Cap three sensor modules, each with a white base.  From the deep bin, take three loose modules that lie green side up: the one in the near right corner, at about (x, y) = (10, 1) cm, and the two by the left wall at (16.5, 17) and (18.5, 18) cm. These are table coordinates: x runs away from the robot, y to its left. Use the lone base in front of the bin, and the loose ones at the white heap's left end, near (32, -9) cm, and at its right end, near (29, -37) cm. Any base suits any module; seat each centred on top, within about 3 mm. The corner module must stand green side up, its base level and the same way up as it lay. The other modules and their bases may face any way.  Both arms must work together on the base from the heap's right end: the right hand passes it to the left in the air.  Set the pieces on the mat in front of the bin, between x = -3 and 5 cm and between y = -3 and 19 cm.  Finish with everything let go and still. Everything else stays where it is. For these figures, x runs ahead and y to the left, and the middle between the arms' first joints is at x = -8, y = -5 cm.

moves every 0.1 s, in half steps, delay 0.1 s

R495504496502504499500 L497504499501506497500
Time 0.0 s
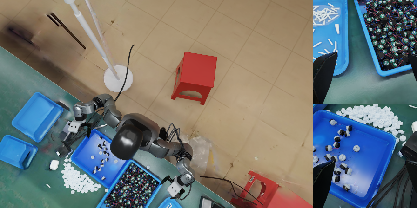C575 R393771275491559420401504514082e425766330 L512771204438558447438504578082e541771258

R491506489504508500500 L495506498504512495500
R480514477508516498495 L486514496508526489495
R471520468511522499495 L480518493511538482495
R458532457517534497494 L473528492513552474494e531440469
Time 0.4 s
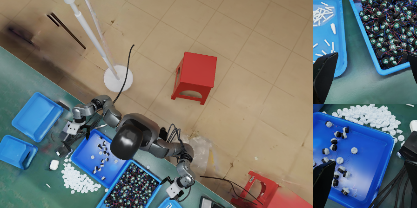C575 R390772272487561422402505520079e422766327 L510772203435562455446504584079e543768256

R452540451520540495494 L470532492514560472494e529428458
R452546444524544489494e434448473 L463534491514566472494
R466546436520542482494e438464450 L463534487509566472494
R462542425516546480494 L465536490505566468494
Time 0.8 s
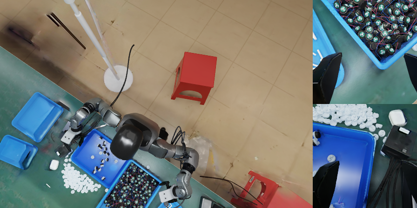C575 R379778264468569435410499543071e412762321 L505778202438577485481504598071e547757247

R458546430518548479494 L468538493504564466494e486428434
R455556440520548479494e458472434 L470538492499564466494e477420435
R453560449520546482494e470480430 L467536491498564469494
R453564449516544484494 L465536490493562472494
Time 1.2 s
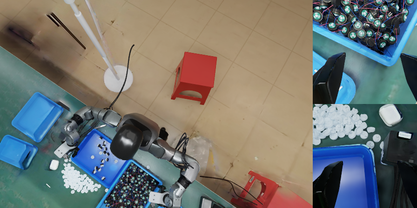C575 R371785251460578452424501566062e403758307 L499784200456590508524502597062e544745235

R456568451513542483494 L468542493492562470494
R456564467515538489494 L486566503492554465494
R459556477514532492494 L495594512492552457494
R470536483509522495494 L508576502481544458494
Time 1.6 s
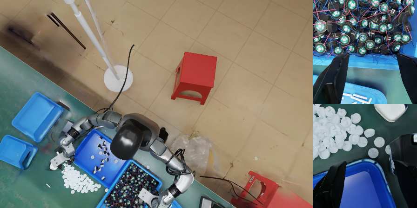C575 R365797243459586468442503581054e401758293 L491791198474595515559503581053e536744224

R476522486503514498494 L500558496477538472494
R484506493501506502494 L501538493480526481494e486504487
R491494492497502504495 L495522491484520488494e490494490
R495486487 L496508493490510494494
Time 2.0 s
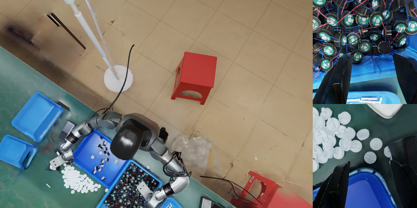C575 R362803242459588476450501586046e402758287 L492801199494599509575499566045e532750222

R497484486 L498504497495504498494
R495484487 L494496494497502502494
R495484487 L493492492497502502494
R496484489 L495492491497502502494
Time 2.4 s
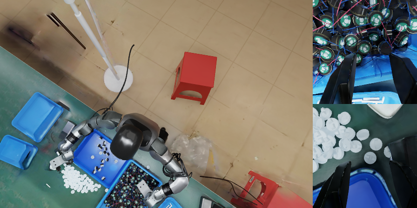C575 R362803242459588476450501587044e402758287 L492803199497600507577498564036e531749221

R496484489 L492492491495500503495
R495484487 L493492492
R497484486 L493490492
R495484487 L494490494
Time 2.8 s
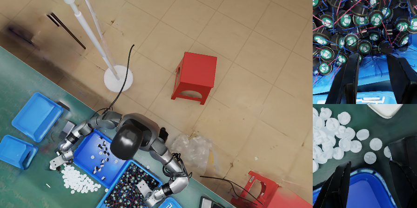C575 R362803242459588476450501587044e402758287 L492803199497600507577498564030e531749221

R495484487 L495492491
R496484489 L495492491
R496484489 L495492491
R497484486 L495492491
R497484486 L495490491
R495484487 L495490491
R497484486 L495492491
R496484489 L495492491
R496484489 L495492491
R497484486 L495492491
R497484486 L495490491
R497484486 L495492491
R497484486 L496492493
R495482487 L497494495
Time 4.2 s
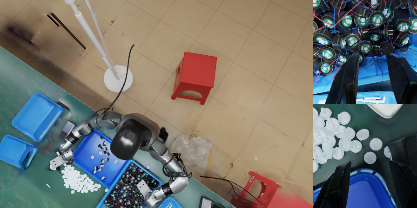C575 R362803242459588476450501587044e402758287 L492803199497600507577498564030e531749221

R496486489 L497494495
R498490492 L497494495
R497490495 L497494495
R497490495 L497494495
R497492495 L497494495
R497492495 L498496497
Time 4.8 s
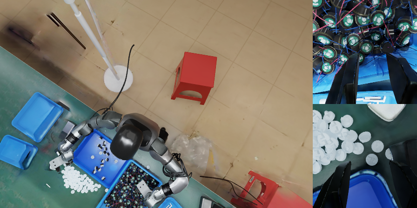C575 R362802241459587475450501586044e402758287 L491803199496600506577499564030e531749221

R497492495
R498492497
R498492497
R497492495498500501495 L498506497
R498494497498500501495 L497512495
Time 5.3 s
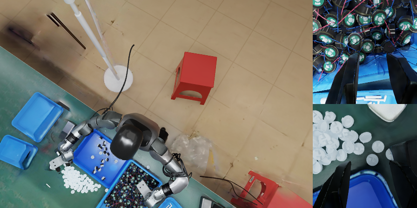C575 R362802241459587474449501586043e402758287 L491802198496600506577499564030e531749221

R498494497 L496528493
R498494497 L496540493
R498494497 L498540497
R498494497 L502534499
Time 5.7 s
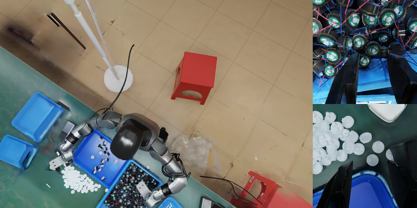C575 R362802241459587474449502586040e402758287 L490807197495600505577500564030e530751220

R498494497 L504528503
R498494497 L502524503e495500496
R495502496501500497500 L500516504e495494496
R492512498 L501510506
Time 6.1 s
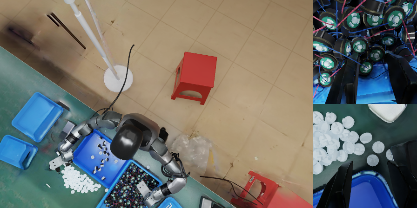C575 R362802240459587474449502586040e402757286 L490811196496600504577501564030e529753220

R488534502505502493500 L504508507
R485550502508504491500 L502504503
R486552503508504493500 L502502503
R491554512508504498500 L502502503
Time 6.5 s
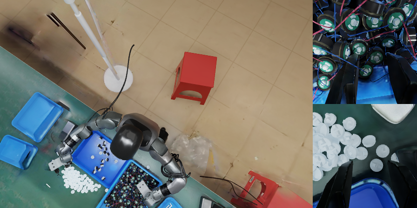C575 R360806239463589475450504587040e402755282 L490811196496600504577500563030e529752220

R493542513 L502502503
R495528503 L502502503
R499512507503498501500 L502502503
R505504513
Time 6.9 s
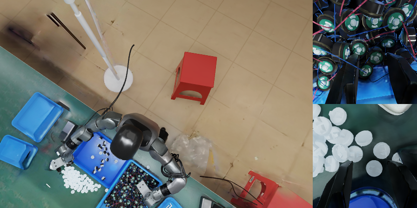C575 R359813240463590478452502588040e403755279 L490811197496600505577500563030e529752220

R514500517503498496500
R519496521
R520498523503500494500
R517500522504498495500
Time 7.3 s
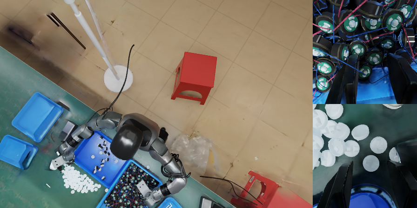C575 R361813242463590477452502587039e403757283 L490812197496600505577500563030e529752220

R513504518504500495500
R509506516
R506508515505500497500
R505508513505500497500
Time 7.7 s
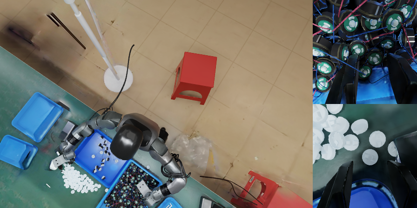C575 R362812243464590477452503587039e402759285 L490812197496600505577500563030e529752220

R505508513505500497500
R505510513505500497500
R505508513505500497500
R505508513505500497500
R505510513505500497500
R505510513505500497500
R505508513505500497500
R505508513505500497500
R505510513505500497500
R503510514505500497500
R505508513505500497500
R505510513505500497500
R505508513506500499500
R503508514506500499500
R505508513505498497500
R505510513
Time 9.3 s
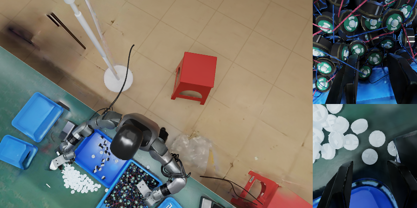C575 R362812243464590477452503587039e402759285 L490812197496600505577500563030e529752220

R505510513
R503510514506500499500
R502510512
R502510512
R505510513505500497500
R510512517505500497500 L500500500500500500495
R512512521505500497500 L500500500502500499495
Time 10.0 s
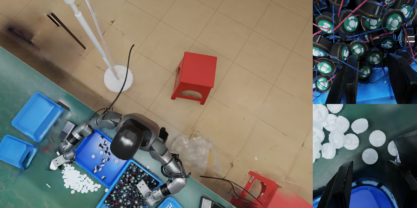C575 R362812243464590477451503587039e402759286 L490812197496600505577500563029e529752220

R514512524506500499500 L500500500502500499494
R516512528507500496500 L500500500502500499494
R513512527507500496500 L501500502500500500494
R511514524509498495500 L499502503500500500494
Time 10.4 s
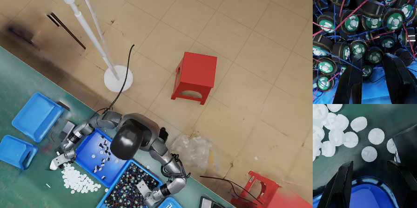C575 R363812244463590475452504587039e403760288 L490811197496600505578500563021e529752220

R508514523510498497500 L499502503501500502494
R508516523510500497500 L501502502500500500495
R507516521509500495500 L501502502500500500495
R507516521509500495500 L501502502502500499507
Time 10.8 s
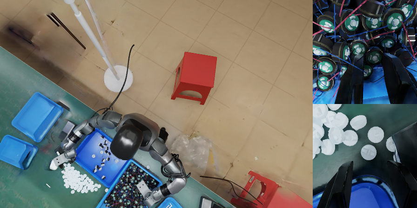C575 R363812244463590475451504587039e403760289 L490811197496600505578500563020e529752220

R507516521509500495500 L501496502
R507516521509500495500 L501488502
R507516521509500495500 L498472501
R507516521510500497500 L497458499
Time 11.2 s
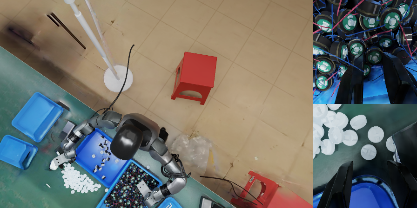C575 R363812244464590475452504587039e403760289 L491810197497600506577499563020e529751220

R507516521508500498500 L492444502
R507516521508500498500 L493438504
R507516521509500495500 L490450503
R507516521509500495500 L493464504
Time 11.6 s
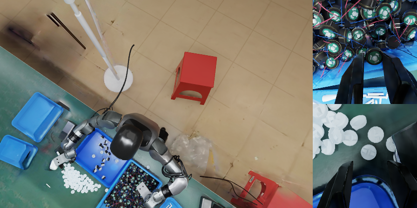C575 R363812244463590475451504587039e403760289 L491801196497600505577499564020e530747220

R507516521509500495500 L493482504e502482499
R507516521509500495500 L494490501e500484500
R507516521509500495500 L496500505
R507516521509500495500 L498504505
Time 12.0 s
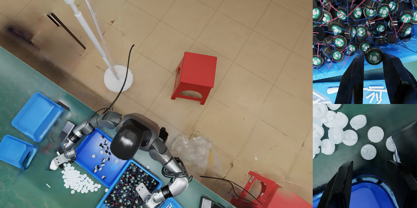C575 R363812244464590475452504587039e403760289 L491798196497600505577499564020e530744219

R507516521508500498500
R506516519508500498500 L497500502
R506516519508500498500 L497500502
R507516521509500495500 L496500500
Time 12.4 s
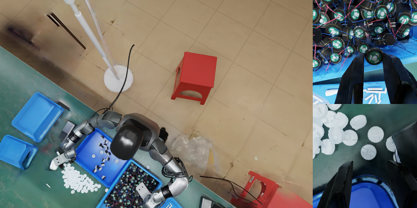C575 R363812244463590475451504587039e403760289 L491798196497600506577499564020e530744219

R507516521509500495500 L497500502
R507516521509500495500 L497500502
R507516521509500495500 L497500502
R507516521510500497500 L497500502
R507516521510500497500 L497500502
R507516521510500497500 L497500502
R507516521510500497500 L497500502
R507516521509500495500 L497500502
R506516519509500495500
R507516521510500497500
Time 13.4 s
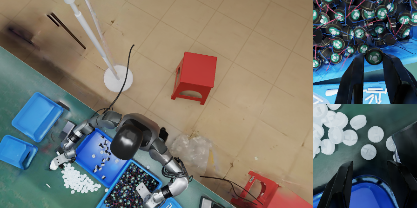C575 R363812244464590475452504587039e403760289 L491798197497600506577499564020e530744219

R507516521508498498500
R506516519508498498500
R506516519510500497500
R507516521510500497500
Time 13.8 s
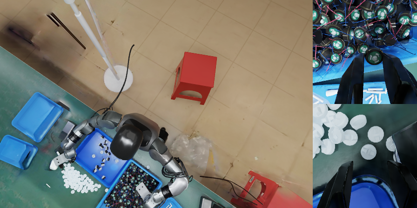C575 R363812245464590475451504587039e403760289 L491798197497600506577499564020e530744219

R509516520509500495500
R509516525507500496500 L500500509501502502500
R513516532510500497500 L503498517501506502500
R514516529510500497500 L508496535504514503500
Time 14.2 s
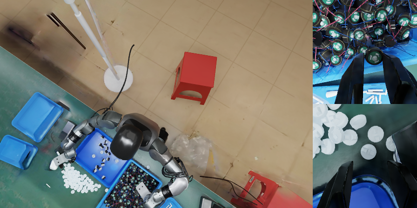C575 R363812245464590475452505587039e403760289 L491798198496600507578499563020e531744220

R511516528510500497500 L510496547505520504500
R509518525509498495500 L514496570508528507500
R509518525509498495500 L513494584512534509500
R509518525510500494500 L513494596514538508500
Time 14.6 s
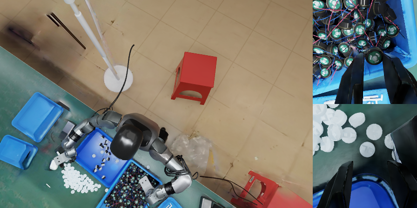C575 R364811245463589475451505587039e403761290 L494798207495599510585499553020e535739224

R508518523511500496500 L513496601515540510500
R509520525511500496500 L516500606516540507500
R508518523510500497500 L519504607517540506500
R508518523510500497500 L516536585511536503500
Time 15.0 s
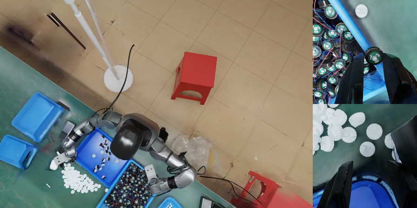C575 R364811245464590475451505587039e403761290 L496796223493598519595500531020e537731229

R508518523510500497500 L516568560503532498500
R508518523509500495500 L511582533496524497500
R508520523509500495500 L511578512491518496500
R508520523509500495500 L514558501493510495500
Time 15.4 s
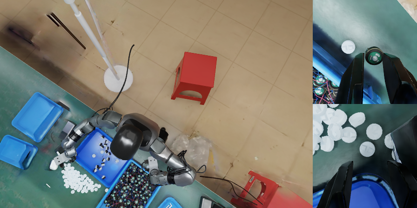C575 R364811245463590475451505587039e403761290 L497807233495597523599502513020e538736227

R508520523509500495500 L513544499494506494500
R508518523509500495500 L514532501497504495500
R508520523510500497500 L512528505498504497500
R508520523510500497500 L512518505
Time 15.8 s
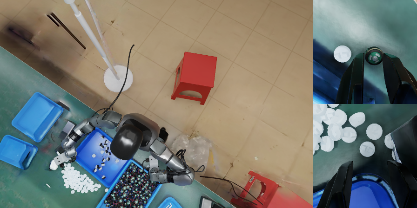C575 R364811245463590475451505587039e403761290 L498814233497598519600502509020e537742226

R508518523510500497500 L510510506
R508518523510500494500 L509506504
R508518523510500494500 L508504507
R509520525510500494500 L508504507
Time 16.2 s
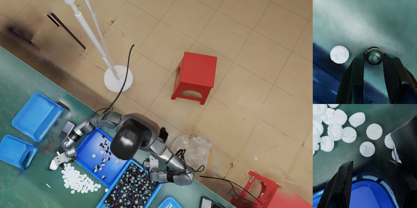C575 R364811245463590475451505587039e403761290 L498815232497598518600502508020e537743226

R508520523510500497500 L508504509
R508518523510500497500 L508504509
R508518523510500497500 L508504509
R508518523510500497500 L508504509
R508518523509500495500 L508504509
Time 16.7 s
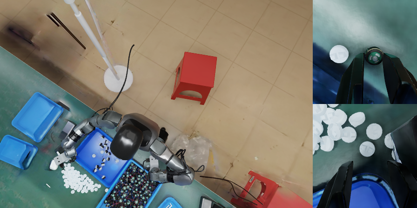C575 R364811245464590475451505587039e403761290 L498815232497598518600501509020e537743226

R508520523509500495500 L506502506
R508520523509500495500 L502502503
R508520523510500497500
R508518523510500497500
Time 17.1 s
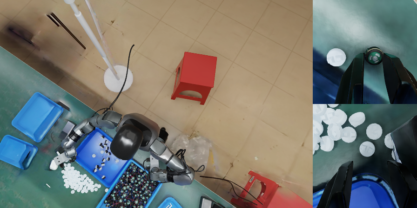C575 R364811245463590475451505587039e403761290 L499816233498598519600501508020e537743226

R508518523510500497500
R508518523509500495500
R503518517509500495500 L503500501499500498514
R500518512509500495500 L502500499500500500513
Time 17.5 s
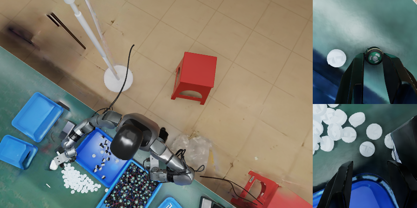C575 R364811245464590475451505587039e403761290 L499816233498598519600501508022e537743226

R492518502510500497500 L500500500500500500508
R487514493508500498500
R487520493508500498500
R485522494
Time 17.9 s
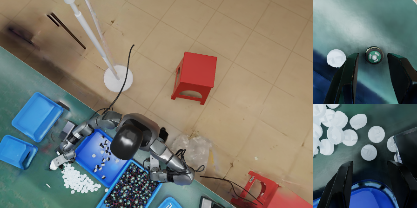C575 R363813244466591477451503587039e402759286 L499816233498598519600501508032e537743226

R487526501 L502488499
R490524506 L501474497
R495518507 L497444495
R496508505 L494422494505500502500
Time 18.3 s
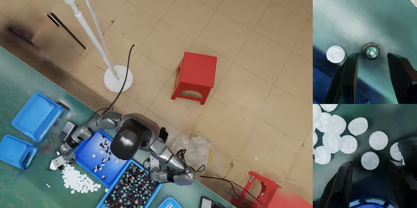C575 R361816243467592479452503588039e403757281 L499813232499598518600500508033e538740227

R497502504 L489406485509492504500
R498502505 L483402478511484508500
R497500504 L479434454500466512500
L477466435490452515500
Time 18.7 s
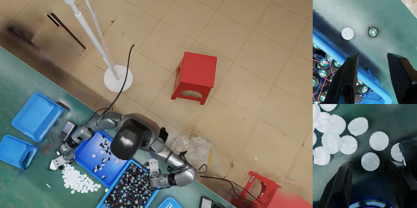C575 R361817243467592478452503587039e403757280 L498798228496598520599501515033e538729230

R499502503 L480490420482444513500
R499502503 L483494409475440509500
R497502504 L485496408473440506500
L484496406472440504500
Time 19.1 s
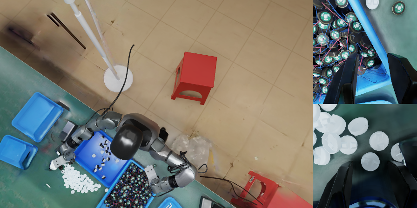C575 R361817243467592478452503587039e403757280 L495796216486599507589510544033e538728230

R498502505 L484498406471442502500
R498502505 L487502404470442501500
L492512413474448499500
R499502503 L496520420476456498500
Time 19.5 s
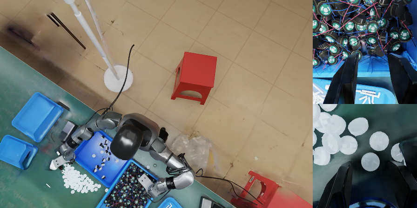C575 R361817243467592478451503587039e403757280 L491798202485598489570519569033e536735226

R499502503 L501518440482468496500
R497502504 L504514454486478496500e487542489
R499502503 L504504470489488497500e495524496
R498502505 L499492478491494500500
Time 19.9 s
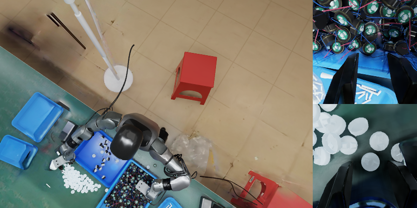C575 R361817243467592478452503587039e403757280 L490803195490598480557522579033e533744222

R499502503 L498484480492498502500
R499502503 L498488488495500503500
R498502505 L498490488
R500502504 L499490489
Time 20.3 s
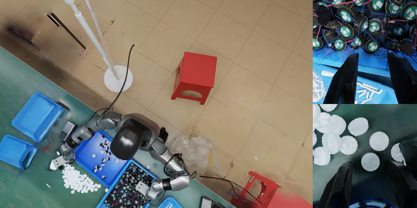C575 R361817243467592478452503587039e403757280 L491803194490597478557523579033e533745222

R499502503 L497490490
L497490490
R498502505 L499492489
R499502503 L497492490
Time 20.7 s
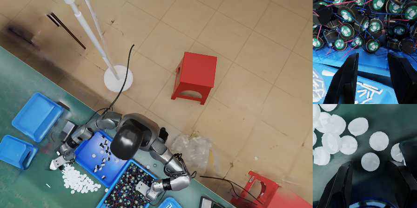C575 R361817243466592478451503587039e403757280 L491803193490597478557524579033e533745222

R499502503 L497492490
R498502505 L498492492
L498492492
L498492492
L497490490
L497490490
R499502503 L498492492
L498492492
L499492494
L499492494
L498492492
L497494495
L497494495
L497494495
L497494495
R499500503500500500495 L497502495
R499500503500500500495 L498508492
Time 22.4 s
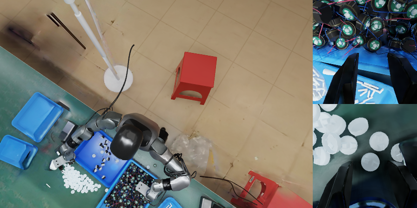C575 R361817243466592479451502587038e403757280 L491802193490597477556524579033e533745222

R501500502500500500494 L500522491
R502500499500500500494 L501534490
R502500499499500498494 L500532491
R503500498499500498494 L501524490
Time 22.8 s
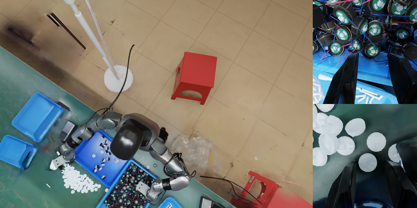C575 R360817243465592479451501587030e403757280 L491807193490597478556524579033e533748222

R503500498499500498494 L500518491
R502500499499500498494 L500516491
R503500498499498498494 L498508492
R503500498499498498494 L499500494
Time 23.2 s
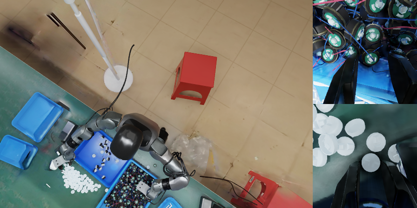C575 R360817243465592479452502588022e403757280 L491811192490597478556524579033e532750222

R503494496500498500495 L500500496
R502486495500500500495 L498500497
R500468491499500498507 L498500497
R499450487 L500500496
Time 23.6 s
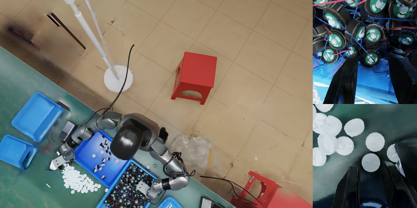C575 R360816244465592481452499588022e403756280 L491811192490597477556524579033e532750222

R501432481 L500500496
R503424477494496497500 L500500496
R504436479494496497500 L500500496
R506454483494498497500 L500500496
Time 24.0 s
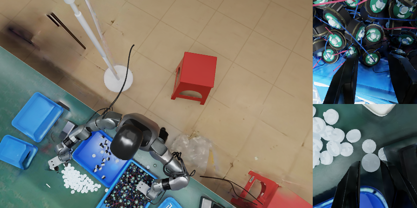C575 R359806244464592482452498588022e401753281 L491811192490597477556524579033e532750222

R508474486494498497500 L500500496
R507482484495498498500 L500500496
R505486484493498499500 L500500496
R506490485493498499500
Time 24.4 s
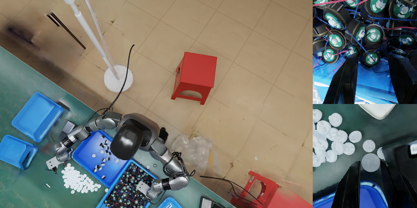C575 R359803244465592483452498588022e401751281 L491811192490597477556525579033e532750222

R506490483492496498500
R504490486495498498500
R505492488495498498500
R504494491
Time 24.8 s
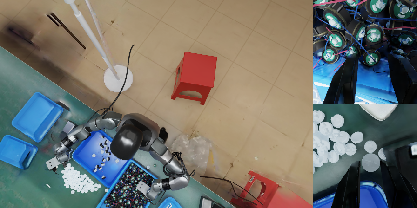C575 R359802243465592482452499588022e401751281 L491811192490597477556525579033e532750222

R503492489
R504492486495498498500
R505492488495498498500
R503492489
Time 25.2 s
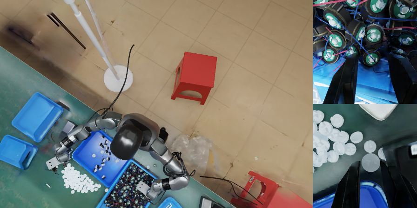C575 R359802243464592482452499588022e401751281 L491811192490597477556525579033e532750222

R505492488495498498500
R505492488495498498500
R505492488495498498500
R505492488495498498500
R505492488495498498500
R504492486495498498500
R503494489
R502496492
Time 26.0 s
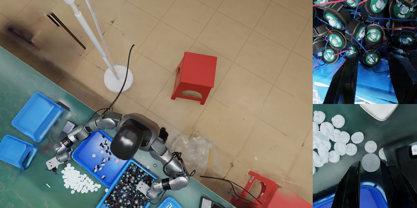C575 R359802243464592482452499588022e401751281 L491811192490597477556525579033e532750222

R503496494
R503496494
R503496494
R504496491
R504496491
R503496494 L498500497497500499495
R503496494 L498500497497500499495
R504496491 L499500498497500499494
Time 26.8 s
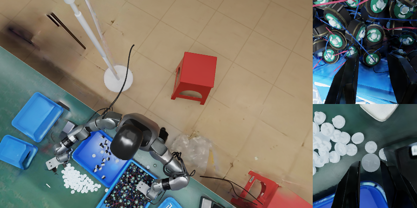C575 R359802242464592482452499588022e401751281 L491811192490597477557525579030e532750222

R503496494 L501500497498498501494
R503496494 L500500496498498501494
R504496491 L501498497500500500494
R503496494 L502500499502500499494
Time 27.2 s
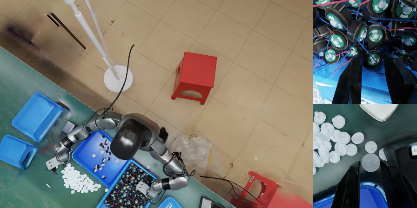C575 R359802242464592482452499588022e401751281 L490811192489596476556526578022e532750222

R503496494 L500500500502500499494
R504496491 L502498499500498500494
R503496494 L502498499500498500495
R503496494 L502500499500500500507
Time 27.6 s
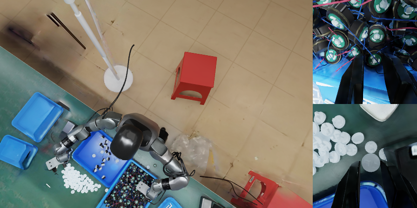C575 R359802242464592482452499588022e401751281 L490811192489596476556526578020e532750222

R504496491 L503494501
R504496491 L503486501
R503496494 L503472501
R503496494 L501458497
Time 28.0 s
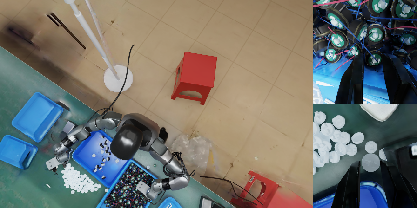C575 R359802242464592482452499588022e401751281 L491810192490597476557525578020e532749222

R503496494 L497444495
R503496494 L495438496
R504496491 L496448497
R503498494 L496462500
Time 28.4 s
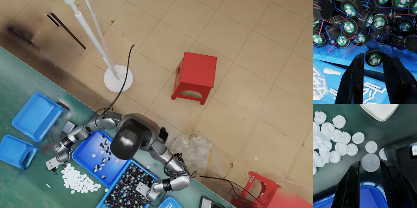C575 R359802242465592481452499588022e401751281 L491802192490597476557525579020e533745222

R502498495 L497478499
R502498495 L496486497
R501498497 L497490495
R501498497 L497492495
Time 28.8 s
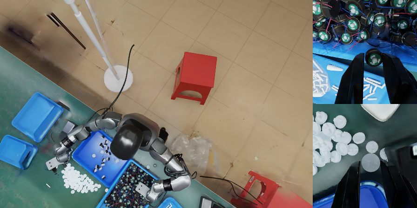C575 R359802242465592481452500588022e401751281 L491799192490597477557525579020e534743222

R501498497 L497492495
R501498497 L497492495
R501498497 L497492495
R501498497 L498492497
R501498497 L498494497
R501498497 L497494495
L497494495
L498494497
L498494497
L498494497
L498494497
L498494497
L498494497
L497494495
L498494497
L498494497
L498494497
L498494497
L498494497
L498494497
L501496497
hold
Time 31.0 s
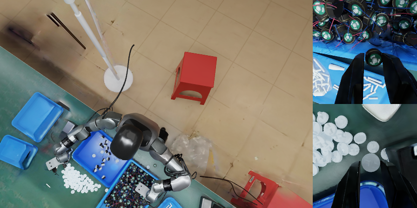C575 R359802242465592480452500588022e401751281 L491798192490597476556525578020e534743222

hold
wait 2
L503500505502502499500
L505500513504508500500
L512500530510518501500
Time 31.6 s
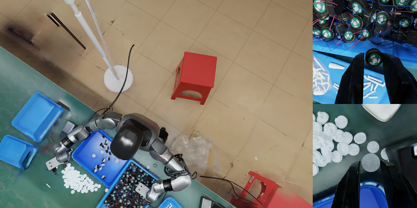C575 R359802242465592480452500588022e401751281 L491798192490597476557525578020e534742223

L516500544514526504500
L520498560521538504500
L518496573525546507500
L520498580529552507500
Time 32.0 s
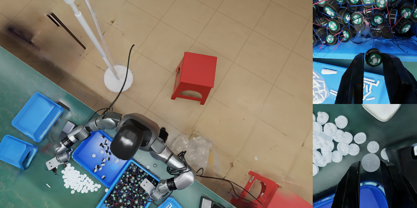C575 R359802242465592480452500588022e401751281 L496797199488598486569519570020e537733228

L525500585532552505500
L528502587532552500500
L536502588530552497500
L539506586528552493500
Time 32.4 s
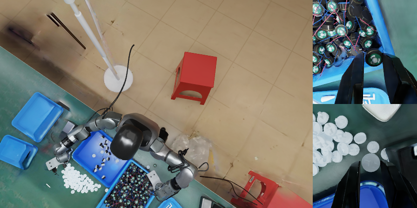C575 R359801242465592480452500588022e401751281 L501796212485599506588510547020e537723232

L541508585527552491500
L533540566515548489500
L527568549500546488500
L517580530491536492500
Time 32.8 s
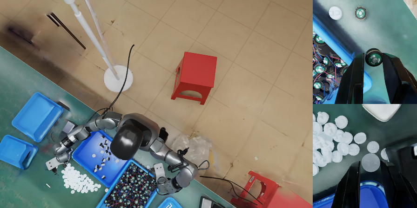C575 R359801242465592480452500588022e401751281 L507799224494598520598502519020e537723233

L515576514484526493500
L511558508486516496500
L510544506489512497500
L510530506494508497500
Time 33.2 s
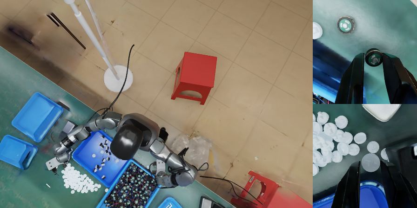C575 R359801242465592480452500588022e401751281 L508811226499599512600501503020e538731229

L508526509499506498500
L506516510
L507510512
L509506511
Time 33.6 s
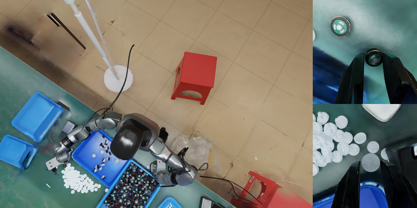C575 R359801242465592480452500588022e401751281 L508814225499600509600501499020e538734229

L507506512
L507506512
L507506512
L507506512
L507506512
L507504512
L505504513
L505504513
L505504513
L505504513
L505504513
L505506513
L505506513
L506504510
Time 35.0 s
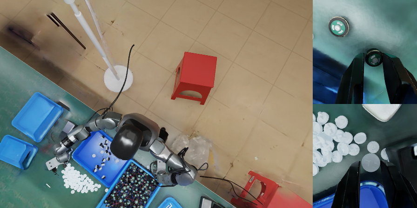C575 R359801242465592480452500588022e401751281 L508815226499600509600501499020e538734229

L505502509
L505502509
L504502507
L504502507
L505502509
L504502507
L504502507
L504502507
R508498498500494500500 L504502507501500497514
R516498496498488501500 L504502507502500499513
R535496492497478502500 L504502507502500499508
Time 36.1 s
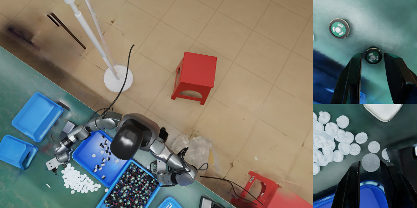C575 R360801241465591479450501587022e401752281 L508815226499600510600501499028e538734229

R546496492496470505500 L506504506
R565488484494458506500 L507504508
R575484478491450508500 L507504508
R584482478490444506500 L506490506
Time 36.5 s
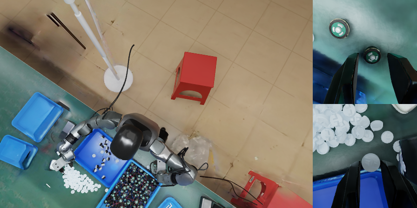C575 R369801240468590471434500575022e401757287 L508815226499600509600501499032e538734229

R583484481490444506500 L505478504
R585484480489444504500 L498458508509492500500
R587488483489444504500 L490446510516484500500
R585490484491444505500 L480456518531466503500
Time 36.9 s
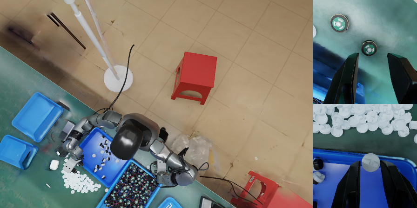C575 R384798236478587456412502548022e402759293 L508810225500600510600500501032e538730230

R583492488491446505500e495488524 L473470525542452506500
R579494490491446505500e492482523 L468482525547442510500
R583498488490446503500 L467484523547440515500
R587498483490446499500 L467484523547440517500
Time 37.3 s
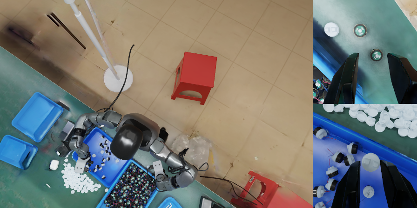C575 R399796234494584446401502515022e401758297 L504804229490595531596501528033e538729230

R582496486491448500500 L470484524546440520500
R578496488491448500500 L467486523544440526500
R580494487489448501500 L465486520540438530500
R581498493493448499500 L465486520537438532500
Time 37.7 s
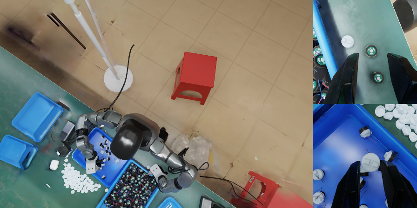C575 R415795231514581442402503481022e401757296 L498802233465582546580500560033e538730230

R585498496495448498500 L467484519533438534500
R589504503498450501500 L469484518531440538500
R591506506501452502500 L468484516527440540500
R595510513504454503500 L472486516522448536500
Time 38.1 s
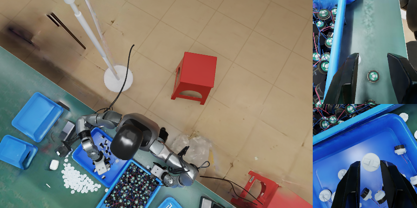C575 R431794230533579448414503450022e400756292 L492800236433562542553501585033e539732230

R592512521507456505500 L477486513518454531500
R594514525508456507500 L485490511510466522500
R594514525509458508500 L492494509506478515500
R593516526509458508500 L499500510504490507500
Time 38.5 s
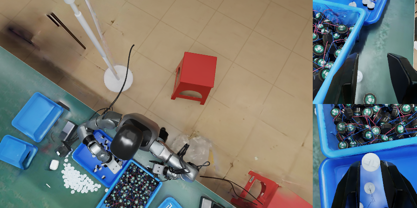C575 R448794233544581461432501427022e403757281 L488797238415545526530501595033e540737230

R594516528511458508500e538498426 L502502508505496504500
R588518526509458508500e544490427 L504502507
R591518527509460508500 L505502509
R583516522508466507500 L505502509
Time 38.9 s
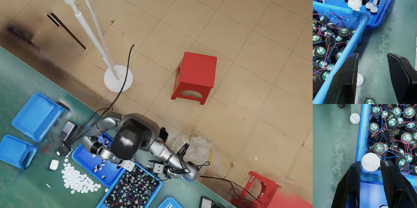C575 R466795236548584476455500410022e410757267 L487797238413543524527502596033e541738230

R570514518507470508500 L505502509
R545512511506480506500e532478463 L505504509
R531510506504488503500e520476475 L505504509
R520506503 L503502505
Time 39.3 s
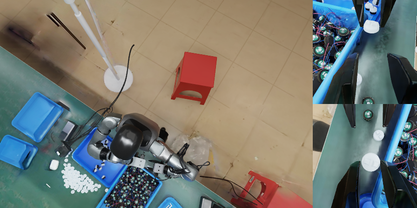C575 R477797239548587487473501404022e419755258 L487797238413542524527501596033e541738231

R514504504 L503502505
R509500500 L503502505
R508498498 L502502503
R506498499 L503502505
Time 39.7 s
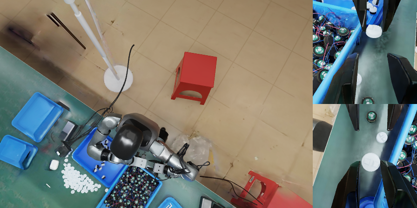C575 R478798240548587489475502403022e419753257 L487797238413542524527501596033e541738231

R506498499 L502502503
R508498498 L502502503
R508498498 L502502503
R507498496 L502502503
R505498497 L502502503
R505498497 L502502503
R507498496
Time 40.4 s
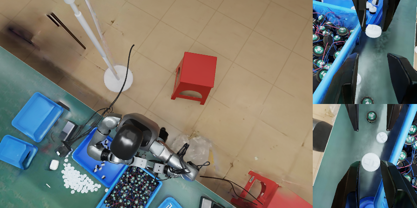C575 R478798240548587489475502403022e420753257 L487797238413543524527501596033e541738231

R507498496
R507498496
R505498497
R505498497
R507498496
R508498498
R508498498
R508498498
R508498498
R508498498
R508498498
R508498498
R506498499
R506498499 L490500503
R506498499 L479500507
R506498499 L463500512
R508498498 L453498515
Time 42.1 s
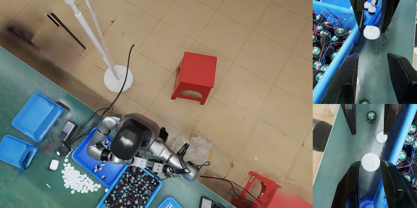C575 R478798240548587489475502403022e420753257 L486798240413543524526500596033e541738230

R506498499 L458500512
R503500498 L468500509
R503500498 L483500503
L491498500
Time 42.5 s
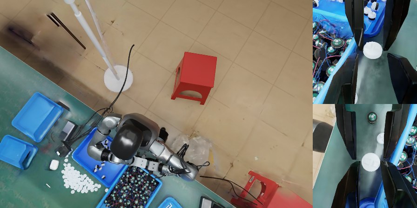C575 R479798240548587489475502403022e420753257 L480798241413543524526499596033e540740230

R503498496 L496496500
R503498496 L496496500
R503500496 L496496500
R503500496 L497498499
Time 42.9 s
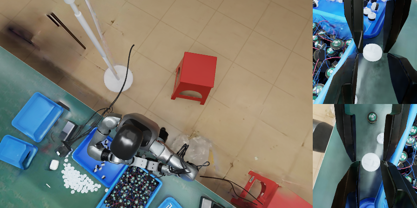C575 R479798240548587489475502403022e420754257 L479798242413543524526499596033e540740230

R503498496 L497498499
L497496499
L497496499
L497496499
L497496499
L497496499
L497498499
L497498499
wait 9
L502494499
L503490498
L503492498
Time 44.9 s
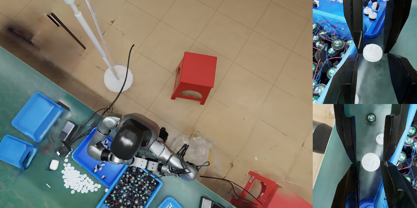C575 R479797240549587489474502403022e420754257 L479798241413543524527500596033e540739230

L502494499
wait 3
L505502502
L509502500
L507502501
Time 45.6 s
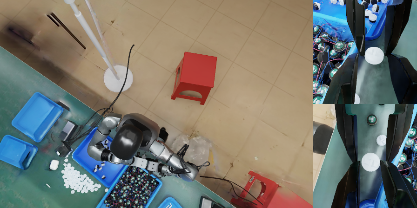C575 R479797240549586489474503403022e420754257 L479796241413542524527501596033e540738230

L507504501
L505504502
L505504502
L505506502
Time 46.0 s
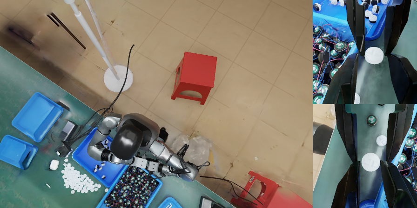C575 R479797240549586489474503403022e420754257 L479796241412542524527501596033e540738230

L505506502
L505506502
L505506502
L505506502
L504506500
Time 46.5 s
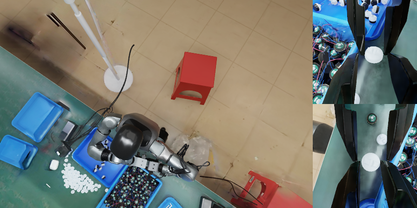C575 R479798240548587489474503403022e420754257 L480796241412542524527501596033e540738230

L503504501
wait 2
L500504500
L500506500
L500504500
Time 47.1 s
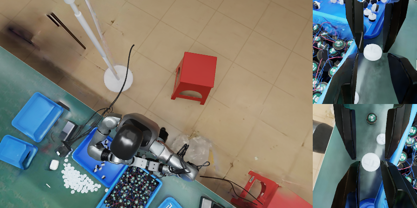C575 R479798240548587489474503403022e420754257 L480797241413542524527500596033e540738230

hold
hold
hold
L502502499501500497495
L502502499501500497495
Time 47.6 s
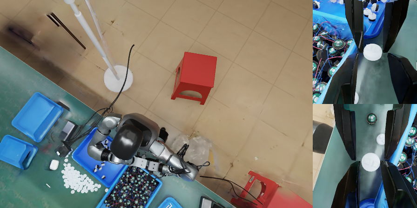C575 R479798240549587489474503403022e420754257 L480797241413543524527500596032e540739230

L500500500499500498494
L499498498500498500494
L499498498500500500494
L500498500500500500494
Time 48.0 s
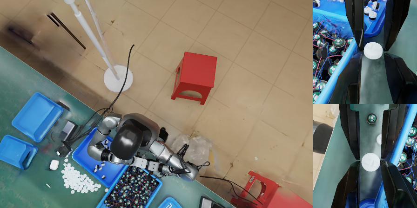C575 R479798240549587490474503403022e420754257 L480797241413543524526500597024e540738230

L500498500500500500494
L498498501500500500494
L498498501501500502495
L500500500501500502495
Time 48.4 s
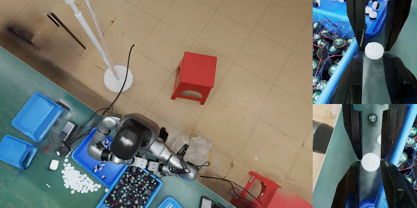C575 R479798240549587490474503403022e420754257 L480797241413544523526500597022e540738230

L500498500501500502507
hold
hold
hold
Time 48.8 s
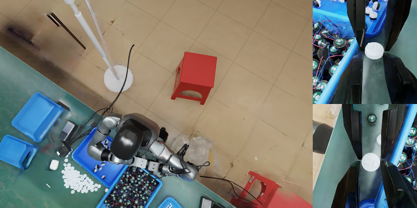C575 R479798240549587489474503403022e420754257 L480797241413543523526500597022e540739230

R500500500500500500518
R500500500500500500518
R500500500500500500511
hold
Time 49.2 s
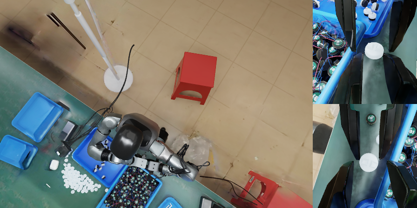C575 R479798240549587489474502403038e420754257 L480797241413543524526500596022e540739230

hold
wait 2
R489500504 L511500496
R477498508 L522500494
R456494511502502499500 L545518482500502500500
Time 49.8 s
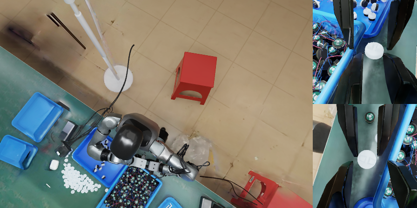C575 R477798240548587488473502404039e418753258 L481797241413543524526500596022e541739230

R442492512501506497500 L559532474500504504500
R430492494496522493500 L556556469501504506500
R428490478494534490500 L546570467500506509500
R429488464493542488500 L532564475
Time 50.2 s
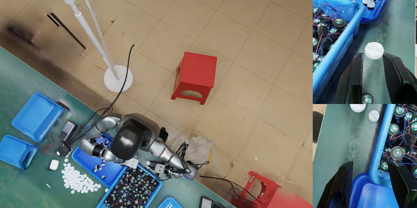C575 R465797240548586484463503407039e409751266 L489803238412538528529498596022e541746231

R432486456491546489500 L523548480
R432488453491548489500 L515524489
R429490451491552489500 L506510494
R428490449491552492500 L502504495
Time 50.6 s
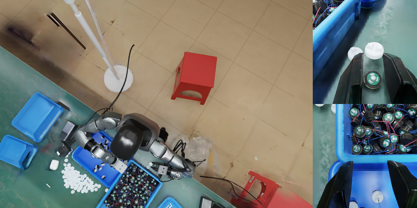C575 R452796233545583467438502422039e402751276 L492811236412537529530499595022e540756233

R429490451491552492500 L503502496
R429492448494554494500 L503502496
R431496447497556495500
R438502443504556495505
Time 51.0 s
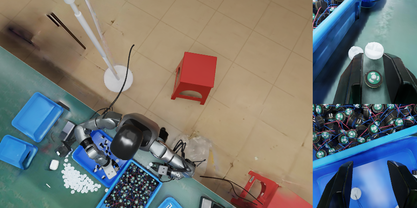C575 R439795224534579450416502446039e401753281 L492811236412537529531499595022e540756233

R441510444510554497505 L501502497
R444516445517554497500
R445518444519554496500e531512446
R448520444520554495500e537506443
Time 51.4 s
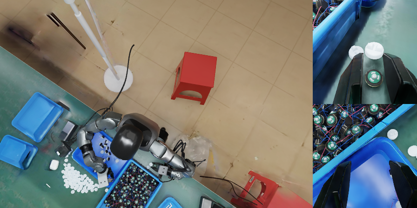C575 R430797213518582445403505476044e405755275 L493811236412537528530500595022e540756233

R447518447519554494500
R448514453518548495500
R457514460515542494500
R468510472510532494500
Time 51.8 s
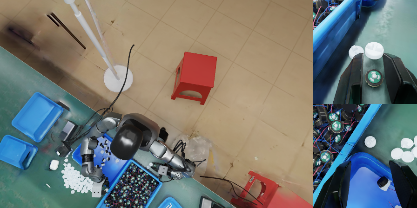C575 R422800204505587451401509506044e411755265 L493811235412538528530500595022e540756233

R475508480507522496500
R482502489502512499500
R492498493
R495496496
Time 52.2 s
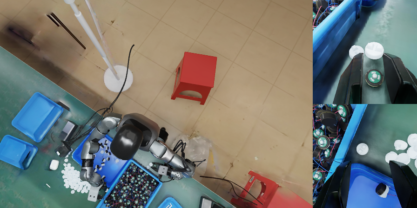C575 R419802201502589455403512519044e414753261 L493811235412538528530500595022e540756233

R496496497
R496496497
R496496497
R496496497
R496496497
R496496497
R496496497
R496496497
R499496498
R496496497
R499496498
R499496498
R498496497
R499496498
R499496498
R499496498
R501496497
R501496497
R501496497
R501496497
R501496497
R501496497
R496504493497496502495 L508502498
R494510490494492501495 L514504497
R488524479489486501494 L525504491
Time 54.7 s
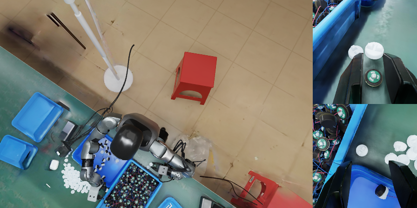C575 R419802200503588454403513518041e414753261 L493811235412538529531500595022e540756233

R484534475487482501494 L533504489
R485544477488484502494 L530506488
R491546480490486503495 L524506489
R497538486495492503500 L514506492
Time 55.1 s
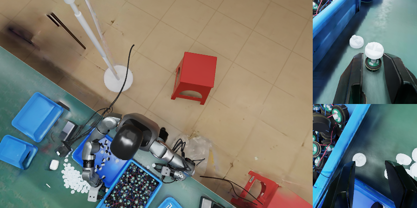C575 R418808197508585448402515509033e415753261 L497812234412537529531499595022e540758234

R494532494 L509508495
R498518505 L505506497
R503510514502496503500 L503504498
R513502523504492503500 Le509498511
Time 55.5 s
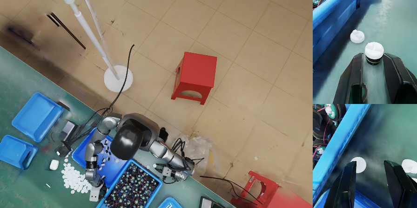C575 R418814196509584447401514507031e417755260 L499813233412537529531500595022e540760235

R522500527504492500500 Le509498511
R526504529506492499500
R526506529508492498500
R521510525510494497500
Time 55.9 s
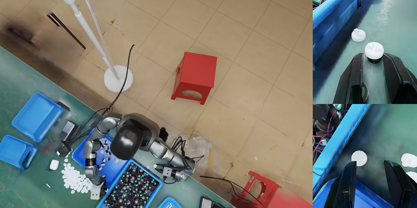C575 R419812198508584446401512504031e414757263 L499813233411537528530500595022e541760236

R515514522509496495500
R511516519509496495500
R511516519509496495500
R510516517508498498500
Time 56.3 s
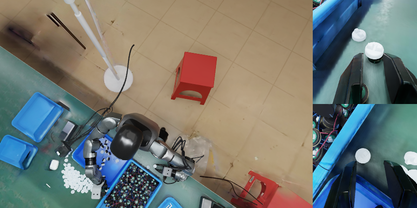C575 R420811199509584446401512502031e414757263 L499813233411537528530500595022e541760236

R510516517508498498500
R510516517508498498500
R510516517510498497500
R510516517510498497500
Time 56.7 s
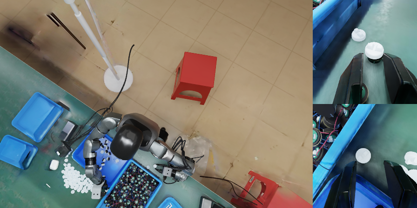C575 R420811199509584446401512502031e414757264 L499813233411537528530500595022e541760236

R510516517510498497500
R510516517507498496500
R510516517507498496500
R514516524508498498500 L499498503
R518518531510498497500
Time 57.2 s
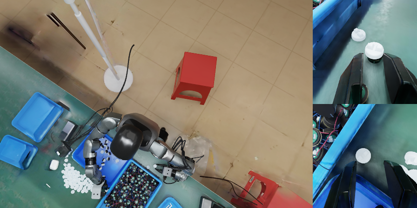C575 R420811199508584446401512503031e413757264 L499813233412537528530500595022e541760236

R522518536510496497500
R524520539511496496500
R522522536511496496500
R519524530513496495500
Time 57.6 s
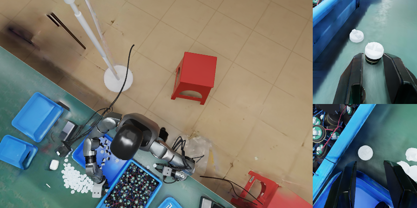C575 R421811200507583444401511503031e412758266 L499813234412537528530499595022e541760236

R517526530513496495500
R516526528513496495500
R516526528513494495500
R516526528513494495500
R516526528513494495500
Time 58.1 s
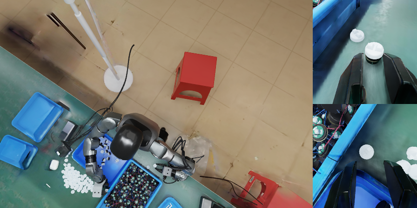C575 R421810200508582444401511503031e412758266 L499813234412537528530499595022e541760236

R516526528514496497500
R514526529514496497500
R511526519513494495500 L500500500500500500514
R510526510513492495500 L500500500500500500511
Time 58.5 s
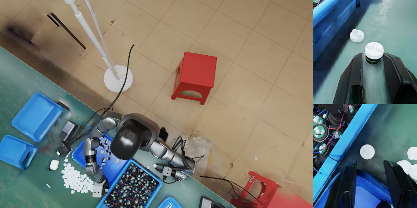C575 R422810200508583444401512503030e413758266 L499813234412537528530500595024e541760236

R503528498511492496500 L500500500500500500506
R499528489510492497500
R493532492509496500500
R495536498508498502500
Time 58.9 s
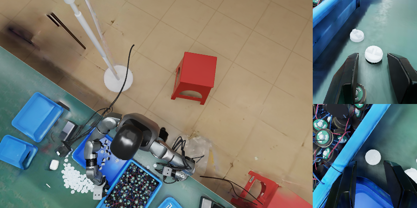C575 R423812197514584447401516499030e415756262 L499813234412537528530500595032e541760236

R499528507507500501500
R499522514508498502500
R504518516507498501500
R504518516507498501500
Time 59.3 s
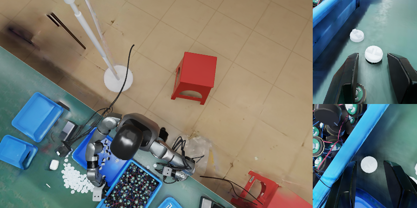C575 R422814195513583446401516500030e418756260 L499813234412537528530500595032e541759236

R504518516507498501500
R505518518509498500500
R505518518509498500500
R504518516507498501500
R506520519507498501500 L502488499
R508520523507498501500 L505478497
R513522527509496500500 L502464499499488494500
R513524532511498499500 L495456498499478489500
R511528533511498499500 L478474506497462479500
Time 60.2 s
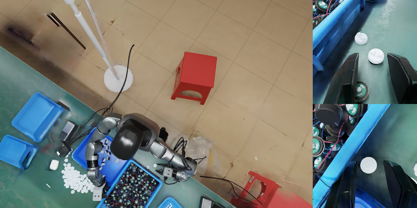C575 R422814195512583445401514500030e417757261 L500809232412541523526500597032e542754235

R512532530512498498500 L458496507497448474500
R512532530514496497500 L457510508499450473505
R510532531514498497500 L460512506500456475505
R510532531514496497500 L471510505501468481500
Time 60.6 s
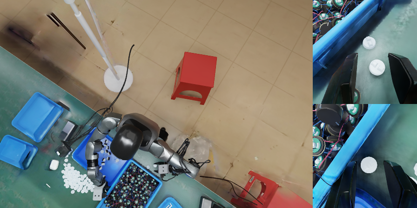C575 R422814195512582444401514500030e416757261 L495807232417556497497500600036e542740233

R509530529512496498500 L481506506502478487500
R510532531513496499500 L489504504503488494500
R512530530513498499500 L495502503503494496500
R510530531515498498500
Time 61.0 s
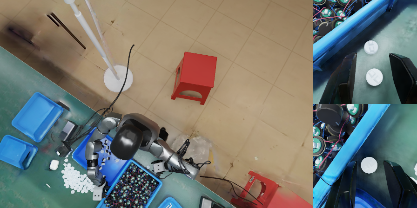C575 R422814195512582443401514500030e416757261 L492808232422562488485501599037e542738232

R510532531515498498500
R510532531515496498500
R510532531515496498500
R510532531515496498500
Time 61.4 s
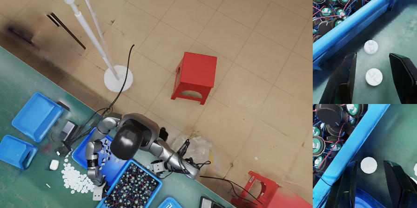C575 R422814195511582443401514500030e416757261 L492808232423563487484500599037e542738232

R509530529514498497500
R509528532517498497500 L496504500500498500500
R510526534522500499500 L491510500498496501500
R510526538527500499500 L481522499499490503500
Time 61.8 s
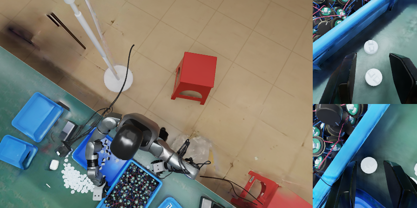C575 R422814195512582444401514500030e417757261 L492809233423563486483500599037e542739232

R507524542531502498500 L473532497499486503500
R511522544530500497500 L476532495500490500500
R512522546529500498500 L483526494498494497500
R512522546526500497500 L487520493
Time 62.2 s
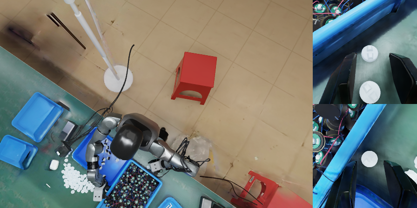C575 R422813197510587452401513502030e418755259 L488814232423562481476500597037e543745234

R513522548523500496500 L486516496
R512522542520498495500 L492510498
R512522537517496497500 L496504497
R510524534517498497500
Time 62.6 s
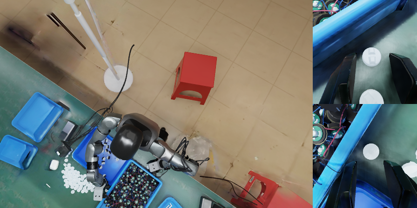C575 R423813200510589456401513504030e418754259 L486816232424562480475501597037e543748234

R509524532514498497500
R509526532514498497500
R510524531514498497500
R509524532514498497500
R509526532514498497500
R510524531514496497500
R507524524510496497500 L500502500501500502495
R504524519505496497500 L500502500501500502495
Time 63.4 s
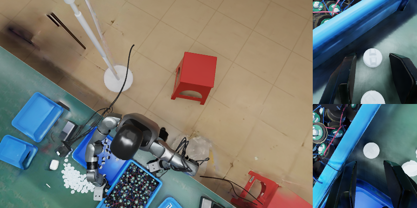C575 R423813200510589456401514504030e418754259 L486816231424562480475501597036e543748234

R500522509499496498500 L502502499500500500494
R498520501496494500500 L501502502502500499494
R495516496494494501500 L501502502502500499494
R491514492492494502500 L502502503502500499494
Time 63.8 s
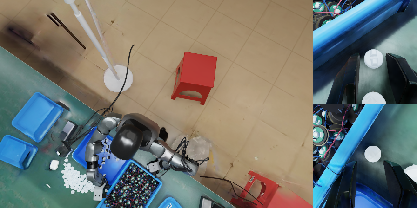C575 R423814199514587452401516502030e418755259 L485816231424562480475501597028e543748234

R491520492494496501500 L502502503502502499494
R491524492 L502500503500502500494
R492520498 L502500503500502500494
R490512503 L502502503499500498495
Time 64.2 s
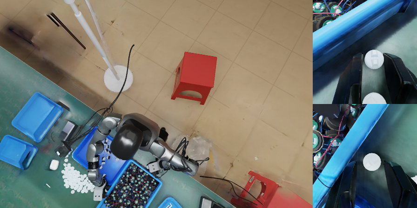C575 R423816196516585449402518499030e419756259 L485816231424562480475501597022e543748234

R491508505 L504494503499500498495
R492508507503500505500 L507486505500502500507
R493508508 L513470507
R495508507 L516454507
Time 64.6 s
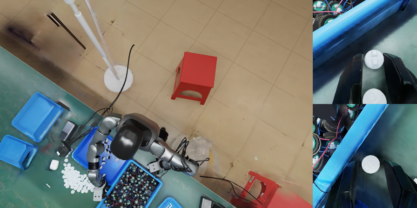C575 R423816196515584449402517499030e420756258 L487815231425563480475501597022e543746234

R495508507 L522452506501518502500
R495508507 L525456504502534503500
R495508507 L530472499502552503500
R495508507 L534488495501560502500
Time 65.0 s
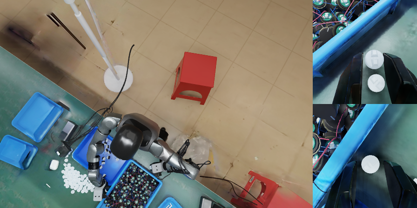C575 R423816196515584448401517499030e420756258 L491808232423563491489501599022e542738232

R495508507 L533494489499564503500
R495506507 L534496488498564501500
R497506506 L536508487500550500500
R498508508 L538518486499538498500
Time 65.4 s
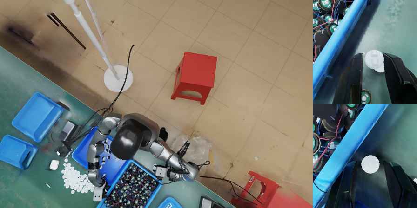C575 R423816196515584448401517499030e420756258 L497807231424562521526499596022e541738231

R495508507 L533522486497520499500
R497506506 L528520484497508499500
R495506507 L516512488
R498506508 L508504489
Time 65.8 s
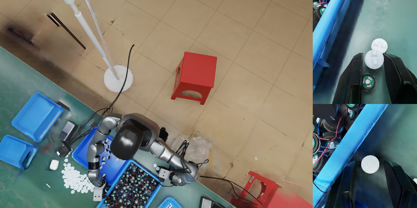C575 R422816196515584448401517499030e420756258 L502811230427561531538498592022e542744232

R498508508 L502498492
R497506506 L501496493
R497506506 L502498495
R495508507 L502498495
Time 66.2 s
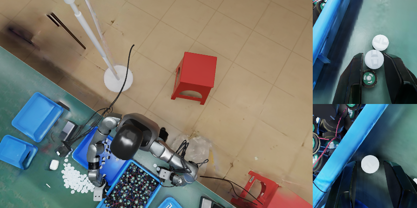C575 R422816196515584448401517499030e420756258 L502811230427561531538498592022e542745232

R495506507 L502498495
R497506506 L502498495
R497508506 L500498496
R498508508 L500498496
R497506506 L502498495
R498506508 L502498495
R498506508 L502498495
R498506508 L502498495
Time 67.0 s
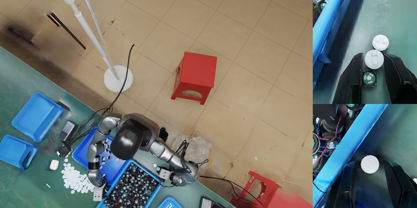C575 R422816196515584448401517499030e420756258 L502811230427561531538498592022e542745232

R497506506 L502498495
R497506506 L502498495
R497508506 L502498495
R497506506 L502498495
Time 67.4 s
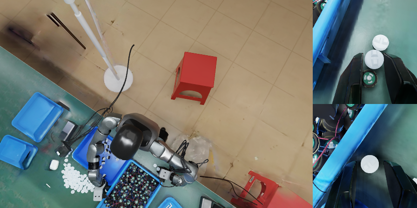C575 R422816196515584449401516499030e420756258 L502811230427561531538498592022e542745232

R495506507 L502498495
R498506508 L502498495
R498506508 L502498495
R498506508 L502498495
R497506506 L502498495
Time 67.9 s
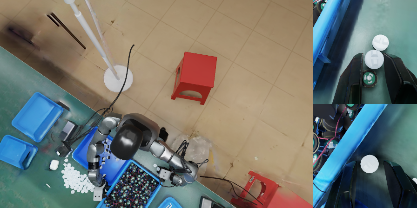C575 R422816196514584449401516499030e420756258 L502811230427561531538498592022e542745232

R497506506 L502498495
R497506506 L500498496
R497506506
R497506506
R498506505504502503496 L509500492
R498506505504504507500 L518500487
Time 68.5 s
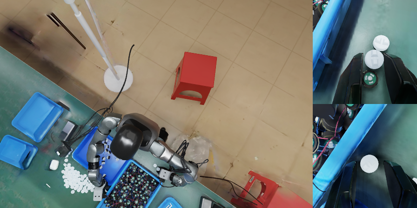C575 R422816196514585449401516499029e420756258 L502811229427561531538499592022e542745232

R498506505504504507500 L524502482
R500506504504504507500 L525502484
R500506504 L518506487
R501506506 L510508494
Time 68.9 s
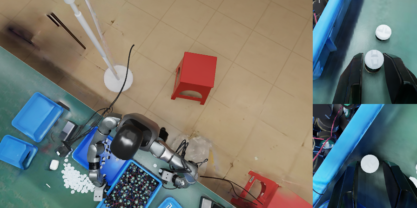C575 R421817196509586449401511501027e420756258 L506812227427561531538499592022e542747232

R501504506503500501495 L503506498
R503504505502500499495
R503504505503500498494
R505504504503500496494
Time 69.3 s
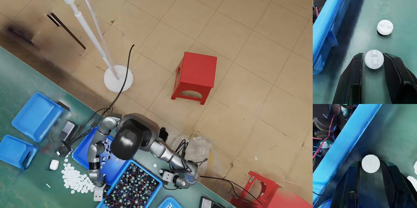C575 R421817196508586449400510501023e420756258 L507812226427562530538499592022e542748232

R503504505502500499495
R505504504502500499495
R505504504502500499507
R505504504
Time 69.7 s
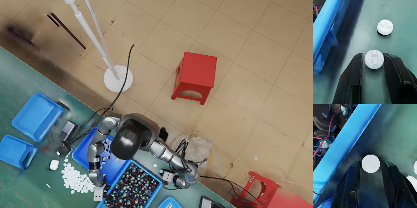C575 R421817196508586449400509501023e420756258 L507812226427561530538499592022e542748232

R505504504
R505504504
R505504504
R505504504
R505504504
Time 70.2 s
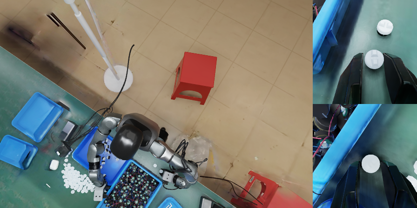C575 R421817196507586449400509502023e420756258 L507812226427561530538499592022e542748232

R504504503
R504504503
R502504503
R502504503
R504504503
R500496504 L499500503
R496490505 L497500504
R492470507
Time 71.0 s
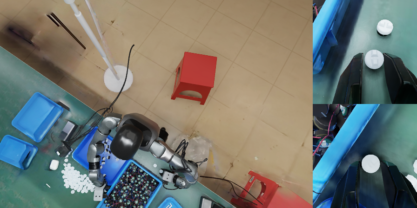C575 R421817197508586450400510502023e419756259 L507812226427561530538499593022e542748232

R486452508
R491432508
R498420505
R504430500495498498500
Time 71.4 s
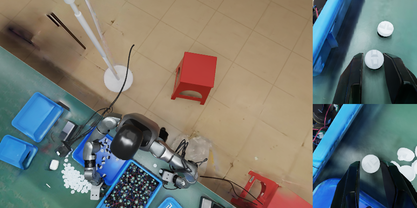C575 R417810200507588452400509503023e414754261 L506812226427561530538499593022e542748232

R505444497494498497500
R507464492494498497500
R501474490
R502480487
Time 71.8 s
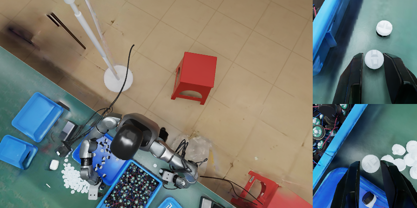C575 R418804202508588453401510502023e411752263 L506812226427561531538499592022e542748232

R501480486
R499482487
R499482487
R499484487
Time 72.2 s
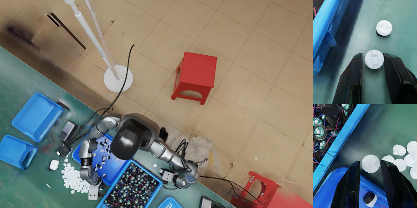C575 R418803201508587452401510502023e411751263 L506812226427561531538499592022e542748232

R499484487
R499484487
R499484487
R498484488
R499484487
R499484487
R499484487
R498484488
R499484487
R499484487
R499486489
R499486489
R500484488
R500486488
R500486488
R500486488
R500486488
R500486488
R499486489 L499500498500500500514
R500490491 L499500498500500500511
R500494496 L500500500500500500505
R498496497
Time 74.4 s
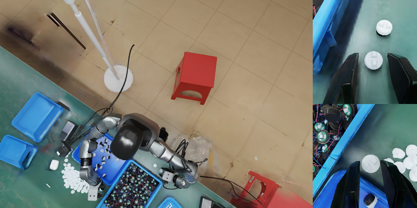C575 R418802200508587451401511502023e411751263 L507812226427562530538499593033e542748232

R498496497
R498496497
R498496497
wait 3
L503490498
L505478497
L503452494
L501434493501498506500
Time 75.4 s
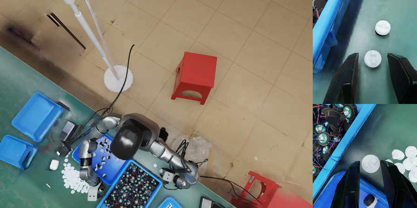C575 R418802200508586450401511502023e411751263 L508810226428562531538499592033e542745232

L475422493503508510500
L450422493504516511500
L428448499502534503500
L420476504498544497500
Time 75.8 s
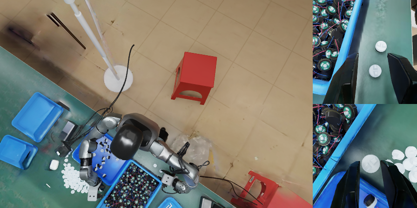C575 R418801200509586450401511502023e411751263 L503797224429560537546500589033e540736230

L418496509494554490500
L421502510492556486500
L423502506488556486500
L427502505485554486500
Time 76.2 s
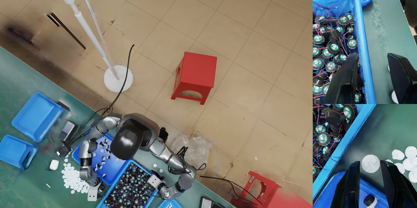C575 R418801200509586450401511502023e411751263 L488795226446563556572501569033e537740227

L429504504485552486500
L428504502486552487500
L438510500487544489500
L451516498488536491500
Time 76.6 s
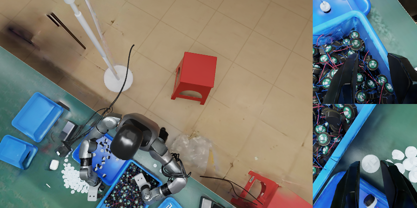C575 R418801200509586450401511502023e411751263 L474795227470570565591501541033e528753220

L466516496492524493500
L472510495495518498500
L485502494496508500500
L489496497497504504500e489488492
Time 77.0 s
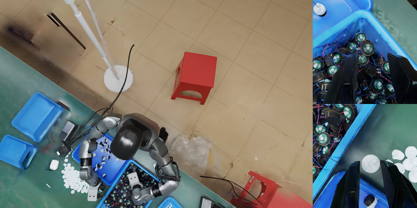C575 R418801200509586450401511502023e411751263 L469799227483574566596498527033e519758216

L492492498e496486493
L488490500
L488490500
L487490498
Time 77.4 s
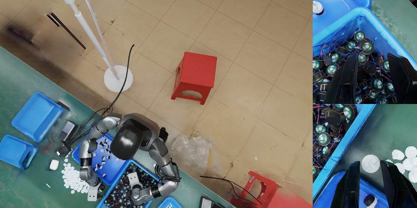C575 R418801200509586450401511502023e411751263 L470800227485574565597497526033e518757215

L488488500
L487488498
L487488501
L487488501
L488488500
L487488498
L487488498
L487488498
L486488499
L487488498
L487488498
L486488499
L486488499
L486488499
L487488501
L488488500
L491490500
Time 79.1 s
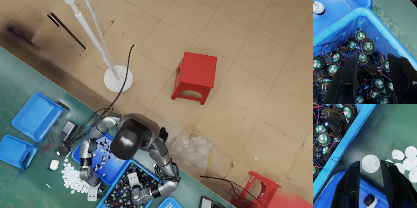C575 R418801200509586450401511502023e411751263 L469799227485574565597497526033e518757215

L490490499
L490492499
L489498501
L489504504
L490520510
L490532515
L491530512e491500496
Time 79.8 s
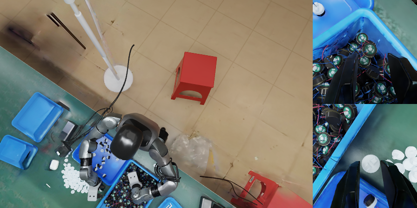C575 R418801200509586450401511502023e411751263 L468802228484574566597498526033e517758215

L492524509e490494494
L493518508
L494516510
L491506505
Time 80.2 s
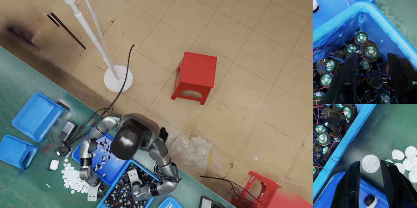C575 R418801200509586450401511502023e411751263 L468806230484574565597498526033e517758215

L494502501
L496500500
L496500500
L496500500
L496500500
L496500500
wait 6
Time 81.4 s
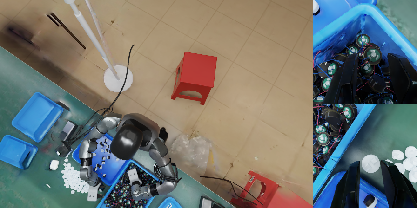C575 R418801200509586450401511502023e411751263 L467807230483574565597499525033e516758215

hold
L497500499498500501495
L497500499498500501495
L500500500500502500494
L500500500499502498494
L502500499499502498494
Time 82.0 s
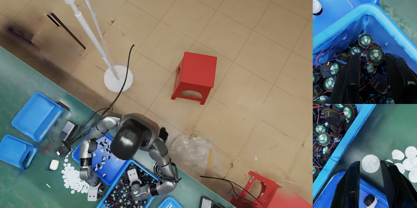C575 R418801200509586450401511502023e411751263 L466807230482574565597500526026e516758215

L503500501499502498494
L503500501500502500494
L503500501500502500494
L503500501500500500494
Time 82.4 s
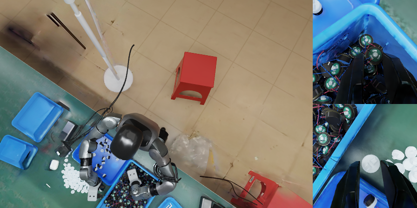C575 R418801200509586450401511502023e411751263 L466807230482574565597500526020e516758215

L503500501500500500495
L503500501500500500507
L504494500
L503486498
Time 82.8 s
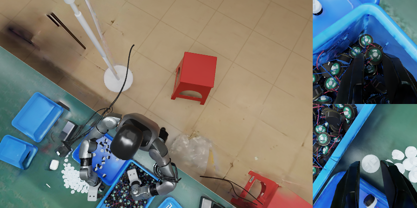C575 R418801200508586450401511502023e411751263 L466807230482574565597501526019e516758215

L504466495
L501450493
L498448492
L497456495e502468492
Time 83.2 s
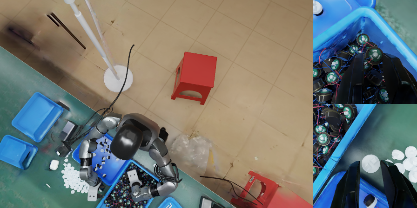C575 R418801200508586450401511502023e411751263 L468802229484575564597499526019e517756215

L496472497e499476494
L499486503
L499496507
L497494504
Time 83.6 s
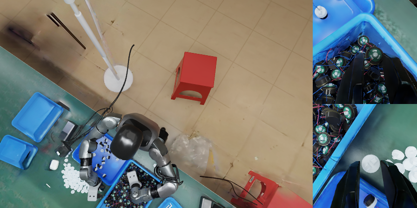C575 R418801200508586450401511502023e411751263 L468799228484575564597499526019e517752214

L498494501
L498494501
L498494501
L498494501
L498494501
L498494501
L497494499
L497496499
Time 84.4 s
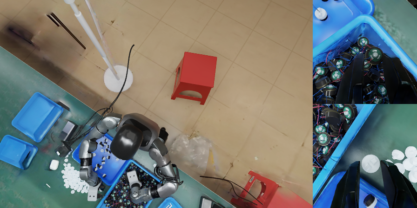C575 R418801200508586450401511502023e411751263 L468798229483574565597499525019e517752214

L499496498
L499496498
hold
L497498499
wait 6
L502498503500496500500
L506498506502490499500
L514498517503476501500
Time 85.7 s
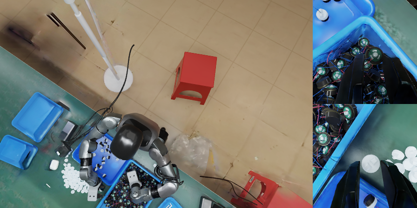C575 R418801200508586450401511502023e411751263 L468798229482574564596500527019e519751214

L520498528504466500500
L528496542505454502500
L528494551506446503500
L533494555506440503500
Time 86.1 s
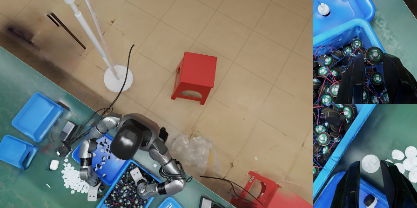C575 R418801200508586450401511502023e411751263 L472798233467574559587499549019e528746219

L531492558506440506500
L530494561506438506500
L530496561507438508500
L522526552508444507500
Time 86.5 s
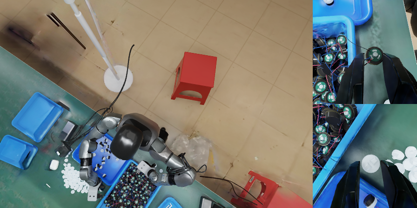C575 R418801200508586450401511502023e411751263 L479797241445573542561501579019e538735228

L516556541506450506500
L511576528504462503500
L516578516501472497500
L515564510500482496500
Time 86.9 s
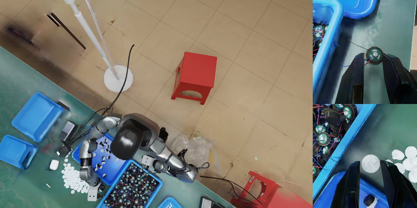C575 R418801200508586450401511502023e411751263 L479806247432569525536501593019e539737229

L518550508502486495500
L518536511502492495500
L514528513504494495500
L512518516505498497500
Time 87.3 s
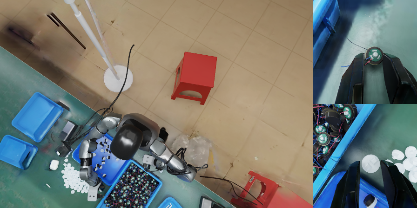C575 R418801200508586450401511502023e411751263 L480814247430569519528502596019e539744228

L513510515505498497500
L512506516
L512504516
L512504516504502495500
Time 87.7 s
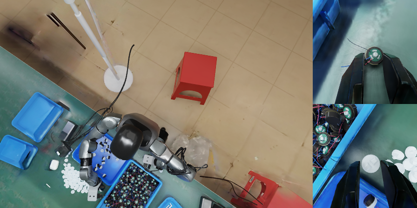C575 R418801200508586450401511502023e411751263 L480815246430569517526502596019e539746228

L512504516504502495500
L510504517505502497500
L510502517
L510502517
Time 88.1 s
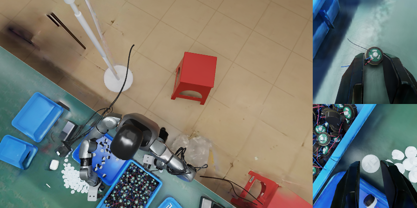C575 R418801200508586450401511502023e411751263 L480815246430570517526502596019e539746228

L510504517
L512504516504502495500
L512504516504502495500
L512504516505502497500
L509502516
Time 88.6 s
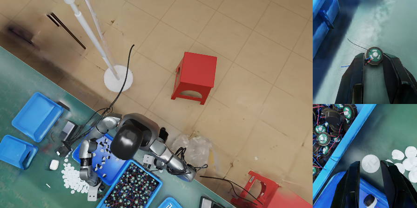C575 R418801200508586450401511502023e411751263 L480815247430570517526502596019e539746228

L511502515
L512504516
L511504515
L512504516
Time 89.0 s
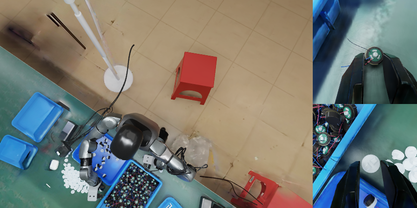C575 R418801200508586450401511502023e411751263 L480815246430569517526502596019e539746228

L512504516
L510504517
L510504517
L512504516505502497500
L510504517505502497500
L510504517
L510502517
R504500507501496502500 L510502517505502497520
R508498514499492503500 L510502517505502497520
R518496529497482502500 L510504517505502497511
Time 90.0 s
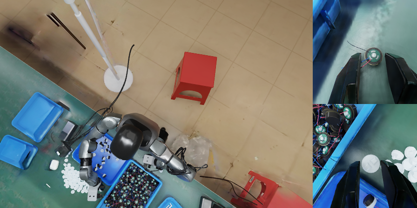C575 R418801200508586450400510501023e411751263 L480815246430569517526503596032e539746228

R528496542495474503500 L510504517
R541490553492462502500 L510502517
R550486561489454501500 L512504516
R554486571488450502500 L512492514
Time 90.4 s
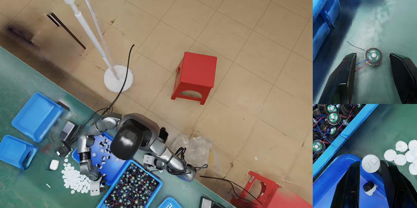C575 R420800208514585449401507485023e406752270 L480815246430569517526502596038e539745228

R556488572488448502500 L516482512
R559488568487448501500 L525458504
R560490570488450500500 L531440498505500502500
R569496569492450498500 L558438485508498509500
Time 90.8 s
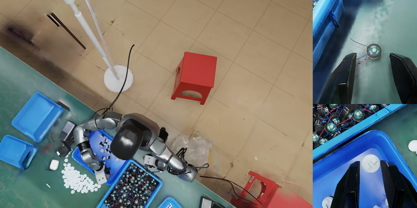C575 R429798220528581449410504456023e401751281 L483811245431570517527503596038e539740229

R578498569496450497500e497510531 L580444478513496518500
R582504568501452497500e503518517 L589458475513496518500
R579506568502456499500 L581462477512496516500
R578506566502456499500 L564474487508496509500
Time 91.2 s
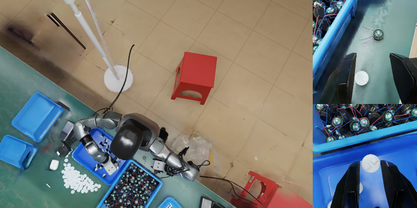C575 R442797232544580459427505432023e400752286 L495801239424563518525503597038e539730231

R581510571504456500500 L551484492506496503500
R581514574507454501500 L532494505506498499500
R580512572505456502500 L521500509507498496500
R580532561507462505500 L514504513507500496500
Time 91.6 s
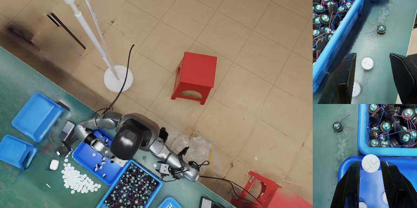C575 R457797243554580473449506414023e402754282 L500798235421558517524504597038e539730231

R581548551509468508500 L514506513507500496500
R565562525511482512500 L514506513506498494500
R540570502509496516500 L514506513506498494500
R522560494508502514500 L515506514506498494500
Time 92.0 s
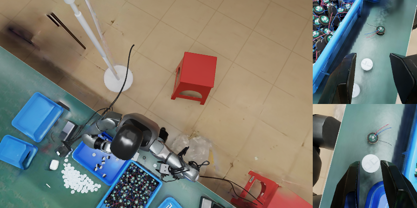C575 R472804250555582486465508407023e409761273 L500798236420558518524503597038e540731231

R514546497506502510500 L517506513506498494500
R505528502506502506500 L515506514506500494500
R505514504 L515506514506500494500
R504506507 L515506514506500494500
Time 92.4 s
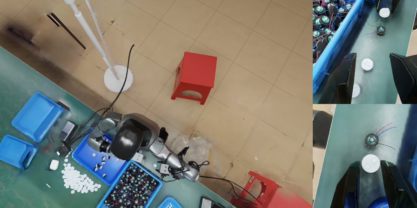C575 R474810248550585488464508407023e414765270 L500798235420557518524503597038e540731231

R502506508 L515506514506500494500
R504504507 L515506514508500493500
R504504507 L515506514508500493500
R504504507 L514506513506498494500
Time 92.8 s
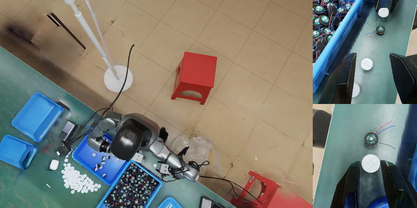C575 R474810248550586488464508407023e414765270 L500798236420557518524503597038e540731231

R504504507 L514506513505498493500
R504504507 L514506513505498493500
R504504507 L515506514506500494500
R504502507 L514506513506500494500
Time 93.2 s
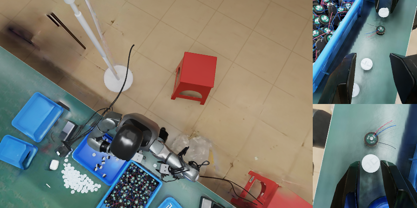C575 R474811248550586488464508407023e414765270 L500798236420558518524503597038e540731231

R506502506 L516506512506500494500
R504502507 L514506513506500494500
R503502505 L514506513506498494500
R503502505 L514506513506498494500
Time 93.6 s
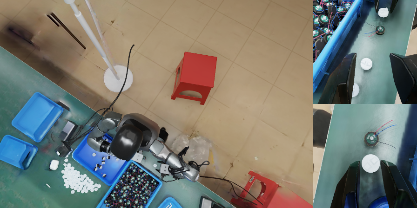C575 R474811248550586488464508407023e414765270 L500798236420558518524502597038e540731231

R503502505 L514506513506498494500
R503502505 L514506513506500494500
R505502504 L514506513506500494500
R505502504 L514506513506498494500
R503502505 L514506513504498495500
R503502505 L514506513504498495500
R503502505 L515506514506500494500
R505502504 L516506516508500493500
R505502504 L515506514506500494500
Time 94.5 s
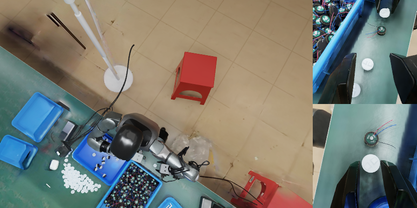C575 R474811248550586488464508407023e414765270 L500798235420557518524503597038e540731231

R503502505 L515506514506500494500
R503502505 L515506514506500494500
R505502504 L513506515506500494500
R506502506 L515506514506498494500
R512502500 L515506514506498494500
R520504498 L515506514506500494500
R527506491 L513506515506500494500
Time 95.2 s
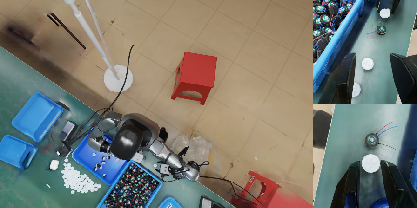C575 R475811248550586488464508407023e415765269 L500798235420557517523503597038e540731231

R530506488 L514506517508500493500
R528508489 L516506516508500493500
R524508489 L515506514506500494500
R512510493 L514506513506500494500
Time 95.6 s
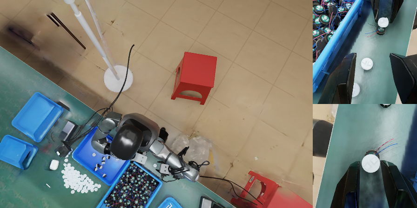C575 R480811246551585488464508407023e420767266 L500798235420558518524503597038e540731231

R505512497 L514506513506500494500
R503508501 L515506514506500494500
R504504503 L514506513506498494500
R505502504 L514506513506498494500
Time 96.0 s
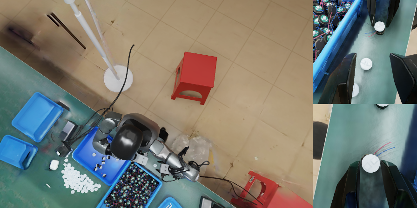C575 R480813244549586488463508407023e421767265 L500798236420558518524503597038e540731231

R505502504 L514506513506498494500
R505502504 L514506513506500494500
R505500504 L514506513506500494500
R505500504 L514506513506498494500
R504500503 L514506513506498494500
R504500503 L514506513506498494500
R504500503 L514506513506500494500
R504500503 L514506513506500494500
R504500503 L514506513506498494500
L514506513506498494500
L514506513506498494500
L514506513506498494500
L514506513506500494500
L514506513506500494500
L514506513506498494500
L514506513506498494500
L514506513506498494500
L514506513506500494500
L514506513506500494500
L514506513506498494500
L514506513504498495500
L514506513504498495500
L515506514506500494500
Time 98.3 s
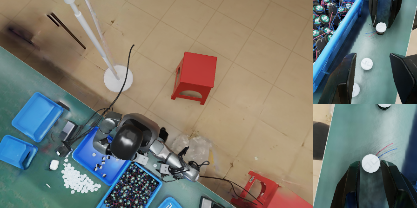C575 R481813245550586488464508407023e422767266 L500798235420557518524503597038e540731231

L514506517508500493500
L513506515506500494500
L515506514505500493500
L515506514506500494500
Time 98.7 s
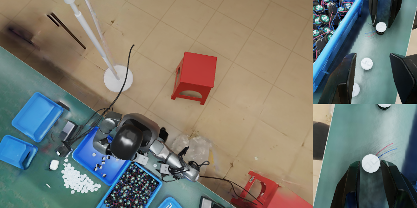C575 R481813245550586488464508407023e422767266 L500798235420558518524503597038e540731231

L515506514506500494500
R498500501500500500514 L514506513506500494500
R500500500500500500509 L514506513506500494500
L514506513506500494500
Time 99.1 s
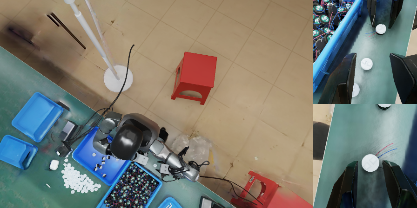C575 R481813245550586488464508407030e422767266 L500798236420558518524503597038e540731231

L514504513506498494500
L514504513506498494500
L514506513506498494500
L514506513505498493500
L514506513505498493500
L514506513506500494500
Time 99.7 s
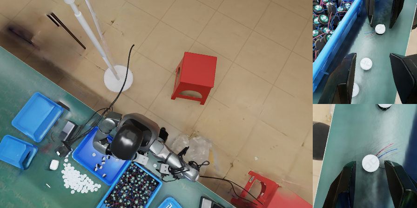C575 R481813245550586488464508407032e422767266 L500798236420558518524502597038e540731231

L516506512506500494500
L516504512506500494500
L514504513504498495500
L514504513504498495500
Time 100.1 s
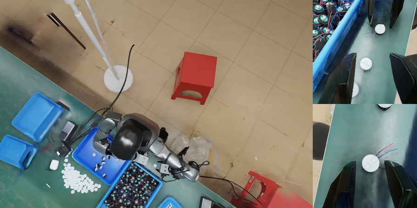C575 R481813245550586488464508407032e422767266 L500798236420558518524502597038e540731231

L514506513506500494500
L515506514506500494500
L515506514506500494500
L514506513505500493500
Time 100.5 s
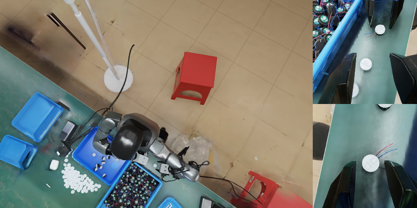C575 R481813245550586488464508407032e422767266 L500798236420557518524502597038e540731231

L514506513506500494500
L514506513505500493500
L514504513506500494500
L513504511506498494500
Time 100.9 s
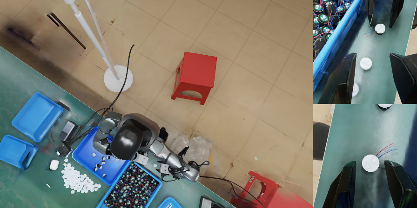C575 R481813245550586488464508407032e422767266 L501798236421558518524502597038e540731231

L513504511504498495500
L513506511504498495500
L514506513504500495500
L515506514506500494500
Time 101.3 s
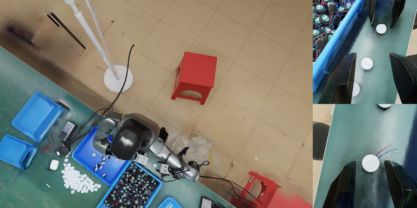C575 R481813245550586488464508407032e422767266 L500798235420558517523503597038e540731231

L515504514506500494500
L513504515506500494500
L515506514506500494500
L514506513506500494500
L515506514506500494500
L514506513506500494500
L514506513506500494500
L514504513506500494500
L513504511504498495500
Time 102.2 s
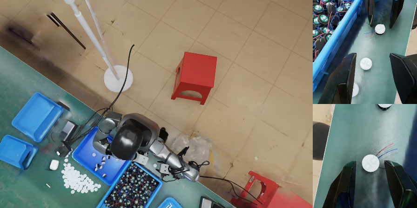C575 R481813245550586488464508407032e422767266 L500798236420558518524502597038e540731231

L513504511504498495500
R497490502 L514506513506500494500
R495478503 L515506514506500494500
R483454507498500497500 L515506514506500494500
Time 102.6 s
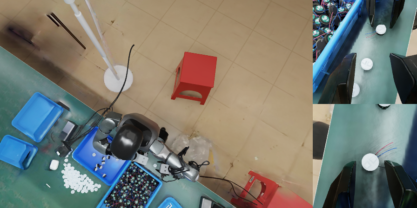C575 R480813244549586487463508407032e421767266 L500798236420557518524503597038e540731231

R473438513 L514506513506500494500
R444432518497500490500e429454524 L514506513506500494500
R419434523495500487500e401434556 L514506513506500494500
R411448521494512485500 L514506513506498494500
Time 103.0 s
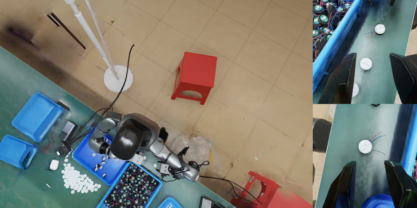C575 R471804246550585485461506408032e414763269 L501798236420558518524502597038e540731231

R421458515494520485500 L511506512504498495500
R418476498493532492495 L511506512504498495500
R415486488495540498495 L514506513506500494500
R416490485496542500500 L515506514506500494500
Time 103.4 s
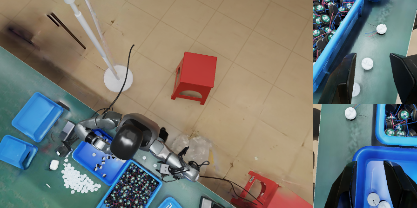C575 R454799249550583476446508416029e400753286 L500798235420558517523503597038e540731231

R411492484497544502500 L515506514506500494500
R408492483497546502500 L515506514506500494500
R405494482497546502500 L513506515506500494500
R403494483498546501500 L512506514506500494500
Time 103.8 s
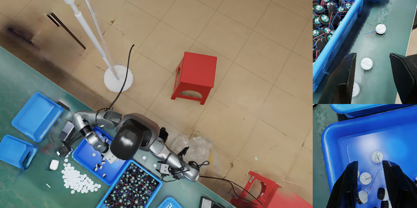C575 R437799247539584463425505434027e398747299 L500798235420558518524503597038e540731231

R403494483498548501500 L512506514506500494500
R402494484498548501495 L514506513506500494500
R400494485498550501495 L514506513506500494500
R396496483499550503495 L514504513506498494500
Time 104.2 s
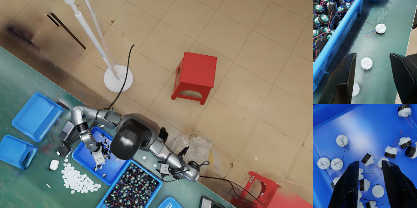C575 R420799246526585454410504457024e398742305 L501798236420558518524503597038e540731231

R394498484501550502500e501506506 L514504513506498494500
R401520483504548503500e501528493 L514504513506498494500
R408540483506546503500 L514506513506498494500
R426556482507536505500 L514506513506498494500
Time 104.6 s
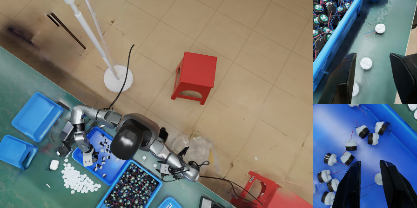C575 R405802243513586450401505484021e399744305 L501798236421558518524502597038e540731231

R442564487508526507500 L514506513506498494500
R459554493508516507500 L514504513506500494500
R468536495506512506500 L514504513506500494500
R472516491503508505500 L514506513506498494500
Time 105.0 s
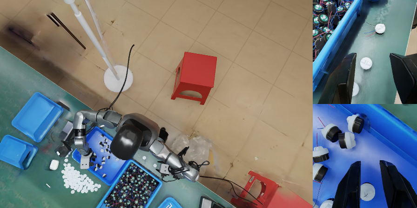C575 R398812240506588453400505497021e399752300 L501798236421558518524502597038e540731231

R473504485500504504500 L513506511504498495500
R473496481 L513504511504498495500
R474496478 L515504514506500494500
R475498475 L513506515506500494500
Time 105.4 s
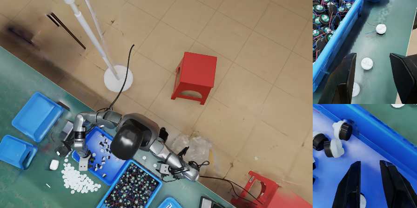C575 R395814237504588453400504499021e399753297 L500798235420558518523503597038e540731231

R472500479 L515506514506500494500
R474498482 L515506514506500494500
R473496481 L515506514506500494500
R474492482498504505500 L513506515506500494500
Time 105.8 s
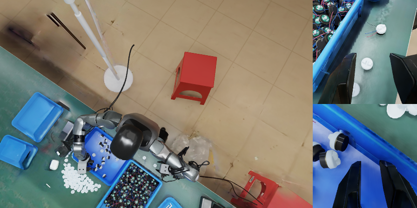C575 R394814233506589455400506498020e400754293 L500798235420558518523503597038e540731231

R478492489497504506500 L513506515506500494500
R481492495497504506500 L515506514506500494500
R483490494496502505500 L515506514506500494500
R483492494496502505500 L515506514506500494500
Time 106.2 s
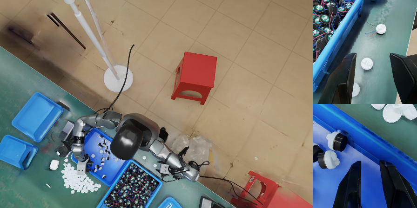C575 R393815232506589455400506499020e400754291 L500798235420558518524503597038e540731231

R483492494496502505500 L513506515506500494500
R483490494497504506500 L513504515506500494500
R483490494497504506500 L511504512504500495500
R483490494497504506500 L512504509504500495500
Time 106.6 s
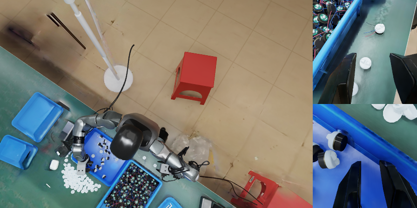C575 R393815232506589455400506498020e400754291 L501798236420558518524502597038e540731231

R483490494496504505500 L512504509504500495500
R483490494496504505500 L509504508504500495500
R483490494496504505500 L509504508
R483490494496504505500 L511504508
R484490493496502505500 L511504508
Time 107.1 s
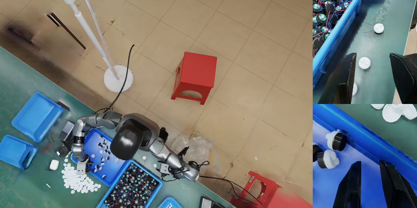C575 R393815232506589455400506499020e400754291 L501798236421558519524502597038e540731231

R485490494496502505500 L511504508
R490492494 L508504507
R491494496 L509504508
R492494498 L509504508
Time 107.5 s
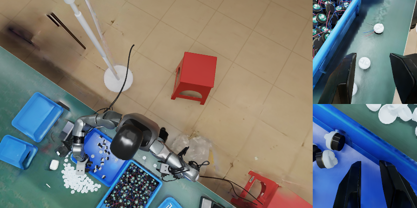C575 R392814232505589455400505499020e400754291 L501798236421558519524502597038e540731231

R492494498 L511504508
R492494498 L509504508
R492494498 L509504508
R492494498 L509504508
R492494498 L511504508
R495496498 L511504508
R496496497 L511504508
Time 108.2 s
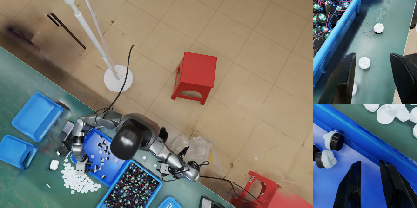C575 R391814232504589454400504500020e400754291 L501798236421558519524502597038e540731231

R499492503 L509504508
R503490510 L509504508
R515476522 L507502505
R528466533496498497500 L507502505
R535444533490498494515 L507502505
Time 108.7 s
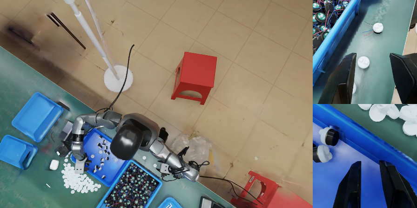C575 R390811235499588453400500501020e399752295 L501798237421558519524501597038e540731231

R537426525483498494515 L507502505
R535426517482496492515 L507502505
R534432511482496492509 L507502505
R527450503485496494507 L507502505
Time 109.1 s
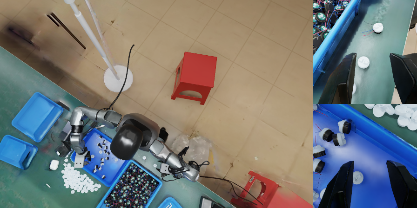C575 R393800241499585447400500501039e399745305 L501798237421558519524501597038e540731231

R523466501490496494500 L507502505
R518484499494498494500 L507502505
R513494502 L507502505
R511500503 L507502505
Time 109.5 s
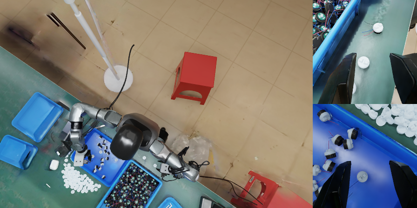C575 R395795241500581442400501500044e399741308 L501798237421558519524501597038e540731231

R506502503 L506502503
R507502505 L506502503
R507502505 L504502503
R507502505 L504502503
R507504505 L505502504
R506504503e501510502 L506502503
R506504503 L504502503
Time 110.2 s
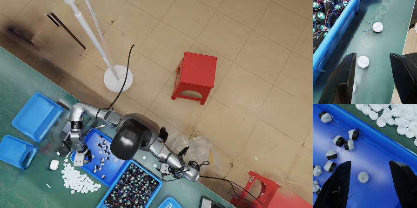C575 R395794241501581441400501500044e399741309 L501798237421558519524501597038e540731232

R506504506 L504502503
R501502506 L504502503
R504504507 L505502504
R504504507 L505502504
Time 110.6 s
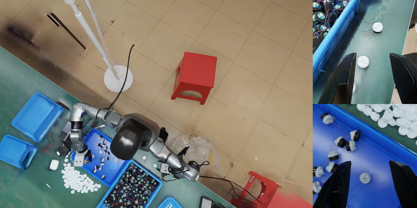C575 R396794240501581441400502501044e399742309 L501798237421558519524501597038e540731232

R503504505 L504502503
R505504504 L504502503
R505504504 L504502503
R505504504 L504502503
R505504504 L504502503
R505504504 L504502503
R505502504 L506502503
R504502503 L505502504
R504502503 L504502503
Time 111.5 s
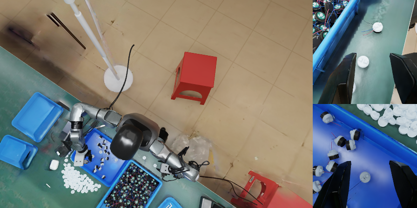C575 R396794241501581441400502501044e399742309 L501798237421558519524501597038e540731232

R502502503 L504502503
R504502503 L504502503
R502502503 L504502503
R502502503 L505502504
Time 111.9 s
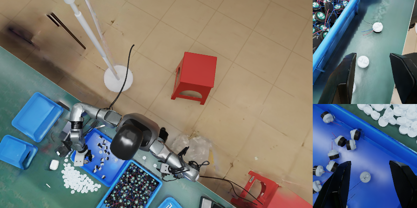C575 R396794241502581441400502500044e399742309 L501798237421558519524501597038e540731232

R502502503 L506502503
R502502503 L505502504
R502502503 L504500503
R502502503 L504500503
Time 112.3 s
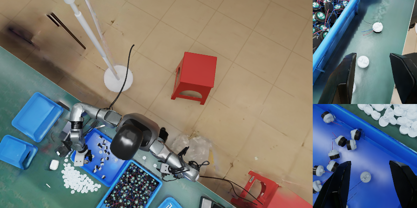C575 R396794241502581441400503500044e399742309 L501798237421558519524501597038e540731232

R502502503 L504502503
R502502503 L504502503
R502502503 L505502502
R502502503 L505502502
done
